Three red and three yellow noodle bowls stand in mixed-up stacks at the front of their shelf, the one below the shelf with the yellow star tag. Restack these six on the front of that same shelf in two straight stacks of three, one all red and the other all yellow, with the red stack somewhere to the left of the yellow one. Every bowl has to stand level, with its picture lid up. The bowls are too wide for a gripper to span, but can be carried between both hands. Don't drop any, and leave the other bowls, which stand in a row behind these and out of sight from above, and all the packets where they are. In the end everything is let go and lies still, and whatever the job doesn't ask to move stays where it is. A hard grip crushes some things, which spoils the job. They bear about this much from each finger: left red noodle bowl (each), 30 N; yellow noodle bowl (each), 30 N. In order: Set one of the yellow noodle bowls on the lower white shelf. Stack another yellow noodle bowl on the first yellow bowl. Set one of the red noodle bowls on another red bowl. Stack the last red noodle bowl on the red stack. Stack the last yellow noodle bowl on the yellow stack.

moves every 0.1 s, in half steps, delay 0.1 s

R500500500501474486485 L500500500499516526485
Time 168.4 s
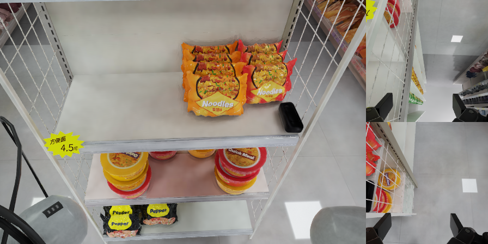C550 R629613375493589545600504507089e585551235 L376609362497555584400502495089e474557240

R500500500505446472485 L500500500499532550485
R500500500507408454472 L500500500497556586474
R498498500510382443481 L500500500497572610483
R498494500513366437470 L500500500497582626471
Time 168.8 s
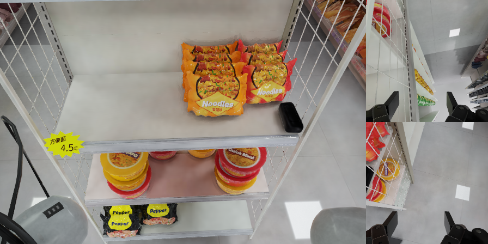C550 R629614374494590544594489534070e588552234 L376609362497555584404477512070e473557239

R496490500513358433476 L500500500496586632478e461508452
R493488473507384448470 L510492483500578600473e480516462
R487486446502412464479 L520482464501568568482
R486486422499432476473 L530474441499562544471
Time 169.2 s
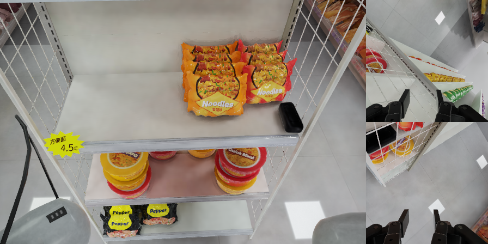C550 R628614374494590543550465580037e598557230 L376610362500555583443432545040e468557233

R487486412496442479481 L538466426501560532477
R483492412496446481472 L543472414499558526473
R479500415496450481477 L546480408498556522483
R480502438497462486487 L536488429498540516491
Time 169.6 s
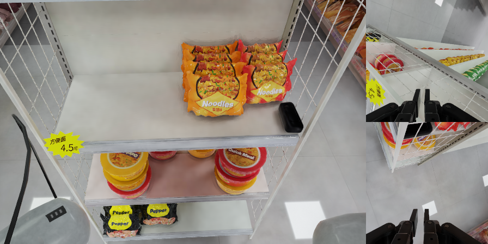C550 R627613363493592538521465591009e599565223 L382608352516557580470426559006e469561229

R478506443497464486495 L540494430499538514500
R478506443495462485500 L546502428497542514500
R479506452495466485500 L541502436497538512500e512512497
R475506453493464485500 L545506432497540512500e511512495
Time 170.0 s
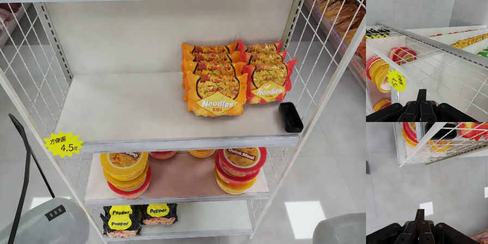C550 R625614355492594534503466594000e600572218 L389609342529560575486425565000e470563227

R473506455494462483500 L553510431495542512500
R474506463493468485500 L546508440495536510500
R471506467494466483500 L552510441495540508500
R467508466492462481500 L563514440495546508500
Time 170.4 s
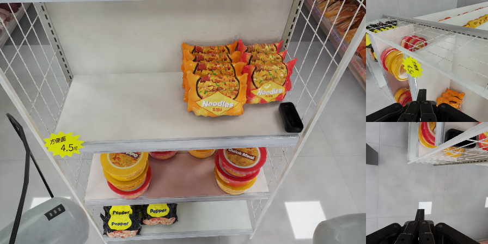C550 R621616349493596529487471595000e600576215 L396611334540563566502427568000e471565226

R473506473493468485500 L551510451497538506500
R468508475492468483500 L559510458497542506500
R464510476490466481500 L569512459495548506500
R472508481492472485500 L554508467497538506500
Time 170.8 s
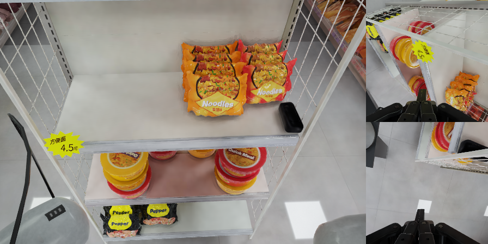C550 R616618346497597523469478592000e603578215 L406615327553566554518429569000e469566224

R467510485490470483500e536514504 L559510470496542504500
R463510484490468481500e539510508 L570512469496548504500
R453512487486464478500 L584518467494556503500
R447514488486462476500 L590522469491560505500
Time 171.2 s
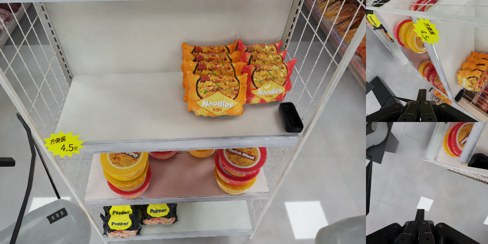C550 R611620345501598518457485589000e606578216 L414617324561567542530431566000e466566222

R447516490485460474500 L591528471491560505500
R446518492485462472500 L593532472489560507500
R446520494485462472500 L592534467489560507500
R446520496483464470500 L590536465487562507500
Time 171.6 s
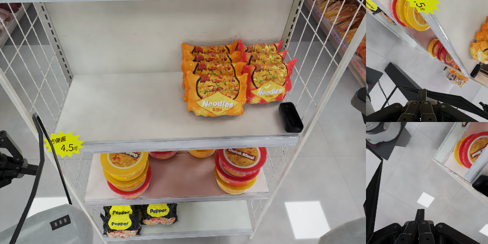C550 R601623344511599513438497579000e611575219 L430621320570569517550435557000e457565218

R444522496483464470500 L586538463487562507500e450480499
R442524498483464468500 L584538463487562507500e447474505
R438526496483464468500e528442561 L581540460485560507500
R434528495483462466500e523438567 L581540460485560507500
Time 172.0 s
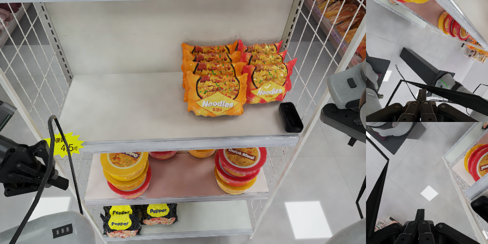C550 R593626344523597510428510569000e615571224 L441627315569572495566440545000e450563217

R432530495485464466500 L579542458483558506500
R430532495488464465500 L577544456483558508500
R430536495492466463500 L571550455483556510500
R426540496494466463500 L565554455483556512500
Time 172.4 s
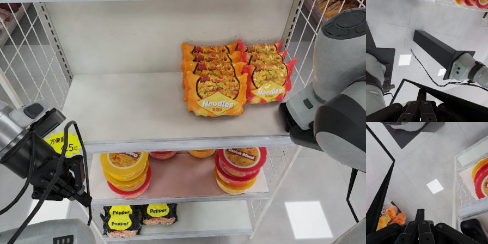C550 R583631342539591510419530550000e617562234 L453634308558575467582449527000e441559219

R422546494496466463500 L555562459484554516500
R420550494498466464500 L548570463484552520500
R418554491500466464500 L540576468485550525500
R419558489502466464500 L533582473485550527500
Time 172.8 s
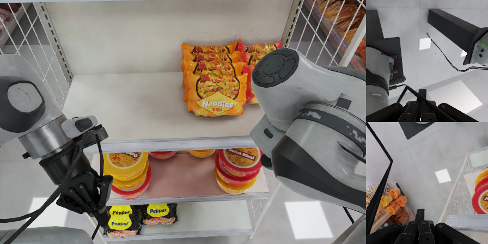C550 R573638342553582519418546534000e614553244 L460644301538577448592461509000e435553225

R421564488504464466500e436426594 L524588482487548529500e501428611
R421570488506464466500e424430597 L519592492489546531500e513426628
R445552492504474476500 L514568497492534521500
R448554493506474479500 L514566505492532519500
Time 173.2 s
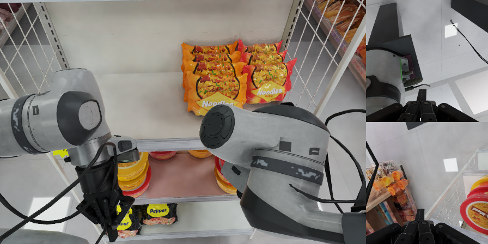C550 R563646339561574529421557522000e608545253 L461656298515579440597476492000e434546236

R446558494508472479500 L515570514494532521500
R452548497508476483500 L514560516496528520500
R453556491508474483500 L514568518496530522500
R453562487508474483500 L514576522498532524500
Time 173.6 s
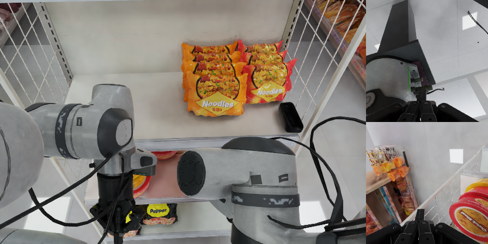C550 R557654338563567539424564513000e598539261 L462666298498578438596485478000e437539250

R451562487508474485500 L514578524499530524500
R454568483505472486500 L520586522501532524500
R456570481503470486500 L524590523504530523500
R456572479503470488500 L526596523504532521500
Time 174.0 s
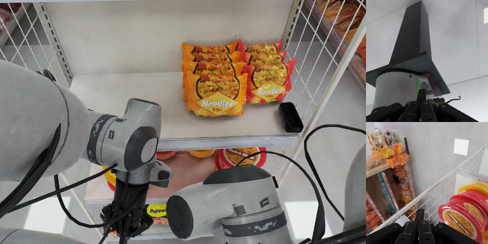C550 R551664335561560551429570503000e586536269 L462679301478578442593498462000e441536269

R466556482503478490500 L526572517503522514500
R468556483503476490500 L527576515505522513500
R469558485503472490500 L524582517511524513500
R469560485503470490500 L522588516514526516500
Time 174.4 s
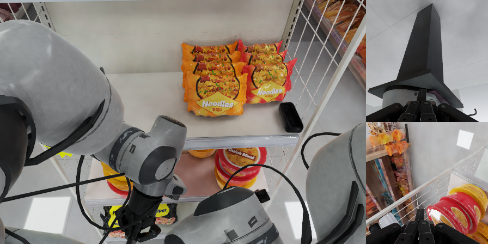C550 R548671333558556559433574496000e577535276 L463689304466578448587506452000e445536286

R471564487503464490500 L518594516520530516500
R473564489503458488500 L516598520527532515500
R479548492503468492500 L515574514519524510500
R476544498503466492500 L504566521523522508500
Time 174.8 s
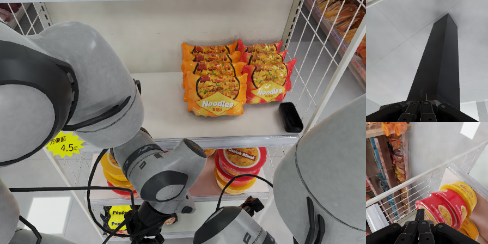C550 R546679332549552570439578485000e566537283 L463701306452580464577519440000e449541302

R471540507505462492500 L491562533529526509500
R458536516507454493500 L475558552539532510500
R452536519509450493500 L466552555541534508500
R441532522507452495500 L457540562542534506500
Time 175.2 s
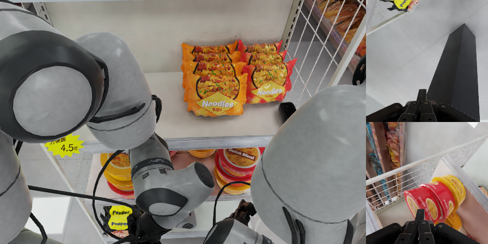C550 R541685333536550579447580474000e558539289 L459710312443581483566533433000e454546311

R433530523506452497500 L449530565540534504500
R444522520504466498500 L459518550530524501500
R438520520504470500500 L456508552526524499500
R427518521502470500500 L454500558524524499500
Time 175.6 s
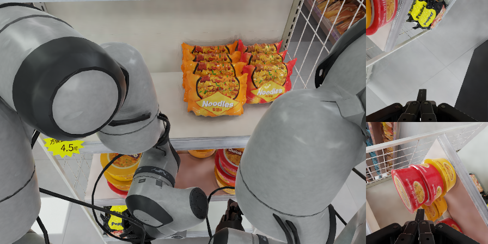C550 R533690336518548586456582463000e551542294 L452714321439579508553548430000e458549314

R421518522502468500500 L449496563524526499500
R417518526502470500500 L445490565524526499500
R415520527500472498500 L441486566524526501500
R411520529500472498500 L438480570524528501500e474490499
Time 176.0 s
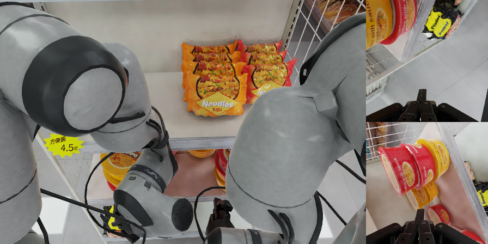C550 R521692339502549587462581456000e547545298 L442715332442577526542556429000e457549315

R429516523500478496500 L454480558520522502500
R427514527500478496500 L454476558520522500500
R422514530501476494500 L449470565520522500500
R412512535501474494500 L440466572522524500500
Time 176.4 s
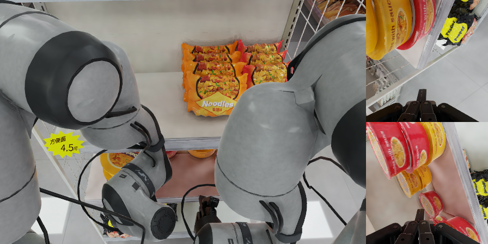C550 R512694342493549587467581452000e545547301 L436714339444574538533562429000e455549316

R430512531499480494500 L450468559518518500500
R428512537499480492500 L450464559518520498500
R425512542499478492500 L451460561521524496500
R414512551499476492500 L447456569523528496500
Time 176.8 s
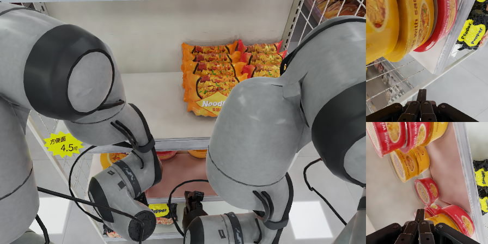C550 R499695346483548586475582449000e543549304 L427711350450569552523569431000e450548318

R431512545499482492500 L456460552518520498500
R433510549501482490500 L461460548519520496500
R430508553503478490500 L469458549521524494500
R426506559503476490500 L468456553521526492500
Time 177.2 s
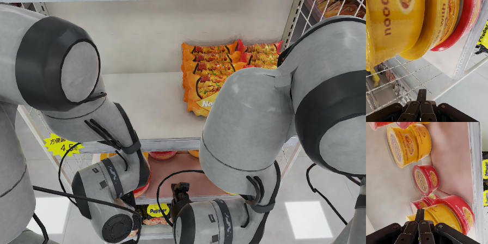C550 R490695352476547585481583448000e542550307 L421709357456566561516573434000e446547318

R438506554501480490500 L470458541519520494500
R448504551503484490500 L477460532517518494500
R455502546503484490500 L487462527515516493500
R460502540503486490500 L494466521515516492500
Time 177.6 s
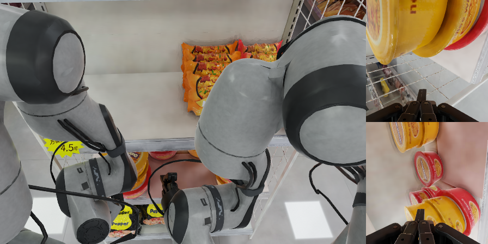C550 R481694360469546583489586449000e542552311 L416705364465561571510578438000e441546317

R466502537503486490500 L496468516513512491500
R473504531503488492500 L495470514511510493500
R477504528501490494500 L497472510511508495500
R479504524501492494500 L497472510511508495500
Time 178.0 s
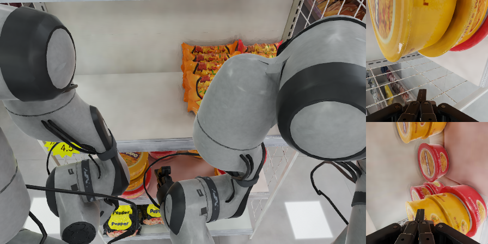C550 R477694364466545583494587451000e541553312 L416704366470560574508579440000e439546317

R480504522501492494500 L499474508509506495500
R480502522501492494500 L497474508509506493500
R482504522501492494500 L497474508509506493500
R486504519501494494500 L497474506509504495500e499486476
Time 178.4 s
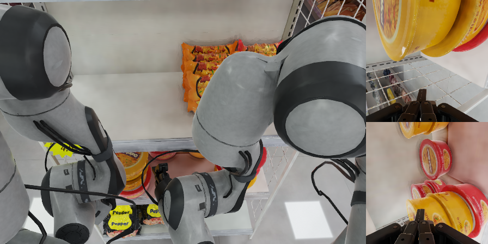C550 R475693367464544582496588452000e541553314 L415702368474559577507580441000e437545316

R490504515498496496500 L500476504506502497500
R491506509 L508480503507504495500
R493506507 L514482501507504495500
R493504507 L514484499505504494500
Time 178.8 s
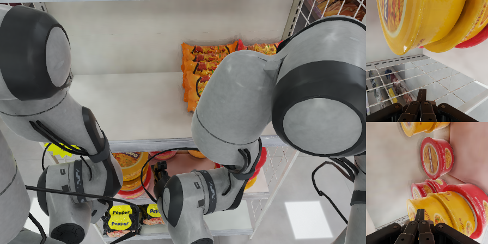C550 R474693368464544582497588452000e541553314 L413701369474558577507581442000e438545316

R495504508 L512486499505502494500
R495504508 L512486499505502494500e488490483
R495504508 L510486499504502496500e486490484
R495504508 L510486499504502496500
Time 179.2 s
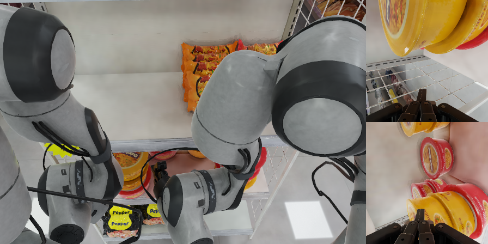C550 R474693368464544582497588452000e541553314 L414701369475557578507581442000e439545315

R495504508 L508486499
R495504508 L506486501
R497502506 L506484501
L506486501
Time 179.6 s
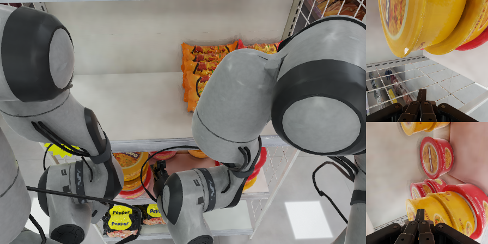C550 R474694368464545582498587451000e541553314 L414701368475558578507581442000e439545316

L508486501
L508486501
L508486501
L506486501
L506486501
L506486499
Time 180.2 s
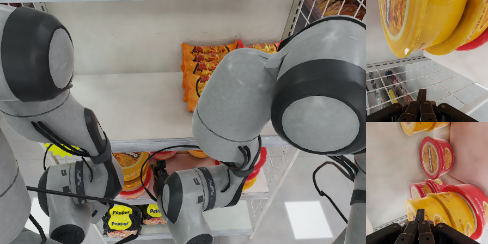C550 R474694369464545582499587451000e542553315 L414701368475557578507581442000e439545316

L506486501
L506486501
R491510525502500502500 L523486506507500493500
R486520553504502504500 L543488513511500489500
R482528573503502506500 L554490518514498485500
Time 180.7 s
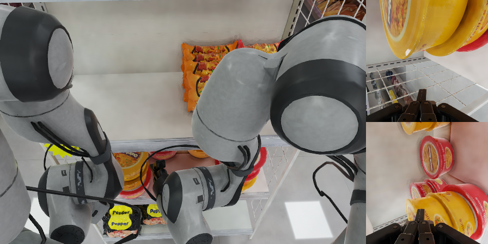C550 R473694371463544582499588452000e541555316 L416701369477557579508582444000e439545315

R481538586503504508500 L558492518514496483500
R481544590503506510500 L560496518514496483500
R482542577503506510500 L549500515512496485500
R484536559501504510500 L535504514509496489500
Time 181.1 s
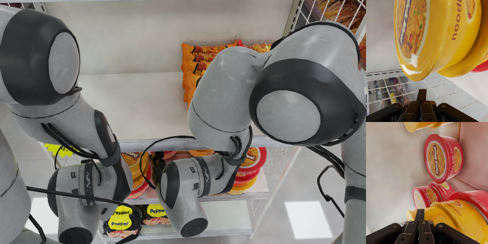C550 R471699384463542583497589454000e539560322 L425699372480553583515585449000e441545315

R473524527501500510500 L531506513505504492500
R461512504499496510500 L534506518502512496500e529512511
R461502492499494508500 L534506518502514496500e529510509
R463498488499492508500 L534506518502514496500
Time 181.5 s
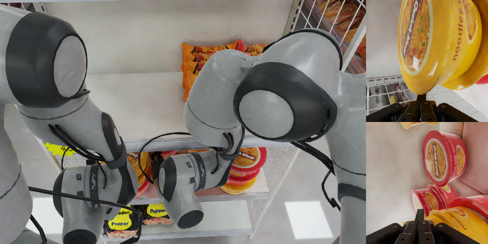C550 R468702388462541583497589454000e537564326 L428699373483552584515585450000e443546316

R473484485497496506500 L523494514504510496500
R480470484495498506500 L518480516508508499500
R496454483495500506500 L535472516512508497500
R514436483495502506500 L553468516514508497500
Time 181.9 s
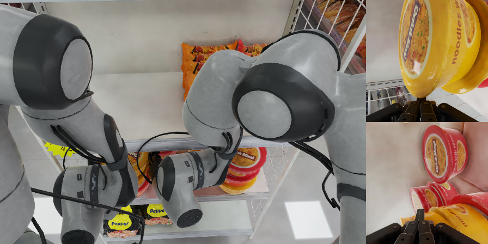C550 R467702388461542582497589454000e537564326 L428698374485551585514586451000e445546315

R540434480496504504500 L579470510514510497500
R561436474494504503500 L600474506510510497500
R579446472496504504500 L616482504508512497500
R587454471496504504500 L624486505508512497500e559500472
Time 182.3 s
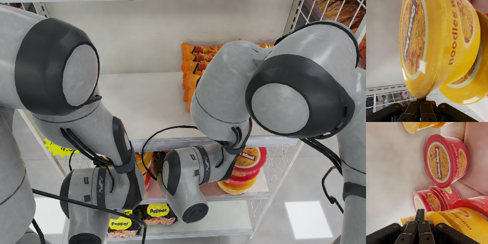C550 R475698388463545581498587451000e542559324 L436697374487547587512588454000e449546314

R592460469495506506500 L628488511508512499500e557504474
R591464471495506506500 L627492513506512499500
R565466473497502508500 L601496515504510498500
R563466474497504508500 L599500516504512500500
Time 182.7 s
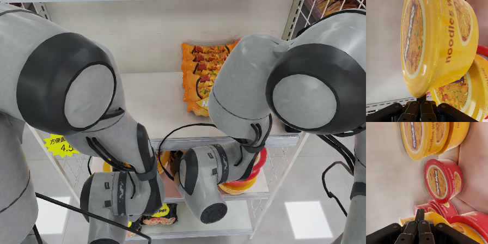C550 R488697387467547582497586449000e546554322 L449695374491545589512589456000e454546311

R565466475497506508500 L600502521502514502500
R551468477499506508500 L586504519502512502500
R557470478499508508500 L592506520502516502500
R559472478499510510500 L597508518500518502500
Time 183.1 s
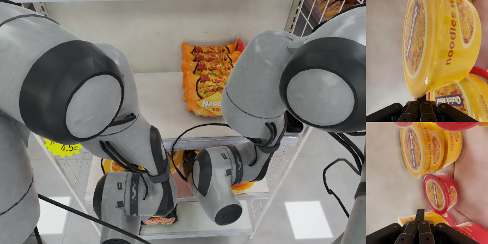C550 R499697385471549582496585448000e550551320 L459694376496543590510590458000e457547310

R562480480499514510500 L602516521500520502500
R564488481499516508500 L604522521500522502500
R556508486499512508500 L597538516500518502500
R545524489499508506500 L587550511498514502500
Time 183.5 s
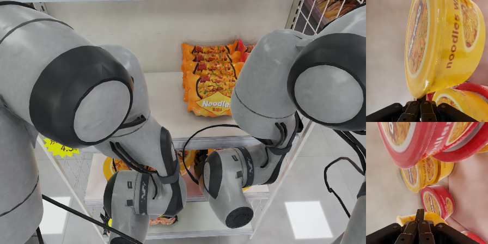C550 R509699383476552582493583445000e552550320 L469695378502542591507590458000e461548311

R527546493499502506500 L572566507498510504500
R511564495499498506500 L556578506500508502500
R496582498497496508500 L542592504
R488592501495496508500e442576554 L532606503500504500500
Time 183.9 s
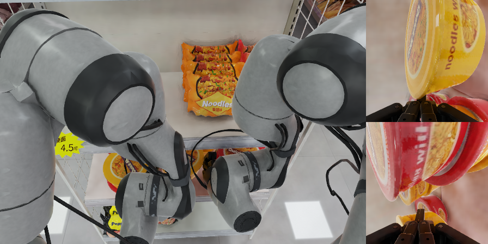C550 R516706382478554581493582443000e550554324 L476702379505543590504590457000e466554316

R481570504497496508500e450560539 L528586503
R481572506497496506500 L526592503
R479576504499496506500 L526594505
R477556504499496508500 L526574503
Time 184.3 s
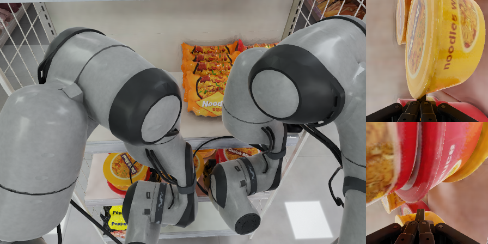C550 R517718382477558578495580440000e544562331 L476714379504544590503590456000e474565324

R480560502499496508500 L526578503
R480562502499496508500 L526580503500502496500
R479558504499498508500e455556509 L526574503
R478552502499498506500e453552503 L526570503
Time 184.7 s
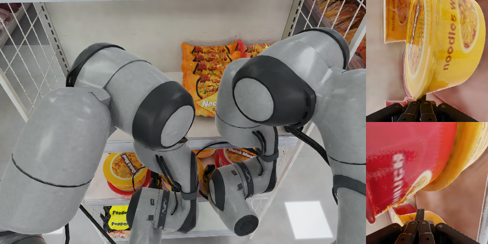C550 R517728382476560576497578438000e541570336 L476724379504545589503589455000e478575329

R478540502501498506500 L524558501
R476530498501496508500 L522546500
R476514499501498508500 L524530501
R478502500501498508500 L526518503
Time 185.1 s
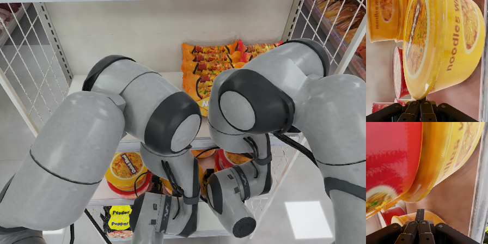C550 R517736382476561575498577436000e537577338 L476732379503545589503589455000e481582332

R496492502503504508500 L508506499502498496500
R514486501503510508500 L490500497502492496500
R516486502503510508500e484494480 L488498495502492496500
R518486502503510508500e480494478 L486498495502492496500
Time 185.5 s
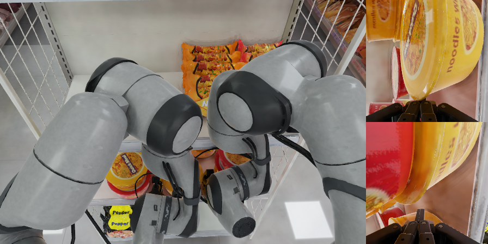C550 R517737382476561575497577436000e536578338 L476733379503545589504589455000e481584332

R517466492504506504500 L487480472496490498500
R512448479502502502500 L485460450490488499500
R513436469502500498500 L478450425482482498500
R516424463502498498500 L471440413476476498500
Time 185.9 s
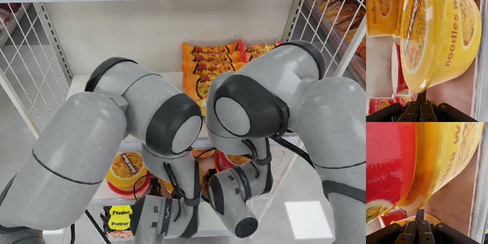C550 R519736382476561575497577437000e535577336 L474732376500546589506588454000e481582331

R517426468504498496500 L470442424478476498500
R515438471508496497500e497448447 L455440431476470498500
R513450473511494495500e487466452 L440444435472462497500
R484456478516492498500 L424446442470460497500
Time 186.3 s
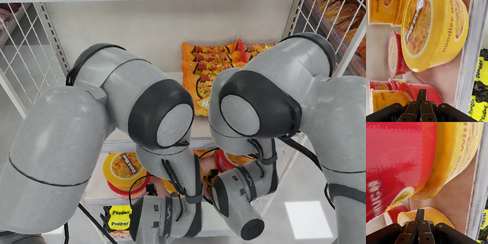C550 R520730378475561575501578437000e535571332 L470727365490556582514583445000e477571327

R456454481522490498500 L415444451470460495500
R453456487520492500500 L427450464476470496500
R437460489520492502500 L432456473480478496500
R424462492520494502500 L436460479482484498500
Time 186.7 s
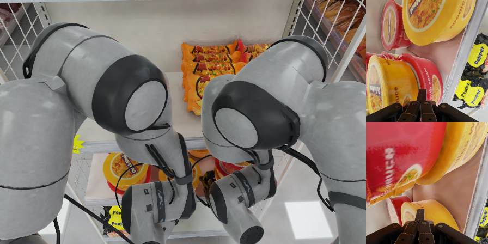C550 R515727376471557577506582442000e532571327 L460722358479567571527574439000e467561324

R408462496520494502500 L434464479480488498500
R430470497516496502500 L453472485486492499500
R428472497516496502500e473502465 L455470489486496497500
R428474497516498502500e471506465 L455472489486500495500
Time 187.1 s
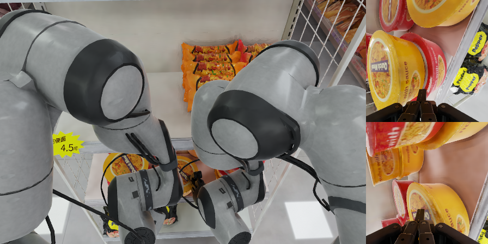C550 R503724376467551579508585448000e529571323 L451719356474572564532569436000e459555322

R416474497518496502500 L447470488486502495500
R434480497516498502500 L457474491490502497500
R432480497516496502500 L448474493490504497500
R432480499518494502500 L445476492490508497500
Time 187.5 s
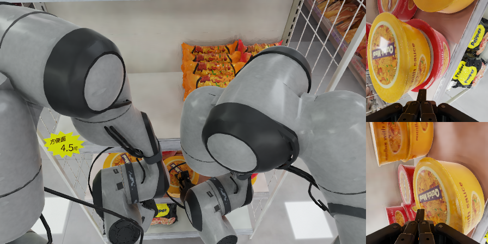C550 R492721375464547581509588453000e526571319 L443718355475575561534565433000e453551321

R428478498518494502500 L439476492490508497500
R438480498518496502500 L443478492492506497500
R430460497520492498500 L432460501504508502500
R420440498527488493500 L423442508514514505500
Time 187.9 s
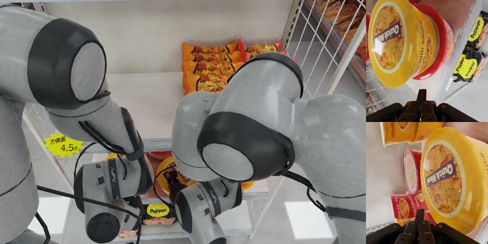C550 R481718376460542582511591460000e523572317 L434716355478578559532563429000e447549320

R440444498521490494500 L441446508514512505500
R464456496514496497500 L462456502510508505500
R488468497510502501500 L486468501506504503500
R502474498508504501500 L500478502506504503500
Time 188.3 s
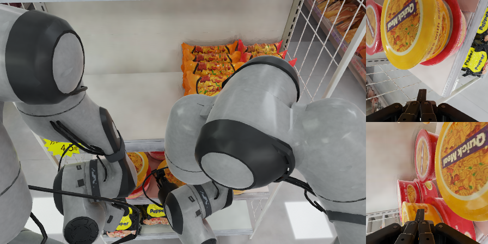C550 R472714376456537582517593467000e522573315 L426711356478575563529566431000e441546317

R504476498506504501500 L502482502504504502500
R504476496506504501500 L502486502
R504476496506504503500 L502488502
R504476496506504503500 L502486502
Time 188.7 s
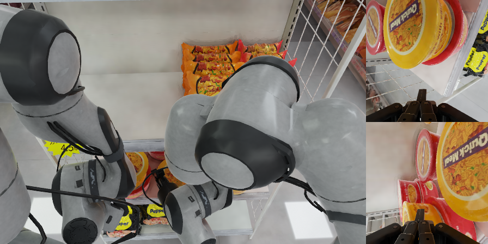C550 R472714376456536582517593468000e522573315 L426711356478574563529567431000e441545316

R504476496506504503500 L502486502
R504476496506504503500 L502486502
R504476496506504503500 L502486502
R504476496506504503500 L502488502
R505480494 L502488502
R505484492 L502490500
R505488494 L500494500
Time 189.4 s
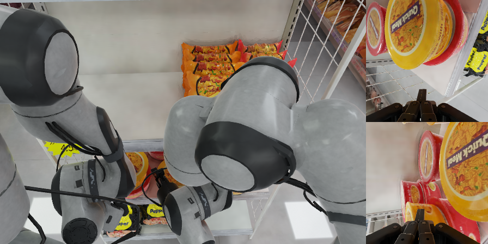C550 R472713376457534583516594470000e522572314 L426710356478574564527567431000e441545315

R506490497 L500494500
R506492499
R506494499
R506494499
R504494498
R504494498
R504494498
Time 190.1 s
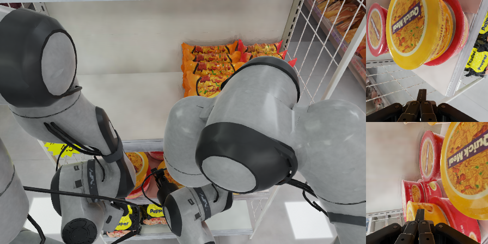C550 R472712376457534584516594470000e522572314 L426709356479574564527568432000e440544314

R504494498
R504494498
R504494498
R504496498
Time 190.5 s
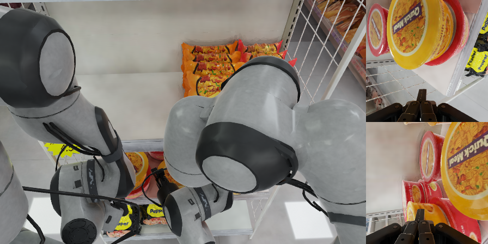C550 R472712376457534584516594470000e522572314 L426709356479573564527568432000e440544313

R502498498
hold
hold
hold
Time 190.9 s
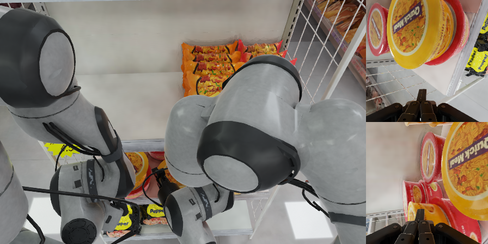C550 R473711375457534584516594470000e523571314 L426709356478573564527568432000e440544314

hold
R489510527 L501514528508506503500
R478518554502498502500 L502526555518512504500
R478520558 L503530551516510504500
R475532570500494500500 L505548551514510503500
R472544572498492500500 L508558555512510501500
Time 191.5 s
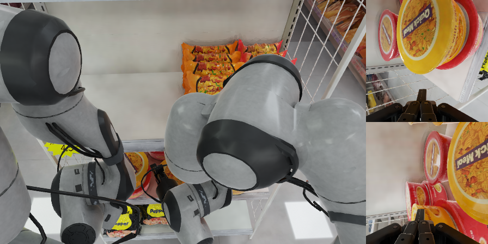C550 R471710380457531585514595472000e523572315 L425708362479566572521575437000e442546317

R475550564498492500500 L511560551512508499500
R478550554496494500500 L510562543508506497500
R471546529496492500500 L521554530502506496500e548560561
R461542510494490499500e476536496 L534546524499508494500e546546541
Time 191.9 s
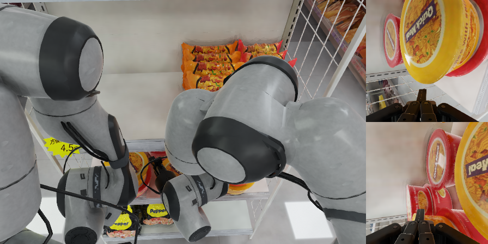C550 R469712388455530584514595474000e522575318 L425712370481560578515580442000e446553325

R460536500494488499500e477530490 L538536518499510494500
R460530496494486499500 L535528516499510494500
R466514494496490500500 L525512513499508494500
R469500493496492502500 L523498514501508494500
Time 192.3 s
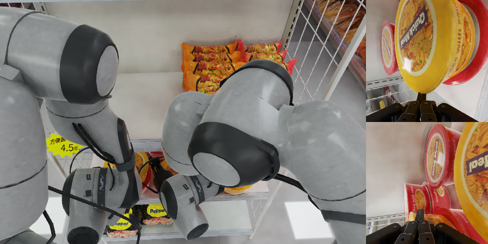C550 R467713388454531584516595474000e521577318 L428713371485560578512580441000e449555327

R483482492496496502500 L535488516501508494500e516488480
R499464492 L549480515501508494500e519480468
R525460491496502502500 L575482516501510492500
R546460487496504502500e517452468 L593484514499512492500
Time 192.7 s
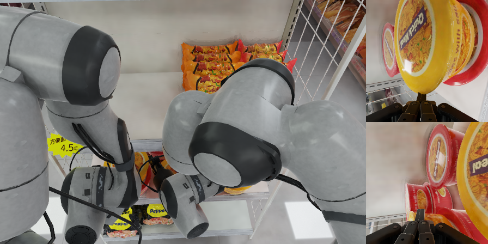C550 R468712389455530584516595474000e521575317 L429712372486560579510580441000e450554326

R560470482494504501500e515458467 L607490511499512492500
R566478481496504504500 L613496512497510494500
R572486481495504506500 L619500512496512496500
R576488482495506506500 L623504517496512496500
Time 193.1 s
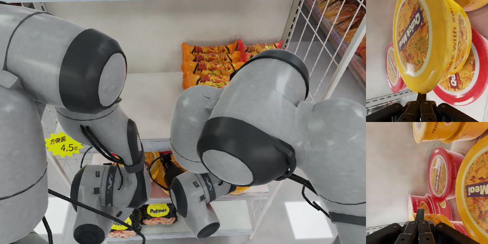C550 R480708389460532586516595472000e524570315 L440710373492560580508580441000e454552322

R552488485497504506500 L599504516498510498500
R552488487499504506500 L599504516498510498500
R554488487499504508500 L601504517496510498500
R537490490499502508500 L587506515496508498500
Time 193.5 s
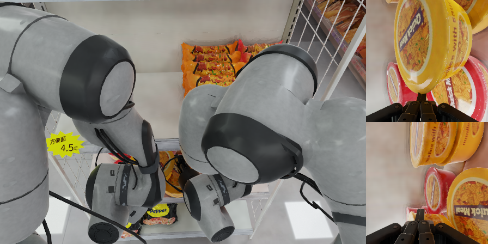C550 R494708387465533588515594471000e526568315 L453710375497560580505580441000e457552320

R543490490499506508500 L593506518496510498500
R545490491499508508500 L595506516496512498500
R551496489499510508500 L601510519496516500500
R554502487499512508500 L603514519496518500500
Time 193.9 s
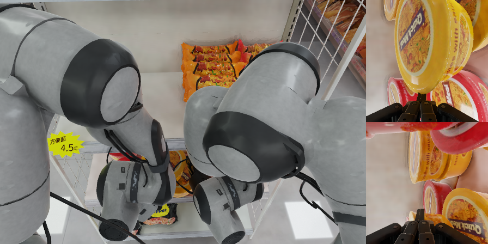C550 R503708386469533589514594470000e526568315 L461710376501560580502580440000e459552319

R545518489497514508500 L595518518494520499500
R533534489497514508500 L585526517494520499500
R513544489497514508500 L565538513492520499500
R495552489499512508500 L549550511492522499500
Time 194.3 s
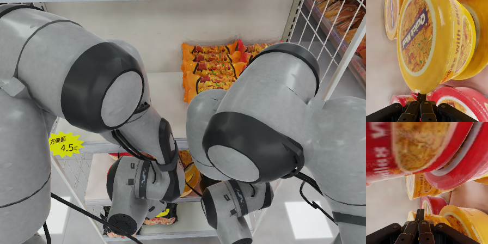C550 R514710384478534592511594468000e525569315 L472709379509559580496580441000e461553319

R483550492499510508500 L537556508492520499500
R472548497499508508500 L527558509492516497500
R470536503499504508500 L523548508494510497500
R469526507499502508500 L523538508494506495500
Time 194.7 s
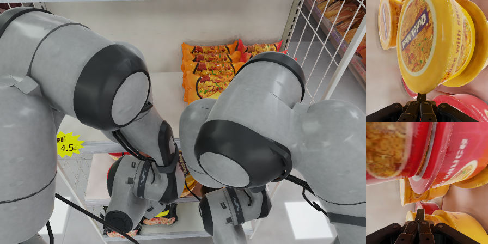C550 R516715382483534593509594467000e523572315 L473713380514561578490579440000e462555321

R489518509499504508500 L510526505497498494500
R509512509499506508500 L494520503497494494500e509514513
R511512507499506506500 L490518501497494494500
R511512507499506506500 L490518501497494494500
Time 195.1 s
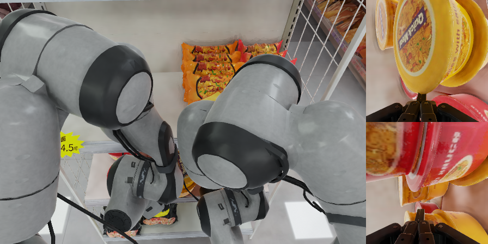C550 R515715382485534593508594467000e522573316 L472714380514561578489579440000e462556322

R514496483505506509500 L494518503497496494500
R516480461511508509500 L496518504497496494500
R525476434515514512500 L493510507497496494500
R527476416517516512500 L491502511497494494500
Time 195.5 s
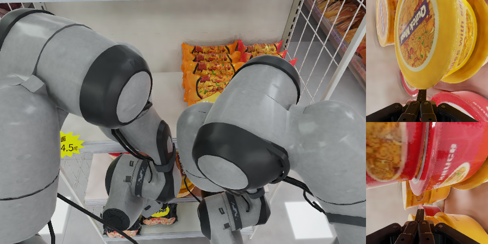C550 R519713379489529595505596471000e521573314 L471714381513561578490579440000e462556322

R523482418515516512500 L491498513497494494500
R534486423511522511500 L491486511497494494500
R547488431507530511500 L489478509499496494500
R544494448505528509500 L490480503497496494500
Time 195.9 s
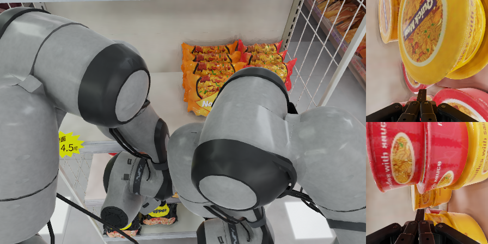C550 R524708366500523597500597477000e519573308 L469712384513560579490580441000e461555322

R550492461497534510500 L494480495497498494500
R557490470491538511500 L501482488499500494500
R567484479482544514500 L522482484499504494500e498484478
R572482483476546518500 L538482484500508496500
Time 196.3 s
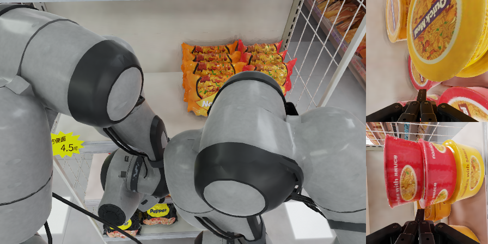C550 R534707360517524596495597477000e521571308 L469708384514558580491581442000e460553319

R573478494472544519500 L566482483502516496500
R572474500470540519500 L584480481502520496500
R558476502472530517500 L578484482502518496500
R552476501474524517500 L584484483502518496500
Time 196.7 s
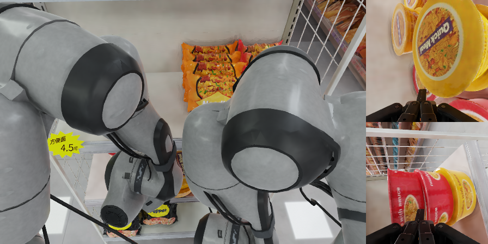C550 R544705359532535588483594469000e529562310 L477705383520557580488582445000e461551316

R548476503476520516500 L588484485504518496500
R548478503476516516500 L594484488504520498500
R550480507476512516500 L600486490504518498500
R551480511476506518500 L604486491504516498500
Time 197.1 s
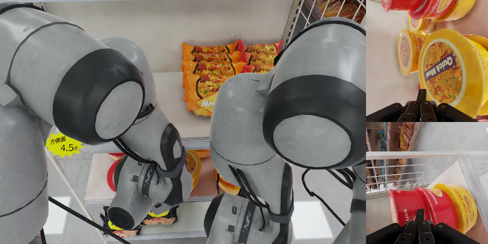C550 R553702358539547579474588461000e542552311 L492701381530554579483584449000e463550313

R549482515476504518500 L602488490504512498500
R552484518480498516500 L600490488504508498500
R550486517482496516500 L598492486504504498500
R547488515486494515500 L590494487504502498500
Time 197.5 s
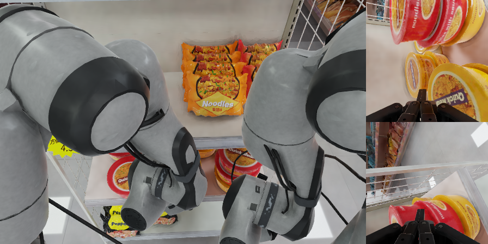C550 R561700360538555574469583454000e552546310 L504698379536550578481586453000e465550310

R533492511489494513500 L571498489
R525490513495494510500 L557500490502498498500
R517488514499494508500 L545502491
R512488515503496506500 L539502490502496500500
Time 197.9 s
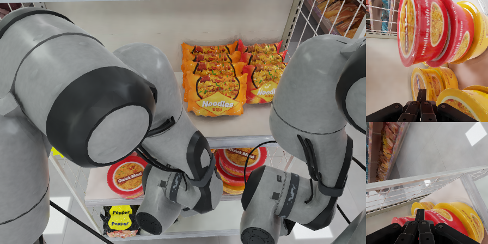C550 R568698361534559573468580450000e560542309 L515696377539548579481588456000e467550308

R510490515505496507500 L535502490502496500500
R508490517505498507500 L531504489
R508490517505498507500 L527504491502498498500
R508490517505498507500 L525506493
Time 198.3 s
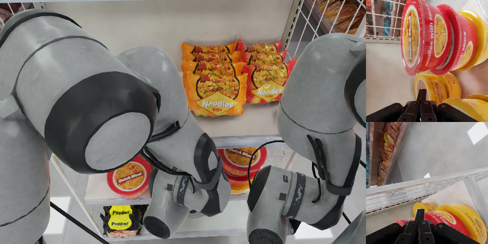C550 R570697361533558574469581450000e562541308 L520694376540546579481589458000e468550307

R508490519507498509500 L523506492
R508490519507498509500 L521508492
R506492517505500509500 L521508494
R505494515505500507500 L517508496
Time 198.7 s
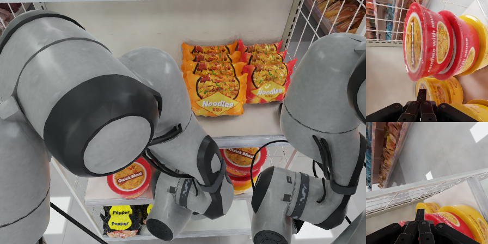C550 R572696362532557576469582452000e563541308 L522693375541545580481589459000e469550306

R501496514503500506500 L510510497
R499496514503500506500 L508512497
R497498512503500508500 L506512497
R497498514503500508500 L506512497
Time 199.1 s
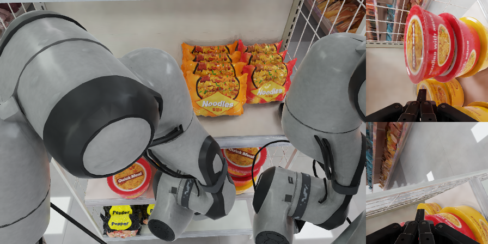C550 R573696363532556576470582452000e563541308 L523693375541544580482590459000e469550306

R497498512503500508500 L506512497
R497498512501500506500 L506512497
R497498512501500506500 L506512497
R497498512501500506500 L506512499
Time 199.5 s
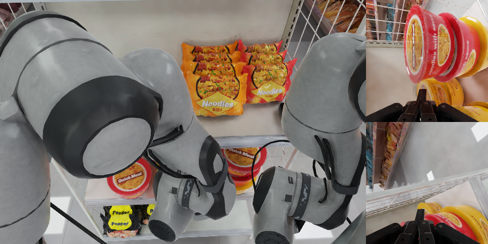C550 R573696363532556576469582453000e563541308 L523693374540545580482590459000e469550306

R497498512501500506500 L504512500
R497498512501500506500 L502512502
R497498512501500506500 L500514502
R497500510501502506500 L500514502
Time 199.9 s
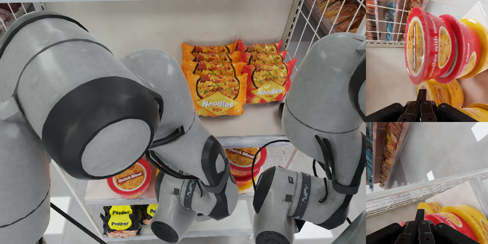C550 R572696363531556577469582453000e563541308 L524692374540544580482590459000e469550305

R497500508 L500514502
R498502504 L500514502
R496502502 L500514502
R496504502 L500514502
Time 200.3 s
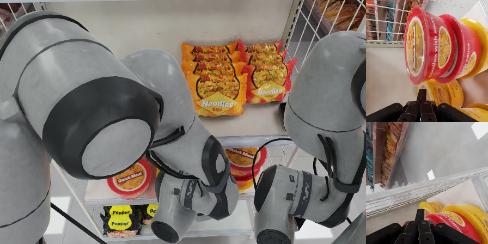C550 R573695364531556577468582454000e564541307 L524693374539545580482589459000e469550306

R496504502 L500510502
R496504502 L498506502
R496504502
R496504502
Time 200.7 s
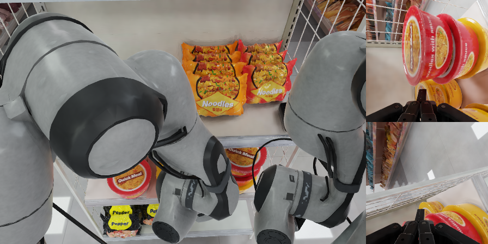C550 R573695364531556577467582454000e564541307 L524694374539545580482589459000e470551306

R498504502
R498504500
R498504500
R496504500
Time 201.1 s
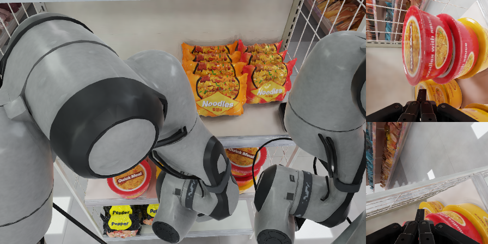C550 R573695364531556577467582454000e564541307 L524694374539545580482589458000e470551306

R496504500
R496504500
R496504500
R496504500
R496504500
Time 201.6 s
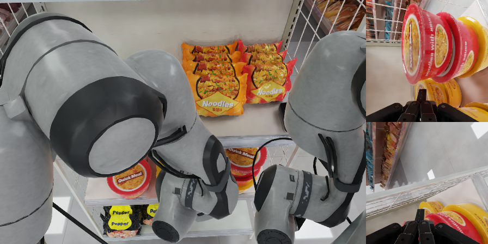C550 R573695364531556577467582454000e564541307 L524694375539546580482589458000e470551306

hold
hold
hold
hold
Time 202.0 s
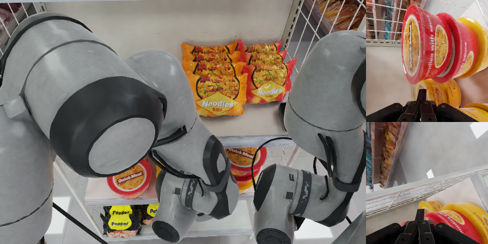C550 R572696364531556577466582453000e564541308 L524694374539546580482589458000e470551306

hold
R502502498e500500502
R504502498e503502506
R504504498e509502511
R502504496e512502515
Re516502518
Re520502520
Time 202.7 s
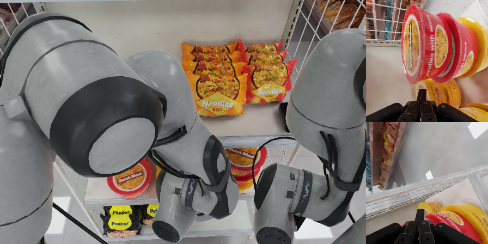C550 R572696364531557576465581453000e565541309 L524694374539546580482589458000e470551306

R504496502503496494500e522502520
R504496502503494494500e522502518
R504496502503494494500e520502516
R502496500503494494500e515502514
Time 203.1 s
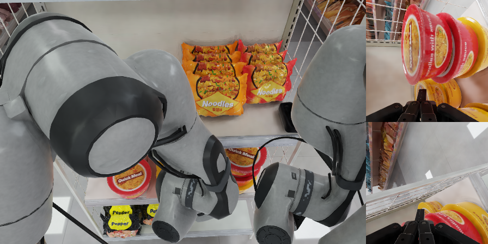C550 R572696364531557576464581454000e569540311 L524694374539546580482589458000e470551306

R500498498503494494500e509502511
R498498496501494494500
R498500496501494494500
R498500496501494494500
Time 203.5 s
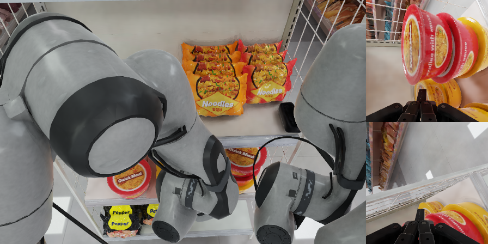C550 R573696365531557576464581454000e570540311 L524694374539546580482589458000e470551306

R498500496500494496500
R498500496500494496500
R498500496500496496500
R498500496500496496500e501502508
R496500496500494496500e501502506
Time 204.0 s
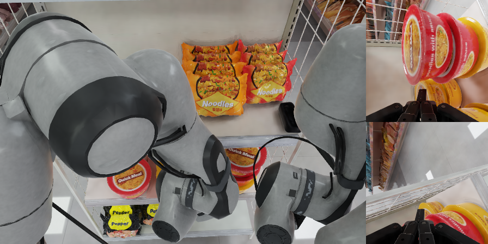C550 R573696365531557576464581454000e570540311 L524694374539546580482589458000e470551306

R496500496500496496500
R498500496501496494500
R498500496501494494500
R498500496501494494500
R498500496500496496500
R496508518505486494500 L505510527504502502500
R492516539507476495500 L512518556507502507500
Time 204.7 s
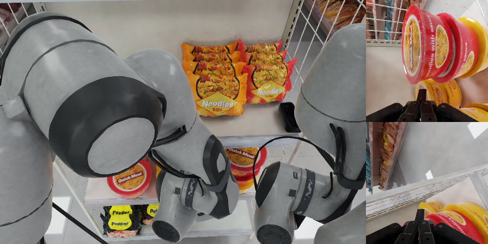C550 R572696365530557577465581453000e571541313 L524694375539545580482589458000e470551307

R495522548507474493500 L513522568509502509500
R497532552507474495500 L516536582509502509500
R492540555506474497500 L517548584507502511500
R491540549504478496500 L516552574505502511500
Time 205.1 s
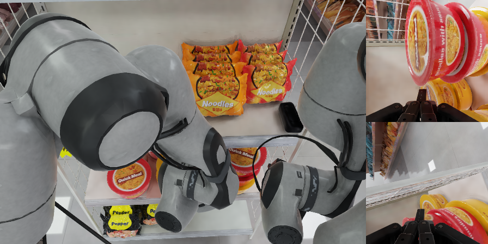C550 R571697373519553583474584452000e572543319 L525694384539543582478590463000e471553310

R492538539504482496500 L514552562503502508500
R479530528502486496500 L525544535501502506500
R466520521502486496500 L535536514
R462512514500486496500e480514518 L538528502
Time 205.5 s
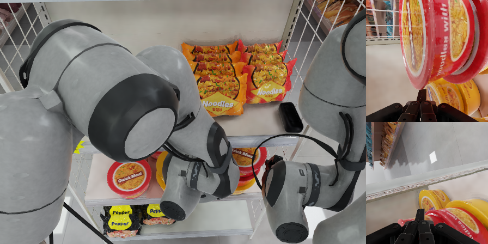C550 R571700378514552584476584452000e574547326 L527697391538542582475590465000e473557314

R465506512502486496500e479510510 L538524498500504502500
R471492511502480496500 L525508493502494500500
R477480512502474496500 L515494488504484500500
R463474512504472498500 L498476482504478498500
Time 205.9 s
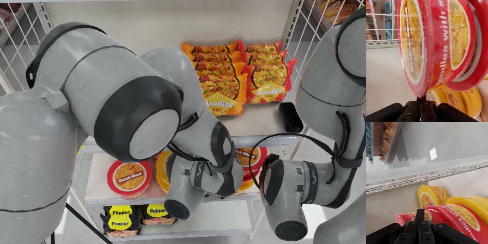C550 R568701380510552585479585451000e573548327 L529698391537543582475590465000e474558314

R449468511504472498500 L482458476506476499500
R426464500504476498500 L459456472506482499500
R406464492506478499500 L439458466506486499500
R387470482506482499500 L420466461504492498500
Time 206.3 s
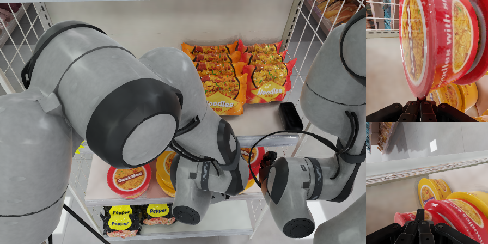C550 R564699382502551586484585450000e573546325 L524695389528543586479590462000e473555311

R376478473506488499500 L410474460
R396484477506490499500 L431478471
R396488477506492499500 L432480473505500494500
R396492479506494499500e443510488 L432482473503502492500
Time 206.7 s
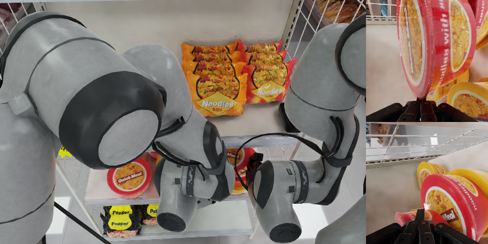C550 R553698378500551586486585450000e568546322 L513694385524544586477589461000e469551309

R409494482506496497500e448510493 L446484476503504492500
R398498479506496497500 L436484475503502492500
R392502477506496497500 L430482477503502492500
R408502480506496499500 L446482480505502492500
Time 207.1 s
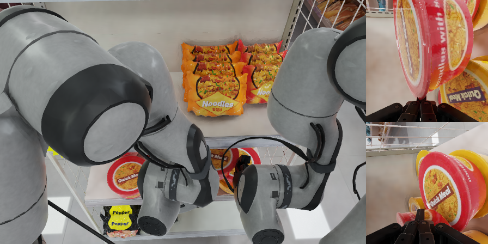C550 R542697376500550587486586451000e563546321 L502694382525546586476588460000e465549308

R401504482506494499500 L438482479503500492500
R397504483506494497500 L434482477503500490500
R411504487504494496500 L448482482503500490500
R403504488506492497500 L440482482505498490500
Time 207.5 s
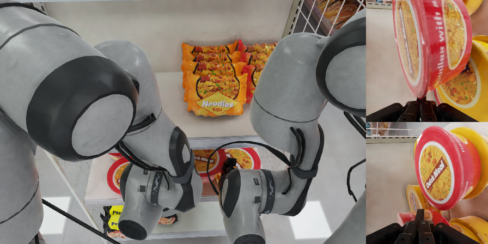C550 R531697374499549587486586451000e558548321 L491694379524547585476588459000e461547307

R397504487506490497500 L435480483505496490500
R411502489506492497500 L449482487505496490500
R402504492506488497500 L441482488503494490500
R398504495506486497500 L435482489503490490500
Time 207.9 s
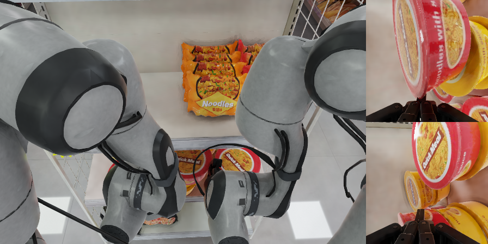C550 R520698374495548587487587452000e555550323 L480695377521547586477587458000e458545307

R410502495506488497500 L448480493505492490500
R402502498506484497500 L440480494505490490500
R395502501506482497500 L434482495505486490500
R407502500504482496500 L446482498505488490500
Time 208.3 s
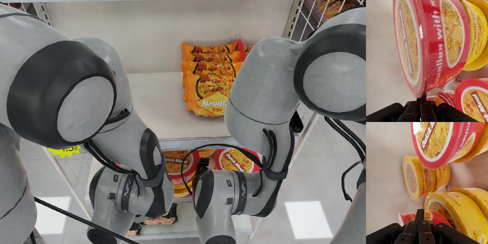C550 R508698375491547588490587452000e552553325 L468695375516548586480587455000e455544307

R399504506504478498500 L440484500505486492500
R395506507504476498500 L434484501505484492500
R405508504502478498500 L443484502505486492500
R399510508502476498500 L439484504505482490500
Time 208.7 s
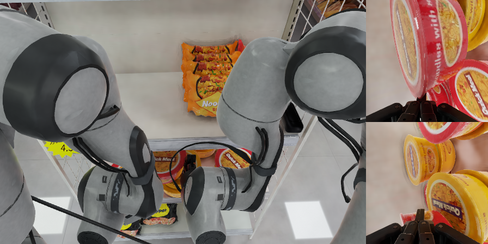C550 R499697378484545588493588453000e550555326 L458695374509549587483586453000e452544308

R392512511502474498500 L433484505505480490500
R403512508502476498500 L443484506505482490500
R398512510502474498500 L439484506507482493500
R392510509500474498500 L433486507507480493500e492498497
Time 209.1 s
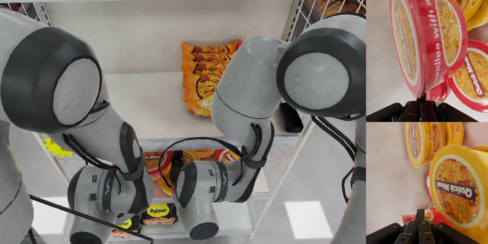C550 R488697382476544586498589454000e549557329 L448695374501550587488586451000e450544309

R405510504500476498500 L445486506507484493500
R405514508502474498500 L447494507505480492500
R404518510502470498500 L449502503505478492500
R407530500500476498500 L449522503501484494500
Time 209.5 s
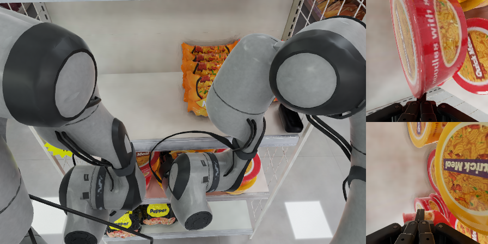C550 R477697386466543584502589455000e548560331 L438695374493550586493586450000e448544310

R408540490498484498500 L447540503498490496500
R422556480498492498500 L455560505496498496500
R432570473498494498500 L465574512496502496500e581580589
R449586473496496498500 L478588520496506496500e601598595
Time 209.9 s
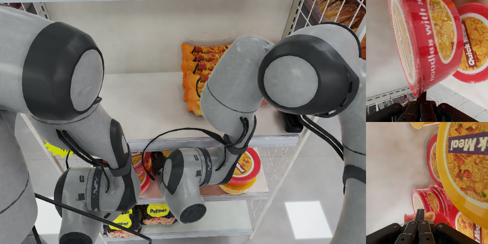C550 R469700388462544581506589455000e546564335 L431699372489552584497585447000e450546314

R462596476 L492596523496508498500
R470588481 L501592524498510498500
R474578483502498498500e448568513 L506584523498510498500e619612557
R472562483e453554503 L508568521500508496500e607598537
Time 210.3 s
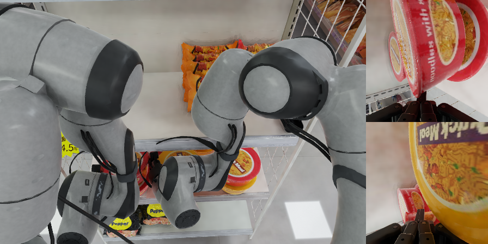C550 R467713387463547580507587452000e541573339 L428711372491556582496582443000e461557324

R470546481 L508552521500508496500
R472530479 L506532523504506496500
R476522477 L505516525506504497500e552544503
R490512481502508502500 L488502517506492497500e543530494
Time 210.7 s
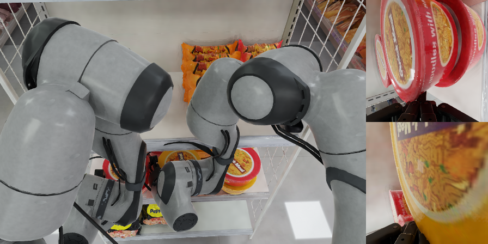C550 R466717387463547580508588453000e539577340 L428718372492559581495581441000e468565328

R506506485502518502500 L471494509506482497500
R506504483502518502500 L469494507506480499500
R502506480500516502500 L475496507506484499500
R505478470496510502500 L486472501500488498500e518478462
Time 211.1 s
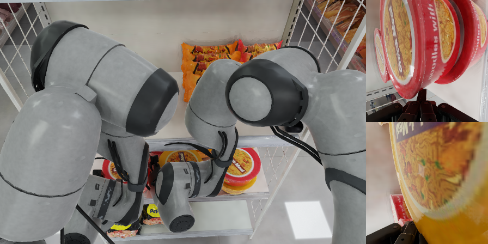C550 R467717388467546582506588453000e538577339 L426718372489558581499581441000e470565327

R512448463492508499500 L495448491496490496500e493438437
R533414451486508497500 L508422479491488493500
R557386440481508494500 L524400466487488489500
R579388440481506492500 L536404466489490489500
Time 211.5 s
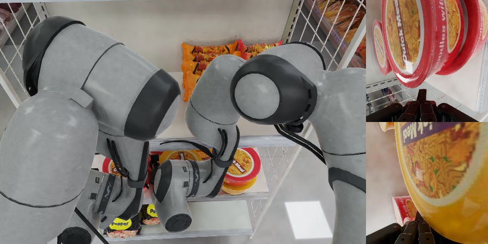C550 R469713386471550582503586449000e540573337 L424714370484562577502578437000e469560322

R595398442487506493500 L541412470493492489500
R602418444491506491500 L545426475497494490500
R580446450493504493500 L534446483501496492500
R580462450495506493500 L537464490505496494500
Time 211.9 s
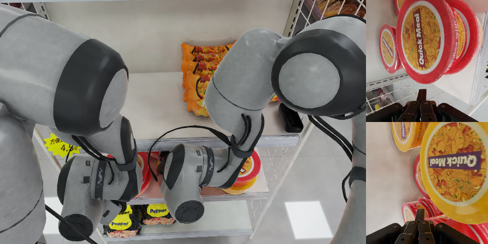C550 R482699382475557578503581442000e550557328 L429703365485568572508573432000e455545308

R581470452496506496500 L541476492506498497500
R592474451496510498500 L547486495508498501500
R571478457498508500500 L538490498506498501500
R575480460500510502500 L550494503510504503500
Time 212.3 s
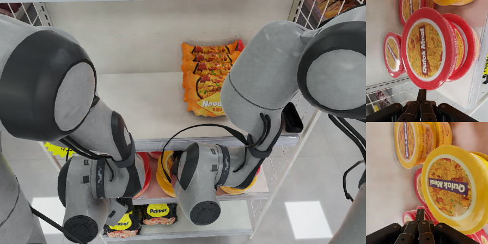C550 R491697379478559578504580441000e554551324 L435701364486568572510573433000e450541304

R579482460502512502500 L559494508512506503500
R591486459502514502500 L573494512514510503500
R572486465502512502500 L555494516514508503500
R571486471506512503500 L560496520514512503500
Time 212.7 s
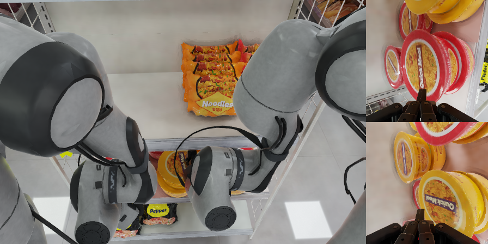C550 R504696375482560578501579439000e558547319 L446701362491567574507575434000e453542302

R573486475508514503500 L566496525516514504500
R581490474508516503500 L582498527518516504500
R563492476506512501500 L564500525516512504500
R563492478506512501500 L568504523516514504500
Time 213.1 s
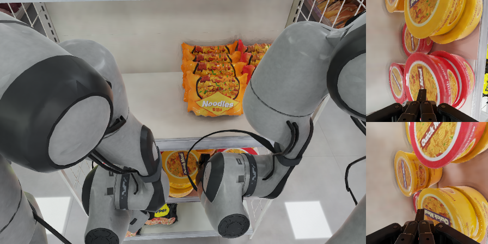C550 R513697373486559580497580440000e559546317 L455700363496564577503577436000e457542300

R564492481508514501500 L572506526516516504500
R572494481508516501500 L586506527518518502500
R558494484508512501500 L566508525514514501500
R560494484508512501500 L570510523514514499500
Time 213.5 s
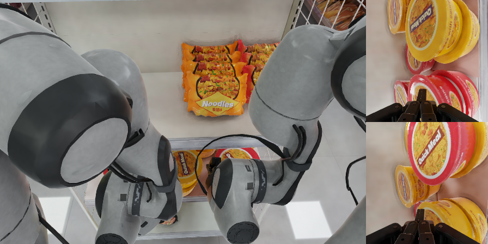C550 R521697371490558581494581441000e560545317 L467701364504561579496580440000e462544299

R562494484508514501500 L574510526516516500500
R568496485508514501500 L584510527516516498500
R556494486506512501500 L570510521514514497500
R552496487506512501500 L564512521514512497500
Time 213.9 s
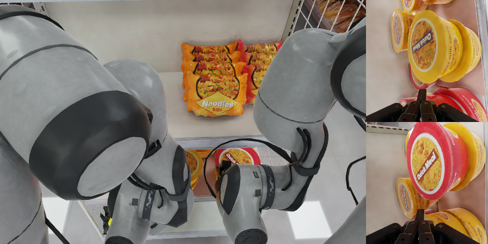C550 R530699369495557582491582443000e560545317 L479701366513557581489582444000e468547298

R545494489506510501500 L554512520512508497500
R543494490508510501500 L550512519513506495500
R539496490506510501500 L544512519513506495500
R535496490506508501500 L539510516511504495500
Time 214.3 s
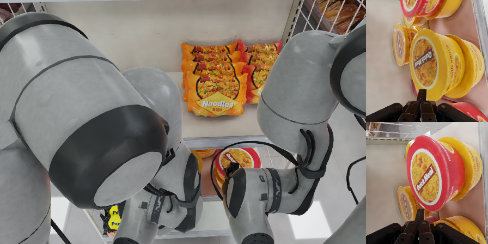C550 R536699368498556583488582444000e561545317 L486702367518555582486584447000e472549298

R529496491506508501500 L531510515511502495500
R525496493506506501500 L529508515509502495500
R523498492504506500500 L527508515509502495500
R523500492504506498500 L527506513509502495500
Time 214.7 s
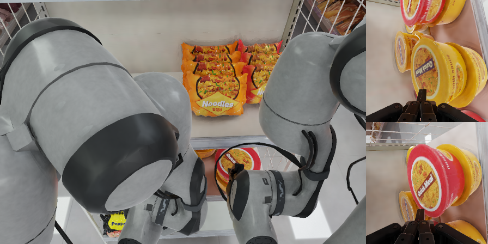C550 R539699368500555583487582445000e561545317 L490702367520553582485584449000e474550298

R525500493504506498500 L527506513511502495500
R521498492504506498500 L521506512509502495500
R515498492504504500500 L515506512509500495500
R511498493 L509506511507498495500
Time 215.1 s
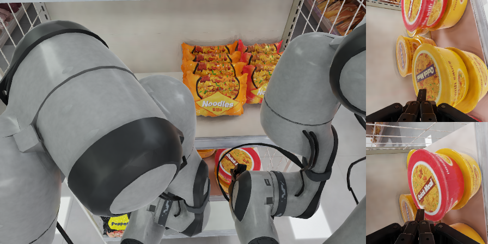C550 R540699368501555583486583445000e561545317 L492703368521552582485585450000e476551298

R509498495 L509506511507498495500
R509498495 L507504509507498495500
R509498495 L507504509506498497500
R509498495 L507504509506498497500
R509498495 L507504509506498497500
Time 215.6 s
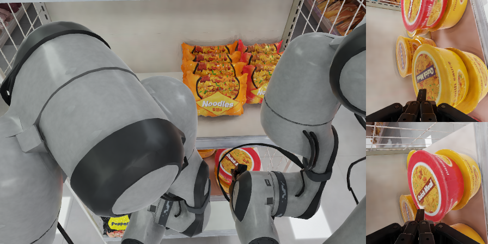C550 R541699368501555583486583446000e561545317 L492703368521552582485585450000e476551298

R507500493 L507504509506498497500
R503500494 L507504509506498497500
R499502494 L505504509506498497500
R494500495 L501504506
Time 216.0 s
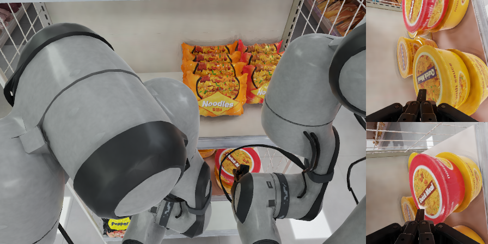C550 R542699368502554584486583447000e561545318 L493703368522551583485586451000e477552298

R494500495 L499504506
R494500495 L497500506
R494500495 L495498506
R494500495 L495496506
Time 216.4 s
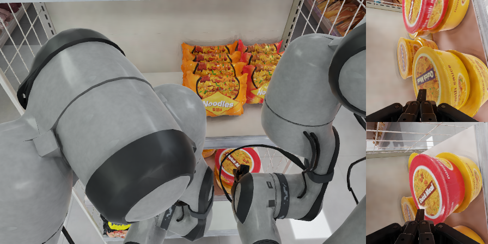C550 R542699368502554584486583447000e561545318 L494704368522550584485587452000e479553298

R492500495 L496496504
R492500495 L496496504
R492500497 L496496504
R494500497 L496496504
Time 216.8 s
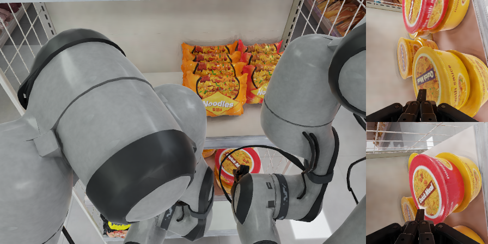C550 R542699367502554584485583447000e561546318 L494704369522550584485587452000e479553298

R496500500 L496496504
R496500500 L496496504
R494500499 L498498504
R494500497 L498498502
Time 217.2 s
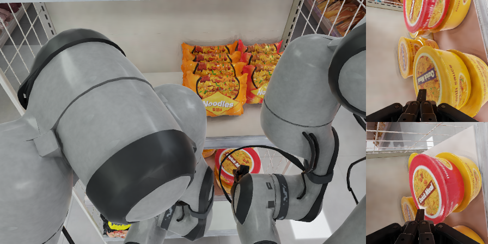C550 R542699367502554584485583447000e560546318 L493703369522550584486587452000e480554298

R494500497
R494500499
R496500500
R496500500
R496500500
R510502485502508500500 L512512505504502496500
R525504470504514498500 L527524507511506493500
R549516469506522499500 L554526508513514491500
R569526475506524499500 L576530504511520493500
R576534486504526498500 L582526503509522495500
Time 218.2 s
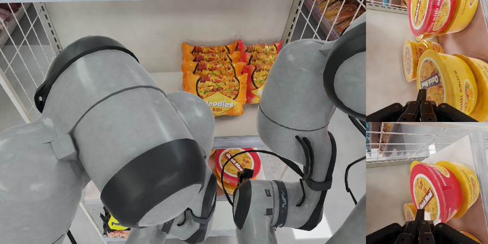C550 R547699364509552585482585450000e558547319 L497704371526544586488590458000e483556298

R579540496502520498500 L586522505507520495500
R578544504500516500500 L584516507505518494500
R577546510500510500500 L584514507505518494500
R575546514498506500500 L584514507505516494500
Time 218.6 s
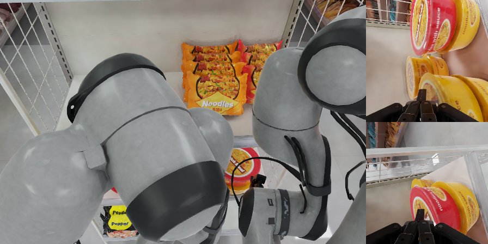C550 R558703363518549585478586455000e556552326 L508706372533539586487592463000e489562297

R572552520490504503500 L583530513505512492500
R570556523481504504500 L585548517505506492500
R556548524481504506500 L569554517505502494500
R532544544486494503500 L546556541502490496500
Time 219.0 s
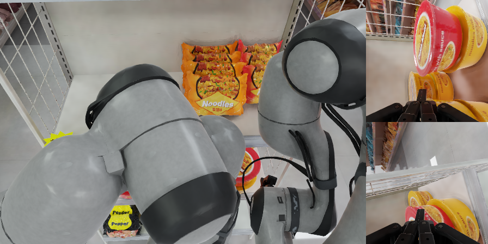C550 R568709365520552583476585452000e558557334 L520707373539535585489594467000e493566297

R507542565494482501500e518526536 L527552565500480498500
R496538558496480500500e505526529 L515540564498480500500
R494542558496478498500 L511538568494478501500
R490542557498476496500 L509536569494478503500
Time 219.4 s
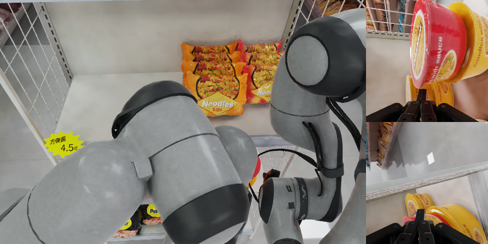C550 R571713373514553583477584450000e562559338 L525713380534532588494595468000e498574299

R489540551498476496500 L506534561493480505500
R493536546501480494500 L505532551493484505500
R482526534499476494500e469526511 L515528530495494508500
R471520525498472496500e460518498 L527522513495504508500
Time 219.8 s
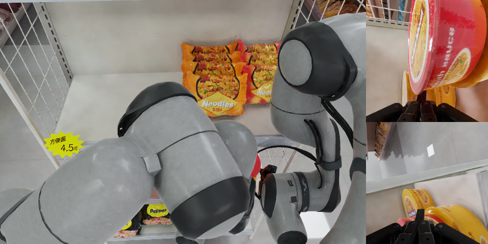C550 R570717380507553585482584449000e561563342 L526716389526532591498594467000e499578303

R466512517498474496500 L530518503495508508500e491504525
R467510511498478498500 L530514497495510508500e490500523
R477494508498486500500 L522498498493508507500
R479480508498488502500e477476465 L522480500493508505500
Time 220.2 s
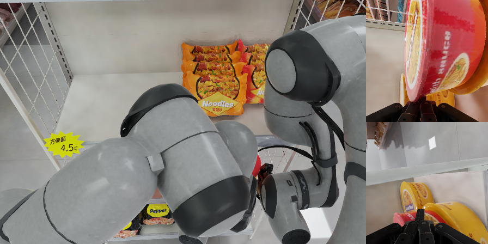C550 R567718381500552585489585448000e556565341 L527717389527533591497594467000e499579304

R481452508502488502500e488452444 L522452498493506505500
R481428508502488502500 L521426496491504507500
R475406505504490502500 L515400493489504507500
R469392505504490504500 L509380491489502507500
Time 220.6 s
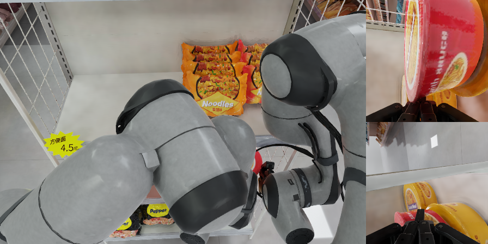C550 R569714382500551586490586449000e555561337 L529713390526535590496594465000e496574303

R453392503506488505500 L491374487489502505500
R438398502506486503500e540408388 L476378481489502505500
R418416497506482501500e523426400 L453400473491500505500
R404434494504482500500 L439420466491500505500
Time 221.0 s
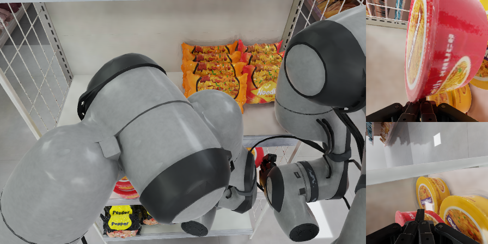C550 R565702383497548588489587452000e558552327 L525699390523537590497593462000e488563301

R391456489502482500500 L426444460493500505500
R385470484502484498500 L418462457493500505500
R407480488500488498500 L443472466495504506500e438452500
R405486488500488498500 L441474470498504504500e439458504
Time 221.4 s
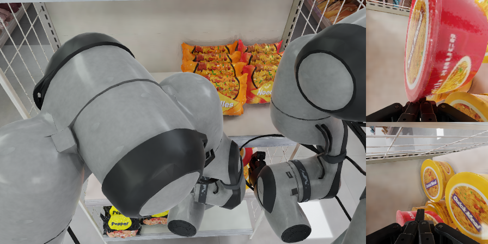C550 R552698381492546588491588453000e556548320 L512695386519541589497591459000e480555300

R402488492500490498500 L438474473
R414490495500490496500 L452472477500506500500
R406492494500490496500 L444474474498504498500
R400494494500490496500 L439474471
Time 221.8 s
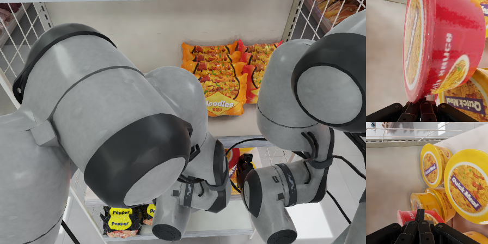C550 R543698379490545589491588454000e553548317 L503695384517541590496591459000e477553301

R414498497498492496500 L452474477498504496500
R404500496498490496500 L442474476
R398504497498490496500 L438474477498502496500
R412504499498490496500 L452476481
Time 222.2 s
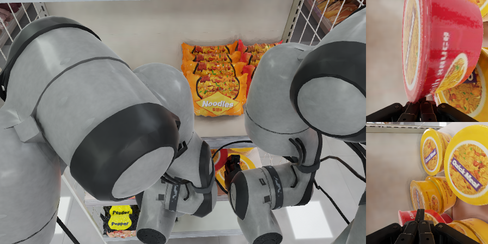C550 R532697378488544589492589455000e550548315 L491695381514542590496591458000e473551301

R405506500498490496500 L444476480498502496500
R399508502498488496500 L438476481498500496500
R413506503498490496500 L451478485
R405506504498488496500 L443478486498500496500
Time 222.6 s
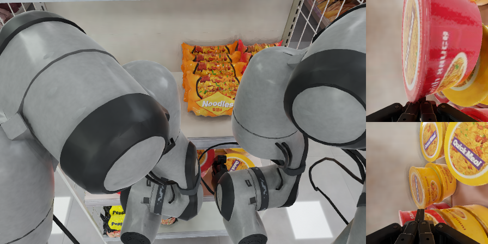C550 R522697377485544589493589455000e548549314 L482695379512543590497590457000e471549302

R399508506498486496500 L439478486498500496500
R413506505498488496500 L453478487
R405506508498488496500 L445480488501498494500
R398506512499486494500 L439480490501496494500
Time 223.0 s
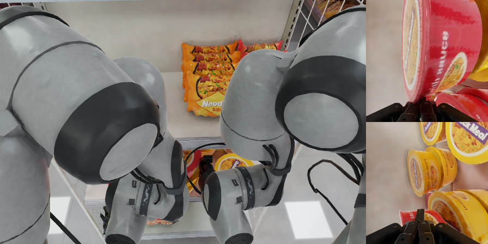C550 R510697378481543588495589455000e544551314 L470695378508544590498590456000e468548303

R412506511499488494500 L453482491
R404506514498486496500 L446484492499498494500
R400506516500484496500 L440484494499496494500
R412506515500486496500 L452484493499498494500
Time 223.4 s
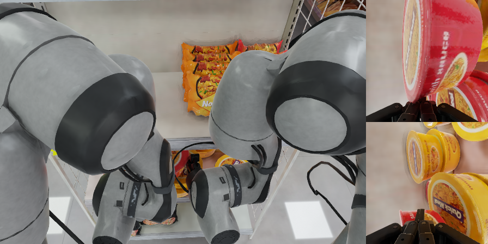C550 R499697379477542588497590456000e542553315 L459695377503544590501590456000e466548305

R404506516500484496500 L444486494498496496500
R397506519499482494500 L440486494498494496500
R408506517499482494500 L450486495499496494500
R399504520498480496500 L444488494499494494500
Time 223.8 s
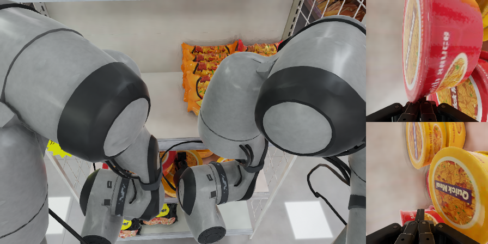C550 R490697381473542587499590456000e539555316 L449695377499544590503590456000e463548307

R395504521500478496500 L438490496499494494500
R412504517500482496500 L456490495499496494500
R410504519500480496500 L454494493499494494500
R409504521501478494500 L454498493498492496500e483496504
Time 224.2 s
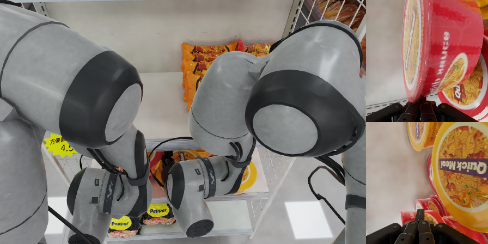C550 R478697383468541585501590457000e537558317 L438695377493545589506589455000e461547309

R408504517502478496500 L453506491496494496500e495504510
R408504515502482496500 L455516491494498495500
R431504509502486496500 L475518491494504495500
R445514504502486496500 L491528489490504495500
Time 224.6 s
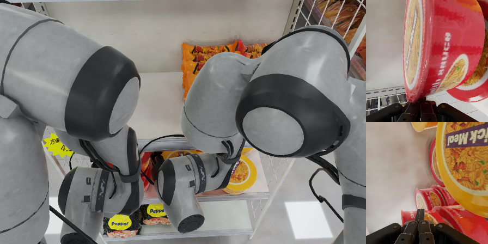C550 R468698385463540584503591458000e535561319 L429695376488546588509589455000e460548311

R459522504502486496500 L503536490488506495500
R465524506504486496500 L511538493488506495500e543528513
R471524509506488497500 L514540497488506497500e549530511
R473516509506490499500 L518534500488506497500
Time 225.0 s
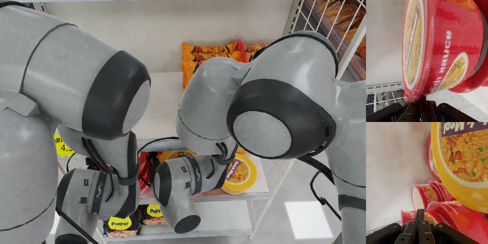C550 R466701385462540583504591458000e533563320 L427698375489548587510588453000e463550313

R475508509504490498500 L518528502490506497500
R483500510504492500500 L510520499492502497500
R489494511502494500500 L502512498494498497500
R497492514502496500500 L498510496494496497500
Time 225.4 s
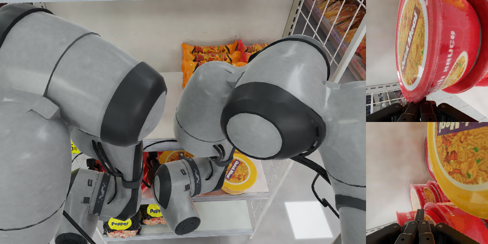C550 R466703385461539583505591459000e531565321 L427700375489549586511587452000e467553313

R503492514502498500500 L493508493494494497500e515504490
R508490517 L489506491494494499500e519504488
R510490517502500500500 L489506491494494499500
R512490515 L491508489494496499500
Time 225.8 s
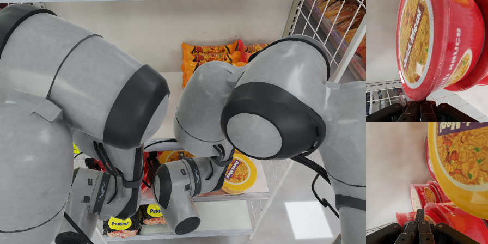C550 R466703386461539584505591460000e531565321 L426700375488550586512587452000e468553313

R512490515 L491510489494496499500
R511492513 L491510489494496499500e521508492
R511492511 L495510489494496499500e519508492
R509492511 L499510490
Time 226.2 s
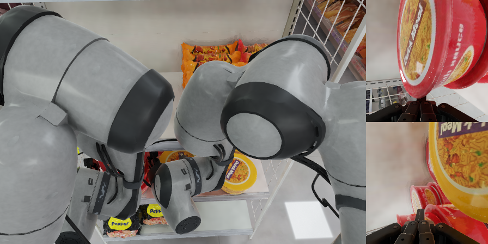C550 R467703386462539584505591460000e532565321 L425700375487550586513587452000e470553312

R509490511 L501512490
R509490511 L497512490
R509490511 L497510492
R509490511 L497510492
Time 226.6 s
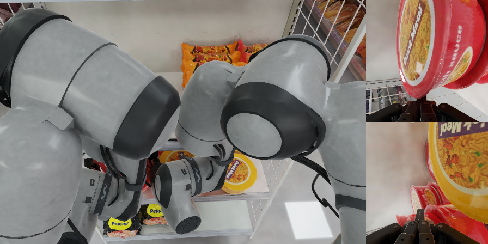C550 R467703386462539584505591460000e532565321 L425700374487550586513587452000e471554311

R507490511 L497510492
R507490509 L499510492
R503490506 L499510492
R500490502 L499510492
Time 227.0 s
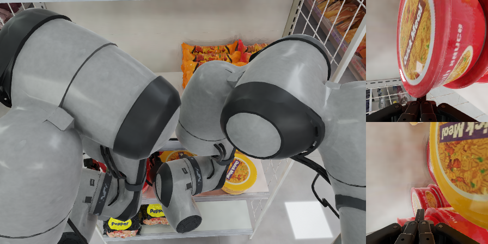C550 R468703387462539584505592460000e532565321 L425700374487550586513587452000e472554311

R500490502 L499510492
R500490502 L499510492
R500490502 L499508494
R500490502 L500506498
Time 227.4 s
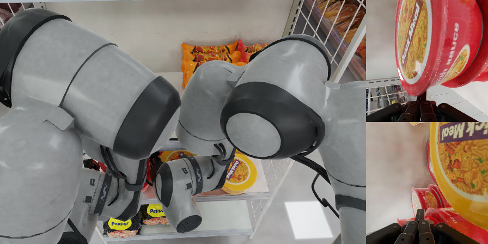C550 R468703387462539584505592460000e532565321 L425701373486551585513586450000e472554311

R500490502
R500492502
R502494500
hold
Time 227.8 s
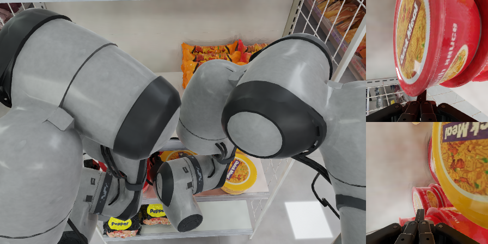C550 R468702388461538584505592461000e532565321 L425701373486552585514586450000e472554311

hold
hold
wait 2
R507492495496500498500 L506492485492500499500
R513482491 L511484469484500498500
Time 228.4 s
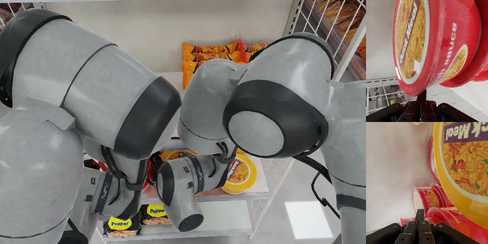C550 R468701387461538584505592461000e533564321 L425701373486552584514585450000e471554310

R532480483490500495500 L528486447472500497500
R549480475489502493500 L550488429462502494500
R573486473487502493500 L573494421465502492500
R589490475487504491500 L588498425471502491500
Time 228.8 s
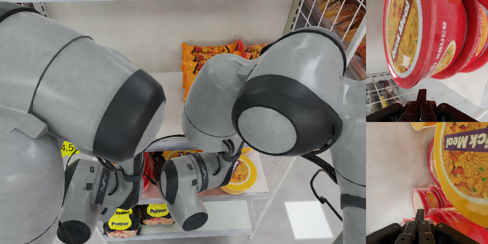C550 R472699385462541583506590458000e535561319 L425702368482563575515578439000e466548306

R597494476487504493500 L592504429477502492500
R601500480489504493500 L591514441484502496500
R600502482490504495500 L589522453492504499500
R598506484490504495500 L586530463496504504500
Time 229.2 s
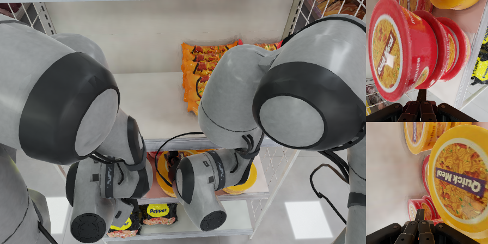C550 R488700382466547581509588452000e542555318 L439703358484573567521569431000e459543299

R598508484490504497500 L585534475501506506500
R596510486490506497500 L582538486505506509500
R596508488492506497500 L579542492507506509500
R594510490492508497500 L583542497511510507500
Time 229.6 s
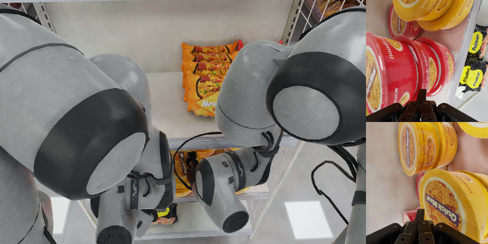C550 R503702380469552580509585448000e546552318 L453707354484572568519570431000e469546296

R593510492494508497500 L584538501513512507500
R591508493494508499500 L586534505515514508500
R589508495496510500500 L587530511519516508500
R587508497496512500500 L591528516521518508500
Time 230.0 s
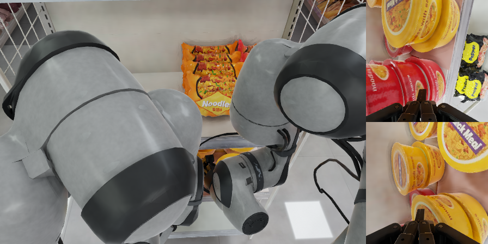C550 R516705378472555579509583445000e548551319 L465712353485568571514573433000e480553292

R585508499498512500500 L591526518521520508500
R583510499498514500500 L590526519521524508500e560554482
R585510499498514498500 L590524521521526508500e556554488
R585512499498516498500 L588524521521526510500
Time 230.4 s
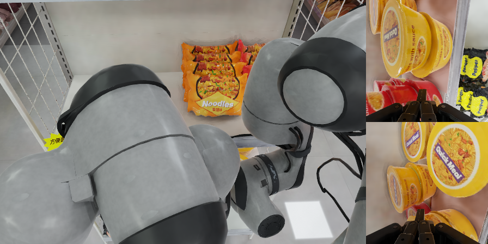C550 R529707376478558578505581442000e551551320 L479716353491562578508579439000e490560287

R584516501498518498500 L590522525523528510500
R584518501498520500500 L594522528523530510500
R585522499496520500500 L594522528523532508500
R587528497496524498500 L593524532523534508500
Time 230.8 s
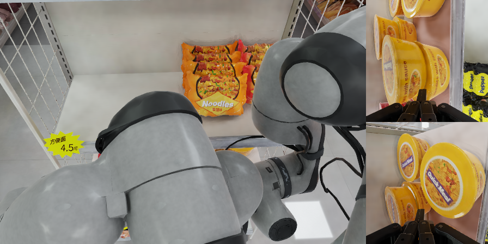C550 R543709374487561578499579439000e553551322 L495720355502554584499584446000e497568284

R587532495494526497500 L593524536523538508500e540562502
R583536497494526497500 L591524538521538508500e535558510
R585540493494528497500 L588526545517540508500
R586546489492530497500 L585528553513538507500
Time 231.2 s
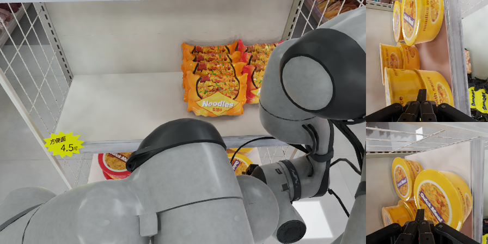C550 R554712372494563577493577436000e554552325 L506723358514547587491588454000e502576282

R584548487492530495500 L581526557511536507500
R563540493494524495500 L559516550510526505500
R549542493494518495500 L543508553506522505500
R537544494494516495500 L533500552503518506500
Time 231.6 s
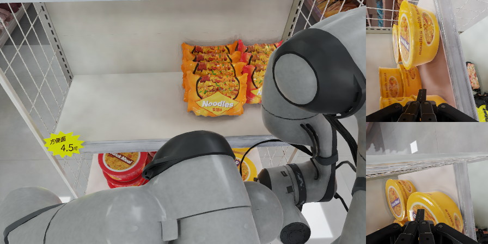C550 R564717369503567574486574434000e554555329 L517728363526544586483590459000e506582283

R533546495494514495500 L527494549503516506500
R528546499494512495500e467544531 L521492546502514504500
R524544501494510495500e467542527 L518494538499512506500
R520540502496510496500 L515498534499510506500
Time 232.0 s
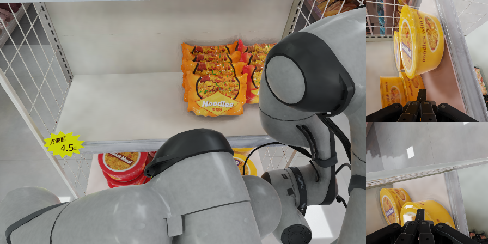C550 R569721366507569572482572433000e552558332 L521728369531544584479590461000e506584285

R514536501496508496500 L511498529499508506500
R512534501496506496500 L511498527499508506500
R512532501496506496500 L511498527499508506500
R512532503496506496500 L509498527499510506500
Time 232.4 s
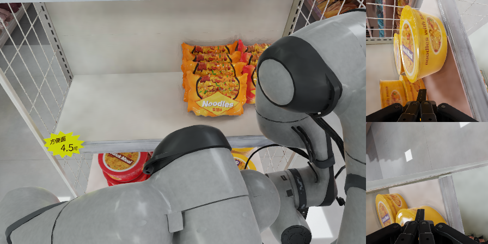C550 R570724365509570571481571432000e551561334 L523728371533544584478590461000e506584287

R510528505496506496500 L505498525499508506500
R507524507498504496500 L502498520499506506500
R505520509e475520505 L500498516500504504500
R503516508 L503498512500504504500
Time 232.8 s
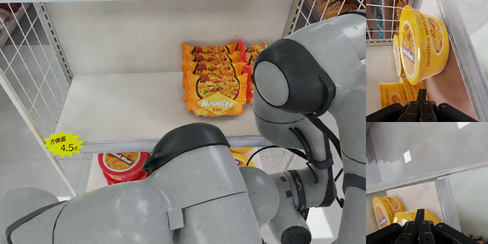C550 R571725364509571570480570431000e550562335 L523728373534545583477589461000e506584288

R503516510 L503496512502504504500
R501516510 L501496512502504504500
R501516508 L501496512502504504500e491492525
R501516508 L501496512502504504500e491492525
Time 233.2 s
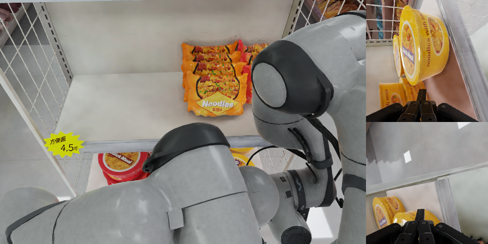C550 R571726365509571570480570432000e549563335 L524728373534545583477589461000e506584288

R501516508 L501496512502504504500
R501514508 L501496510502504504500
R501514508 L503496510502506504500
R501514508 L503496510
R503512506 L503494508
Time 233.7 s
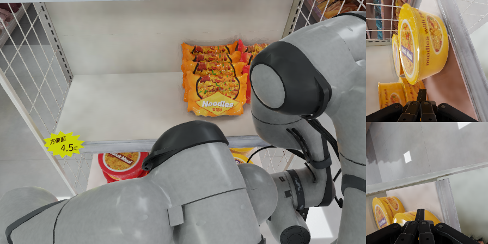C550 R571726365510571570480570432000e549563335 L523728374534545583476589461000e506584289

R504512504 L504494504
R504510504 L506492505
R504510504 L506492505
R502510504 L504492504
R502508504 L504492504
R502508504 L504492504
R502508504 L504492504
R502508504 L504492504
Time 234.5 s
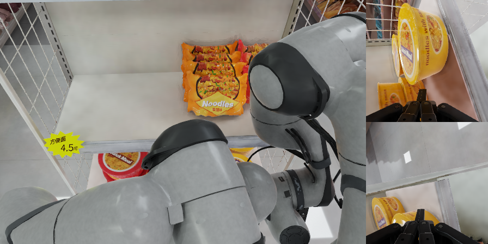C550 R571726365510571570480570431000e548564335 L523729374534546582476589461000e506585290

R502508504 L503492506
R502508504 L502492504
R502508504 L502492502
R502506502 L504492500
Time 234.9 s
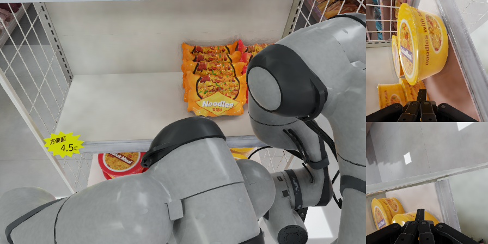C550 R571727365511571570480570432000e548564335 L523729375534545582474589462000e506585291

R504504502 L504492498
L504492498
L502492498
L502492498
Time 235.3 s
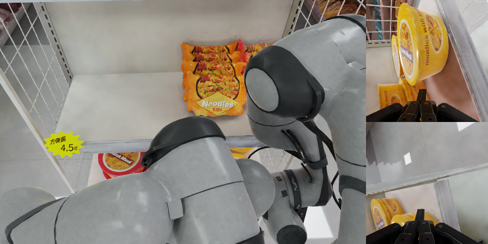C550 R571727366511571570480570432000e547565336 L523729375535545582474589462000e506585291

L502492498
R497512526506496501500 L507502527500496500500
R495524550512492501500 L512510556500492498500
R495524552512490501500 L510514557500492500500
R492532555514488503500 L507526565500492500500
R492536557514486505500 L505538565500492502500
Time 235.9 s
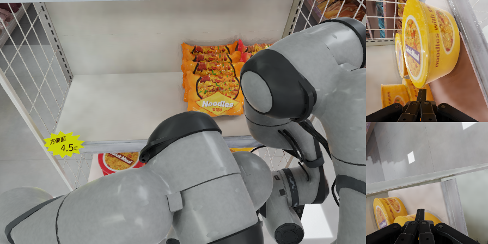C550 R571729371511568572482573434000e546568338 L525727381533543584477590463000e505585294

R491536551514486505500e469560525 L504544555498494502500
R493534544510488505500e468558519 L503546545498494504500
R481524530508480505500 L515538526498500504500
R466516521504472504500 L527530509498506504500e507528509
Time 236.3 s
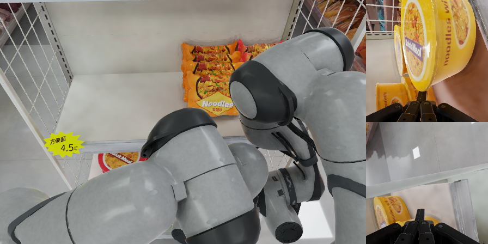C550 R571734379506564576485576437000e542575341 L526730389531543585478590463000e505589299

R463506512504474504500 L530524499498508502500e506520503
R467502509504478504500e468514483 L529522495496510502500
R475484505504486504500e471496473 L519506496498508502500
R474470503503488506500 L517490494498506502500
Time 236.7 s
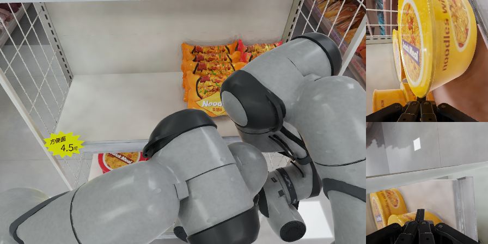C550 R569735380500564577490577436000e539578341 L529731390533543584477590464000e505590300

R472444501503492506500 L513462493
R472422497503494506500 L515436492
R472394497503496508500e533392431 L513406489
R472372497505496509500e553368417 L510386485
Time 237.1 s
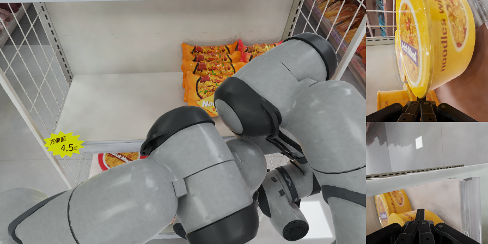C550 R569731381500563578492578437000e537575336 L530728391534542584476590464000e504588300

R470358495505496509500 L508372479
R467354491505494509500 L505368474
R463362488505494507500 L501372470e428380472
R461368488505494507500 L497378470e422384476
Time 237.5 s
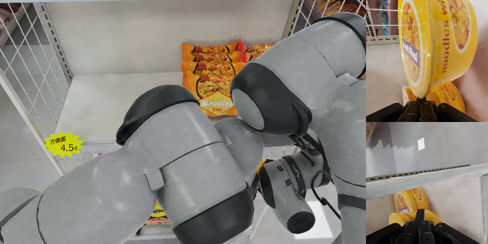C550 R569714382501561579490579439000e544559325 L530710393533542584476590465000e497573298

R445378486505492507500 L480390464496502500500
R429384485508490505500 L464400462
R412404473508490505500 L445424448
R403422462508490505500 L434444435494500499500
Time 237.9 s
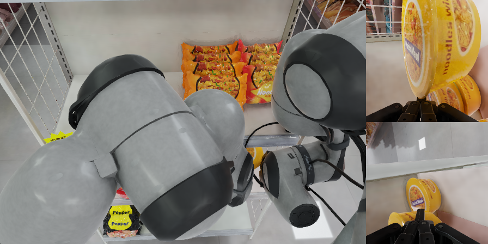C550 R565703381500561579489579439000e555547316 L526697392533542585476590465000e489562297

R396452455508490503500 L427466426
R392478455508490503500 L423478426
R409490464506490501500 L442482438
R406494476506488501500 L439486447498502496500e457466491
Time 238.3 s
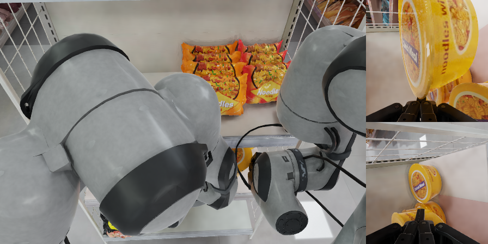C550 R551698374498560580488579440000e558542308 L512694384531545584474589462000e480553295

R405496488508488499500 L436486457e458468496
R418494499508490499500 L449486467499500494500
R406494510508490497500 L438488477499498492500
R401496520508488497500 L433490485497496492500
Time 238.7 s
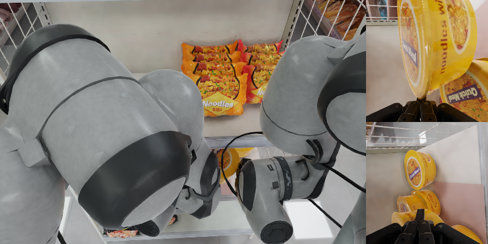C550 R542699371496560580488579440000e554543306 L503694381530545584473589462000e477551295

R413496521508490497500 L445490490497496492500
R409496529506488497500 L440492498497494492500
R404498534506488497500 L437492505497494490500
R418498532504488496500 L451492505497496490500
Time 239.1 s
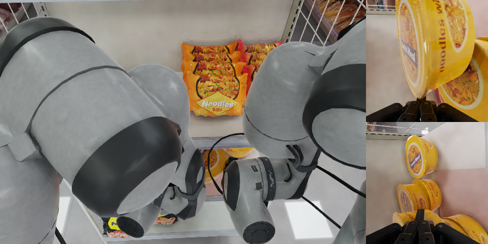C550 R532699373494558581489581442000e550545305 L493694381527546585473588461000e474550297

R416496537504488498500 L449492511497494492500
R413498541504486496500 L448494515497494492500
R414496537504482496500 L447502505497490492500
R412498531502478496500 L446514494497486492500
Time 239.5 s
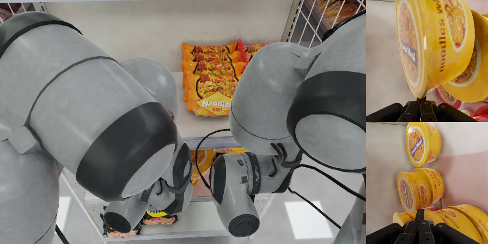C550 R521699378491557582492581442000e546547306 L481695385524546585475588459000e472550300

R431506525500472496500 L466528482497482492500
R448514521500468498500 L484538478497480492500
R466520521500468498500 L500540480497480494500
R476522522498472500500 L512540483497482494500
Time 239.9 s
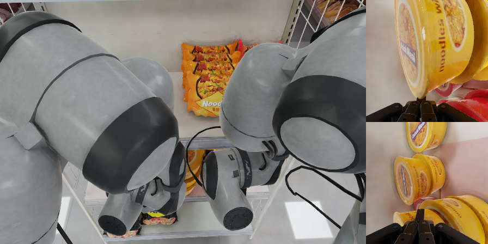C550 R515701380484558580499581441000e544549308 L475697383517548586479587456000e473550301

R478514520500480502500 L517530492499488494500
R478504516500486502500 L516520500499492494500
R495496512502494502500 L498512500501490494500
R513490509502500504500 L480506498501486494500
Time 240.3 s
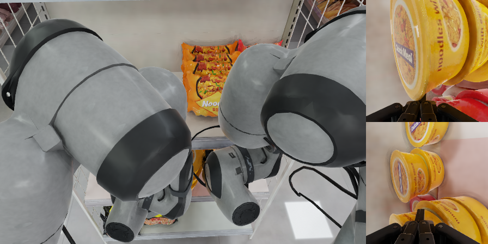C550 R515703382479559578504580441000e542551310 L475700381513548586482587454000e476553301

R517490508 L478504498501488494500
R517490508 L478504498500488496500
R526476487504500500500 L482492476499488494500
R532462465506500499500 L485480454499488494500
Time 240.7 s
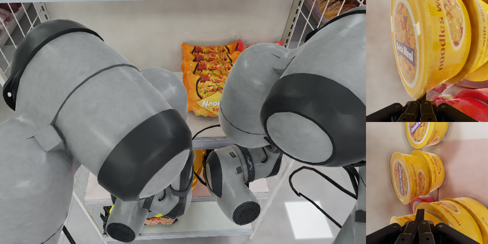C550 R516703382480559578503580440000e543551310 L474700381512548587483587454000e476553301

R542456440508500497500 L491476429497488492500
R548450423515500493500 L502472408497488490500
R542450426515498493500 L505474412497490490500
R542454422517496494540 L507474410499490492540
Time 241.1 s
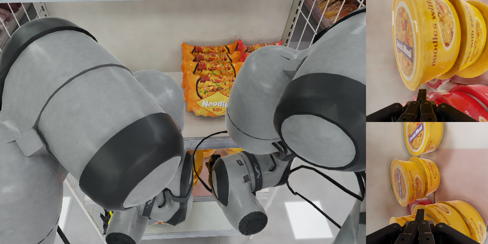C550 R521702375482559579503581441000e545548307 L473699374509549587487587452000e474550298

R540458428517496494540 L505476418499490492540
R541460436517498494540 L504478424501490494540
R533464449515496493540 L500480438501492494540
R526470461513496493540 L499486448502494496540
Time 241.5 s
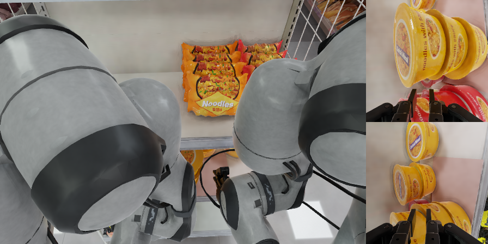C550 R526700364484556582505583444023e546546302 L476698363508551586492586450027e471547293

R521474470513496495540 L497490455502494496540
R519478476513496495540 L496494461502492496540
R516480480510496497540 L496494465502494496540
R514484481510496497535 L497496472502494496531
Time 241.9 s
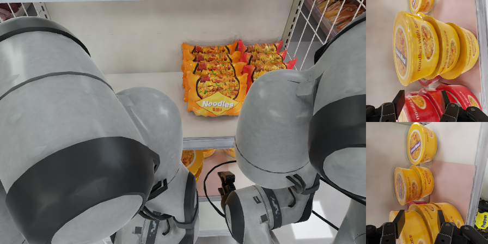C550 R529699358485554583507584446057e546545299 L477697357508551586493586450062e471546290

R514484485510498497527 L495496473502494496522
R514486485510498497519 L495496473503494494513
R512488485510498497510 L495496473503494494500
R511490489508496499500 L492496477503494494500
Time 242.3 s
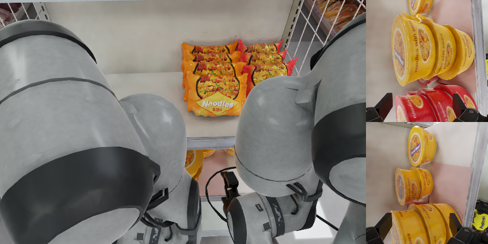C550 R531699356486553584507585447088e545546298 L477698354507551586493586450089e471546289

R509490495508496499500 L492496483503494494500
R508490499508496499500 L489496487503494494500
R506488503508498501500 L489496489503494494500
R506488501508498501500 L489496491503494494500
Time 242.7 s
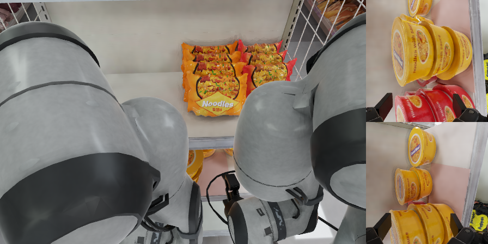C550 R531699354486553584509585448088e545546297 L478698353507551586493586450089e472546288

R504488500506498501500 L489496491503494494500
R504488500506498501500 L489496491503494494500
R504488502506498501500 L489496491501494494500
R504488502506498501500 L489496491501494494500
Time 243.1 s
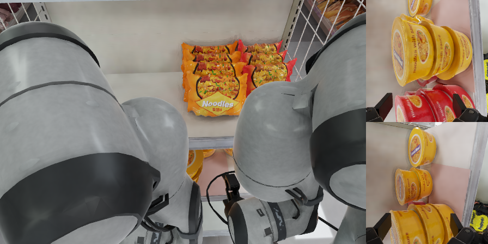C550 R531699354486552584509585448088e545546297 L478698353507551586493586450089e472546288

R504488502506498501500 L491496491501494494500
R504488502506498501500 L493496493502494496500
R504488502506498501500 L494496495502496496500
R504490500506498501500 L494496495
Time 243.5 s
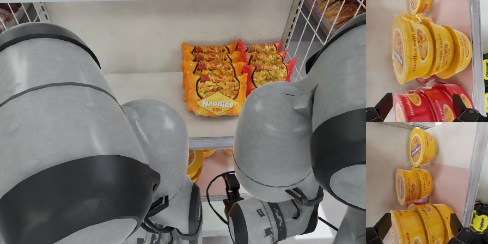C550 R531699355486552584509585449088e545546297 L477698352507551586495586450089e472546288

R504492500 L494496495
R502496500 L494496495
L494496495
L494498495
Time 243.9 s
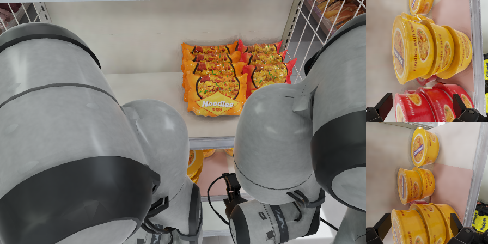C550 R532698354485550585509586450088e544546297 L477698352507550586495586450089e472546287

L494498495
L494498495
L494498495
L494498495
L494498495
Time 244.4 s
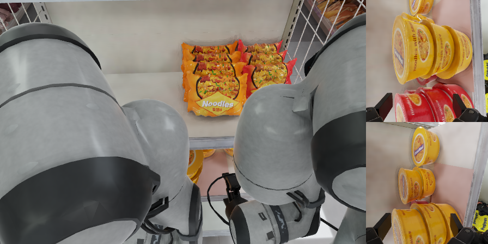C550 R531698354485550585509587451088e544546297 L477698352507550586495586450089e472546287

L494498497
L496498500
L496498502
L496498504
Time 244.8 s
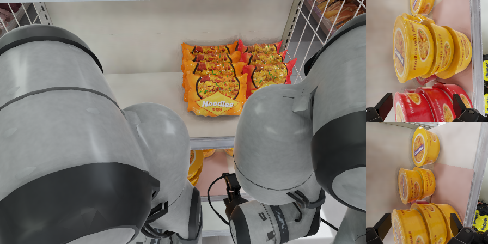C550 R532698354485550585509587451088e544546297 L477697351507550586496587450089e472546287

L496498504
L496500504
L498500504
L498500504
L498500504
L498500504
L498500504
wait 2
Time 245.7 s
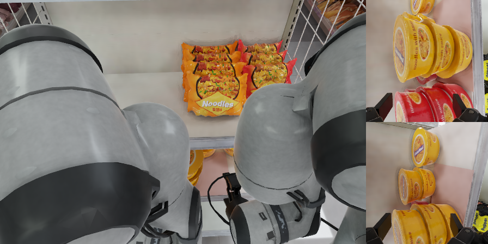C550 R532698355485550585509587451088e545546297 L477697351507550587496587450089e472546287

hold
hold
hold
hold
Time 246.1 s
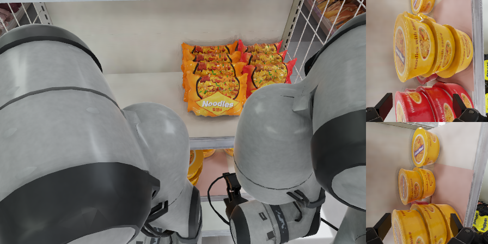C550 R532698355485550585509587451088e545546297 L476697352507550587496587451089e472546287

hold
hold
hold
hold
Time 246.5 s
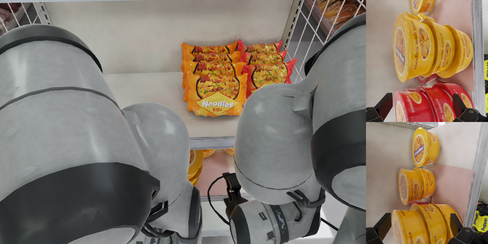C550 R532698355485550585509587451088e545546297 L476697352507549587496587451089e472546287

done
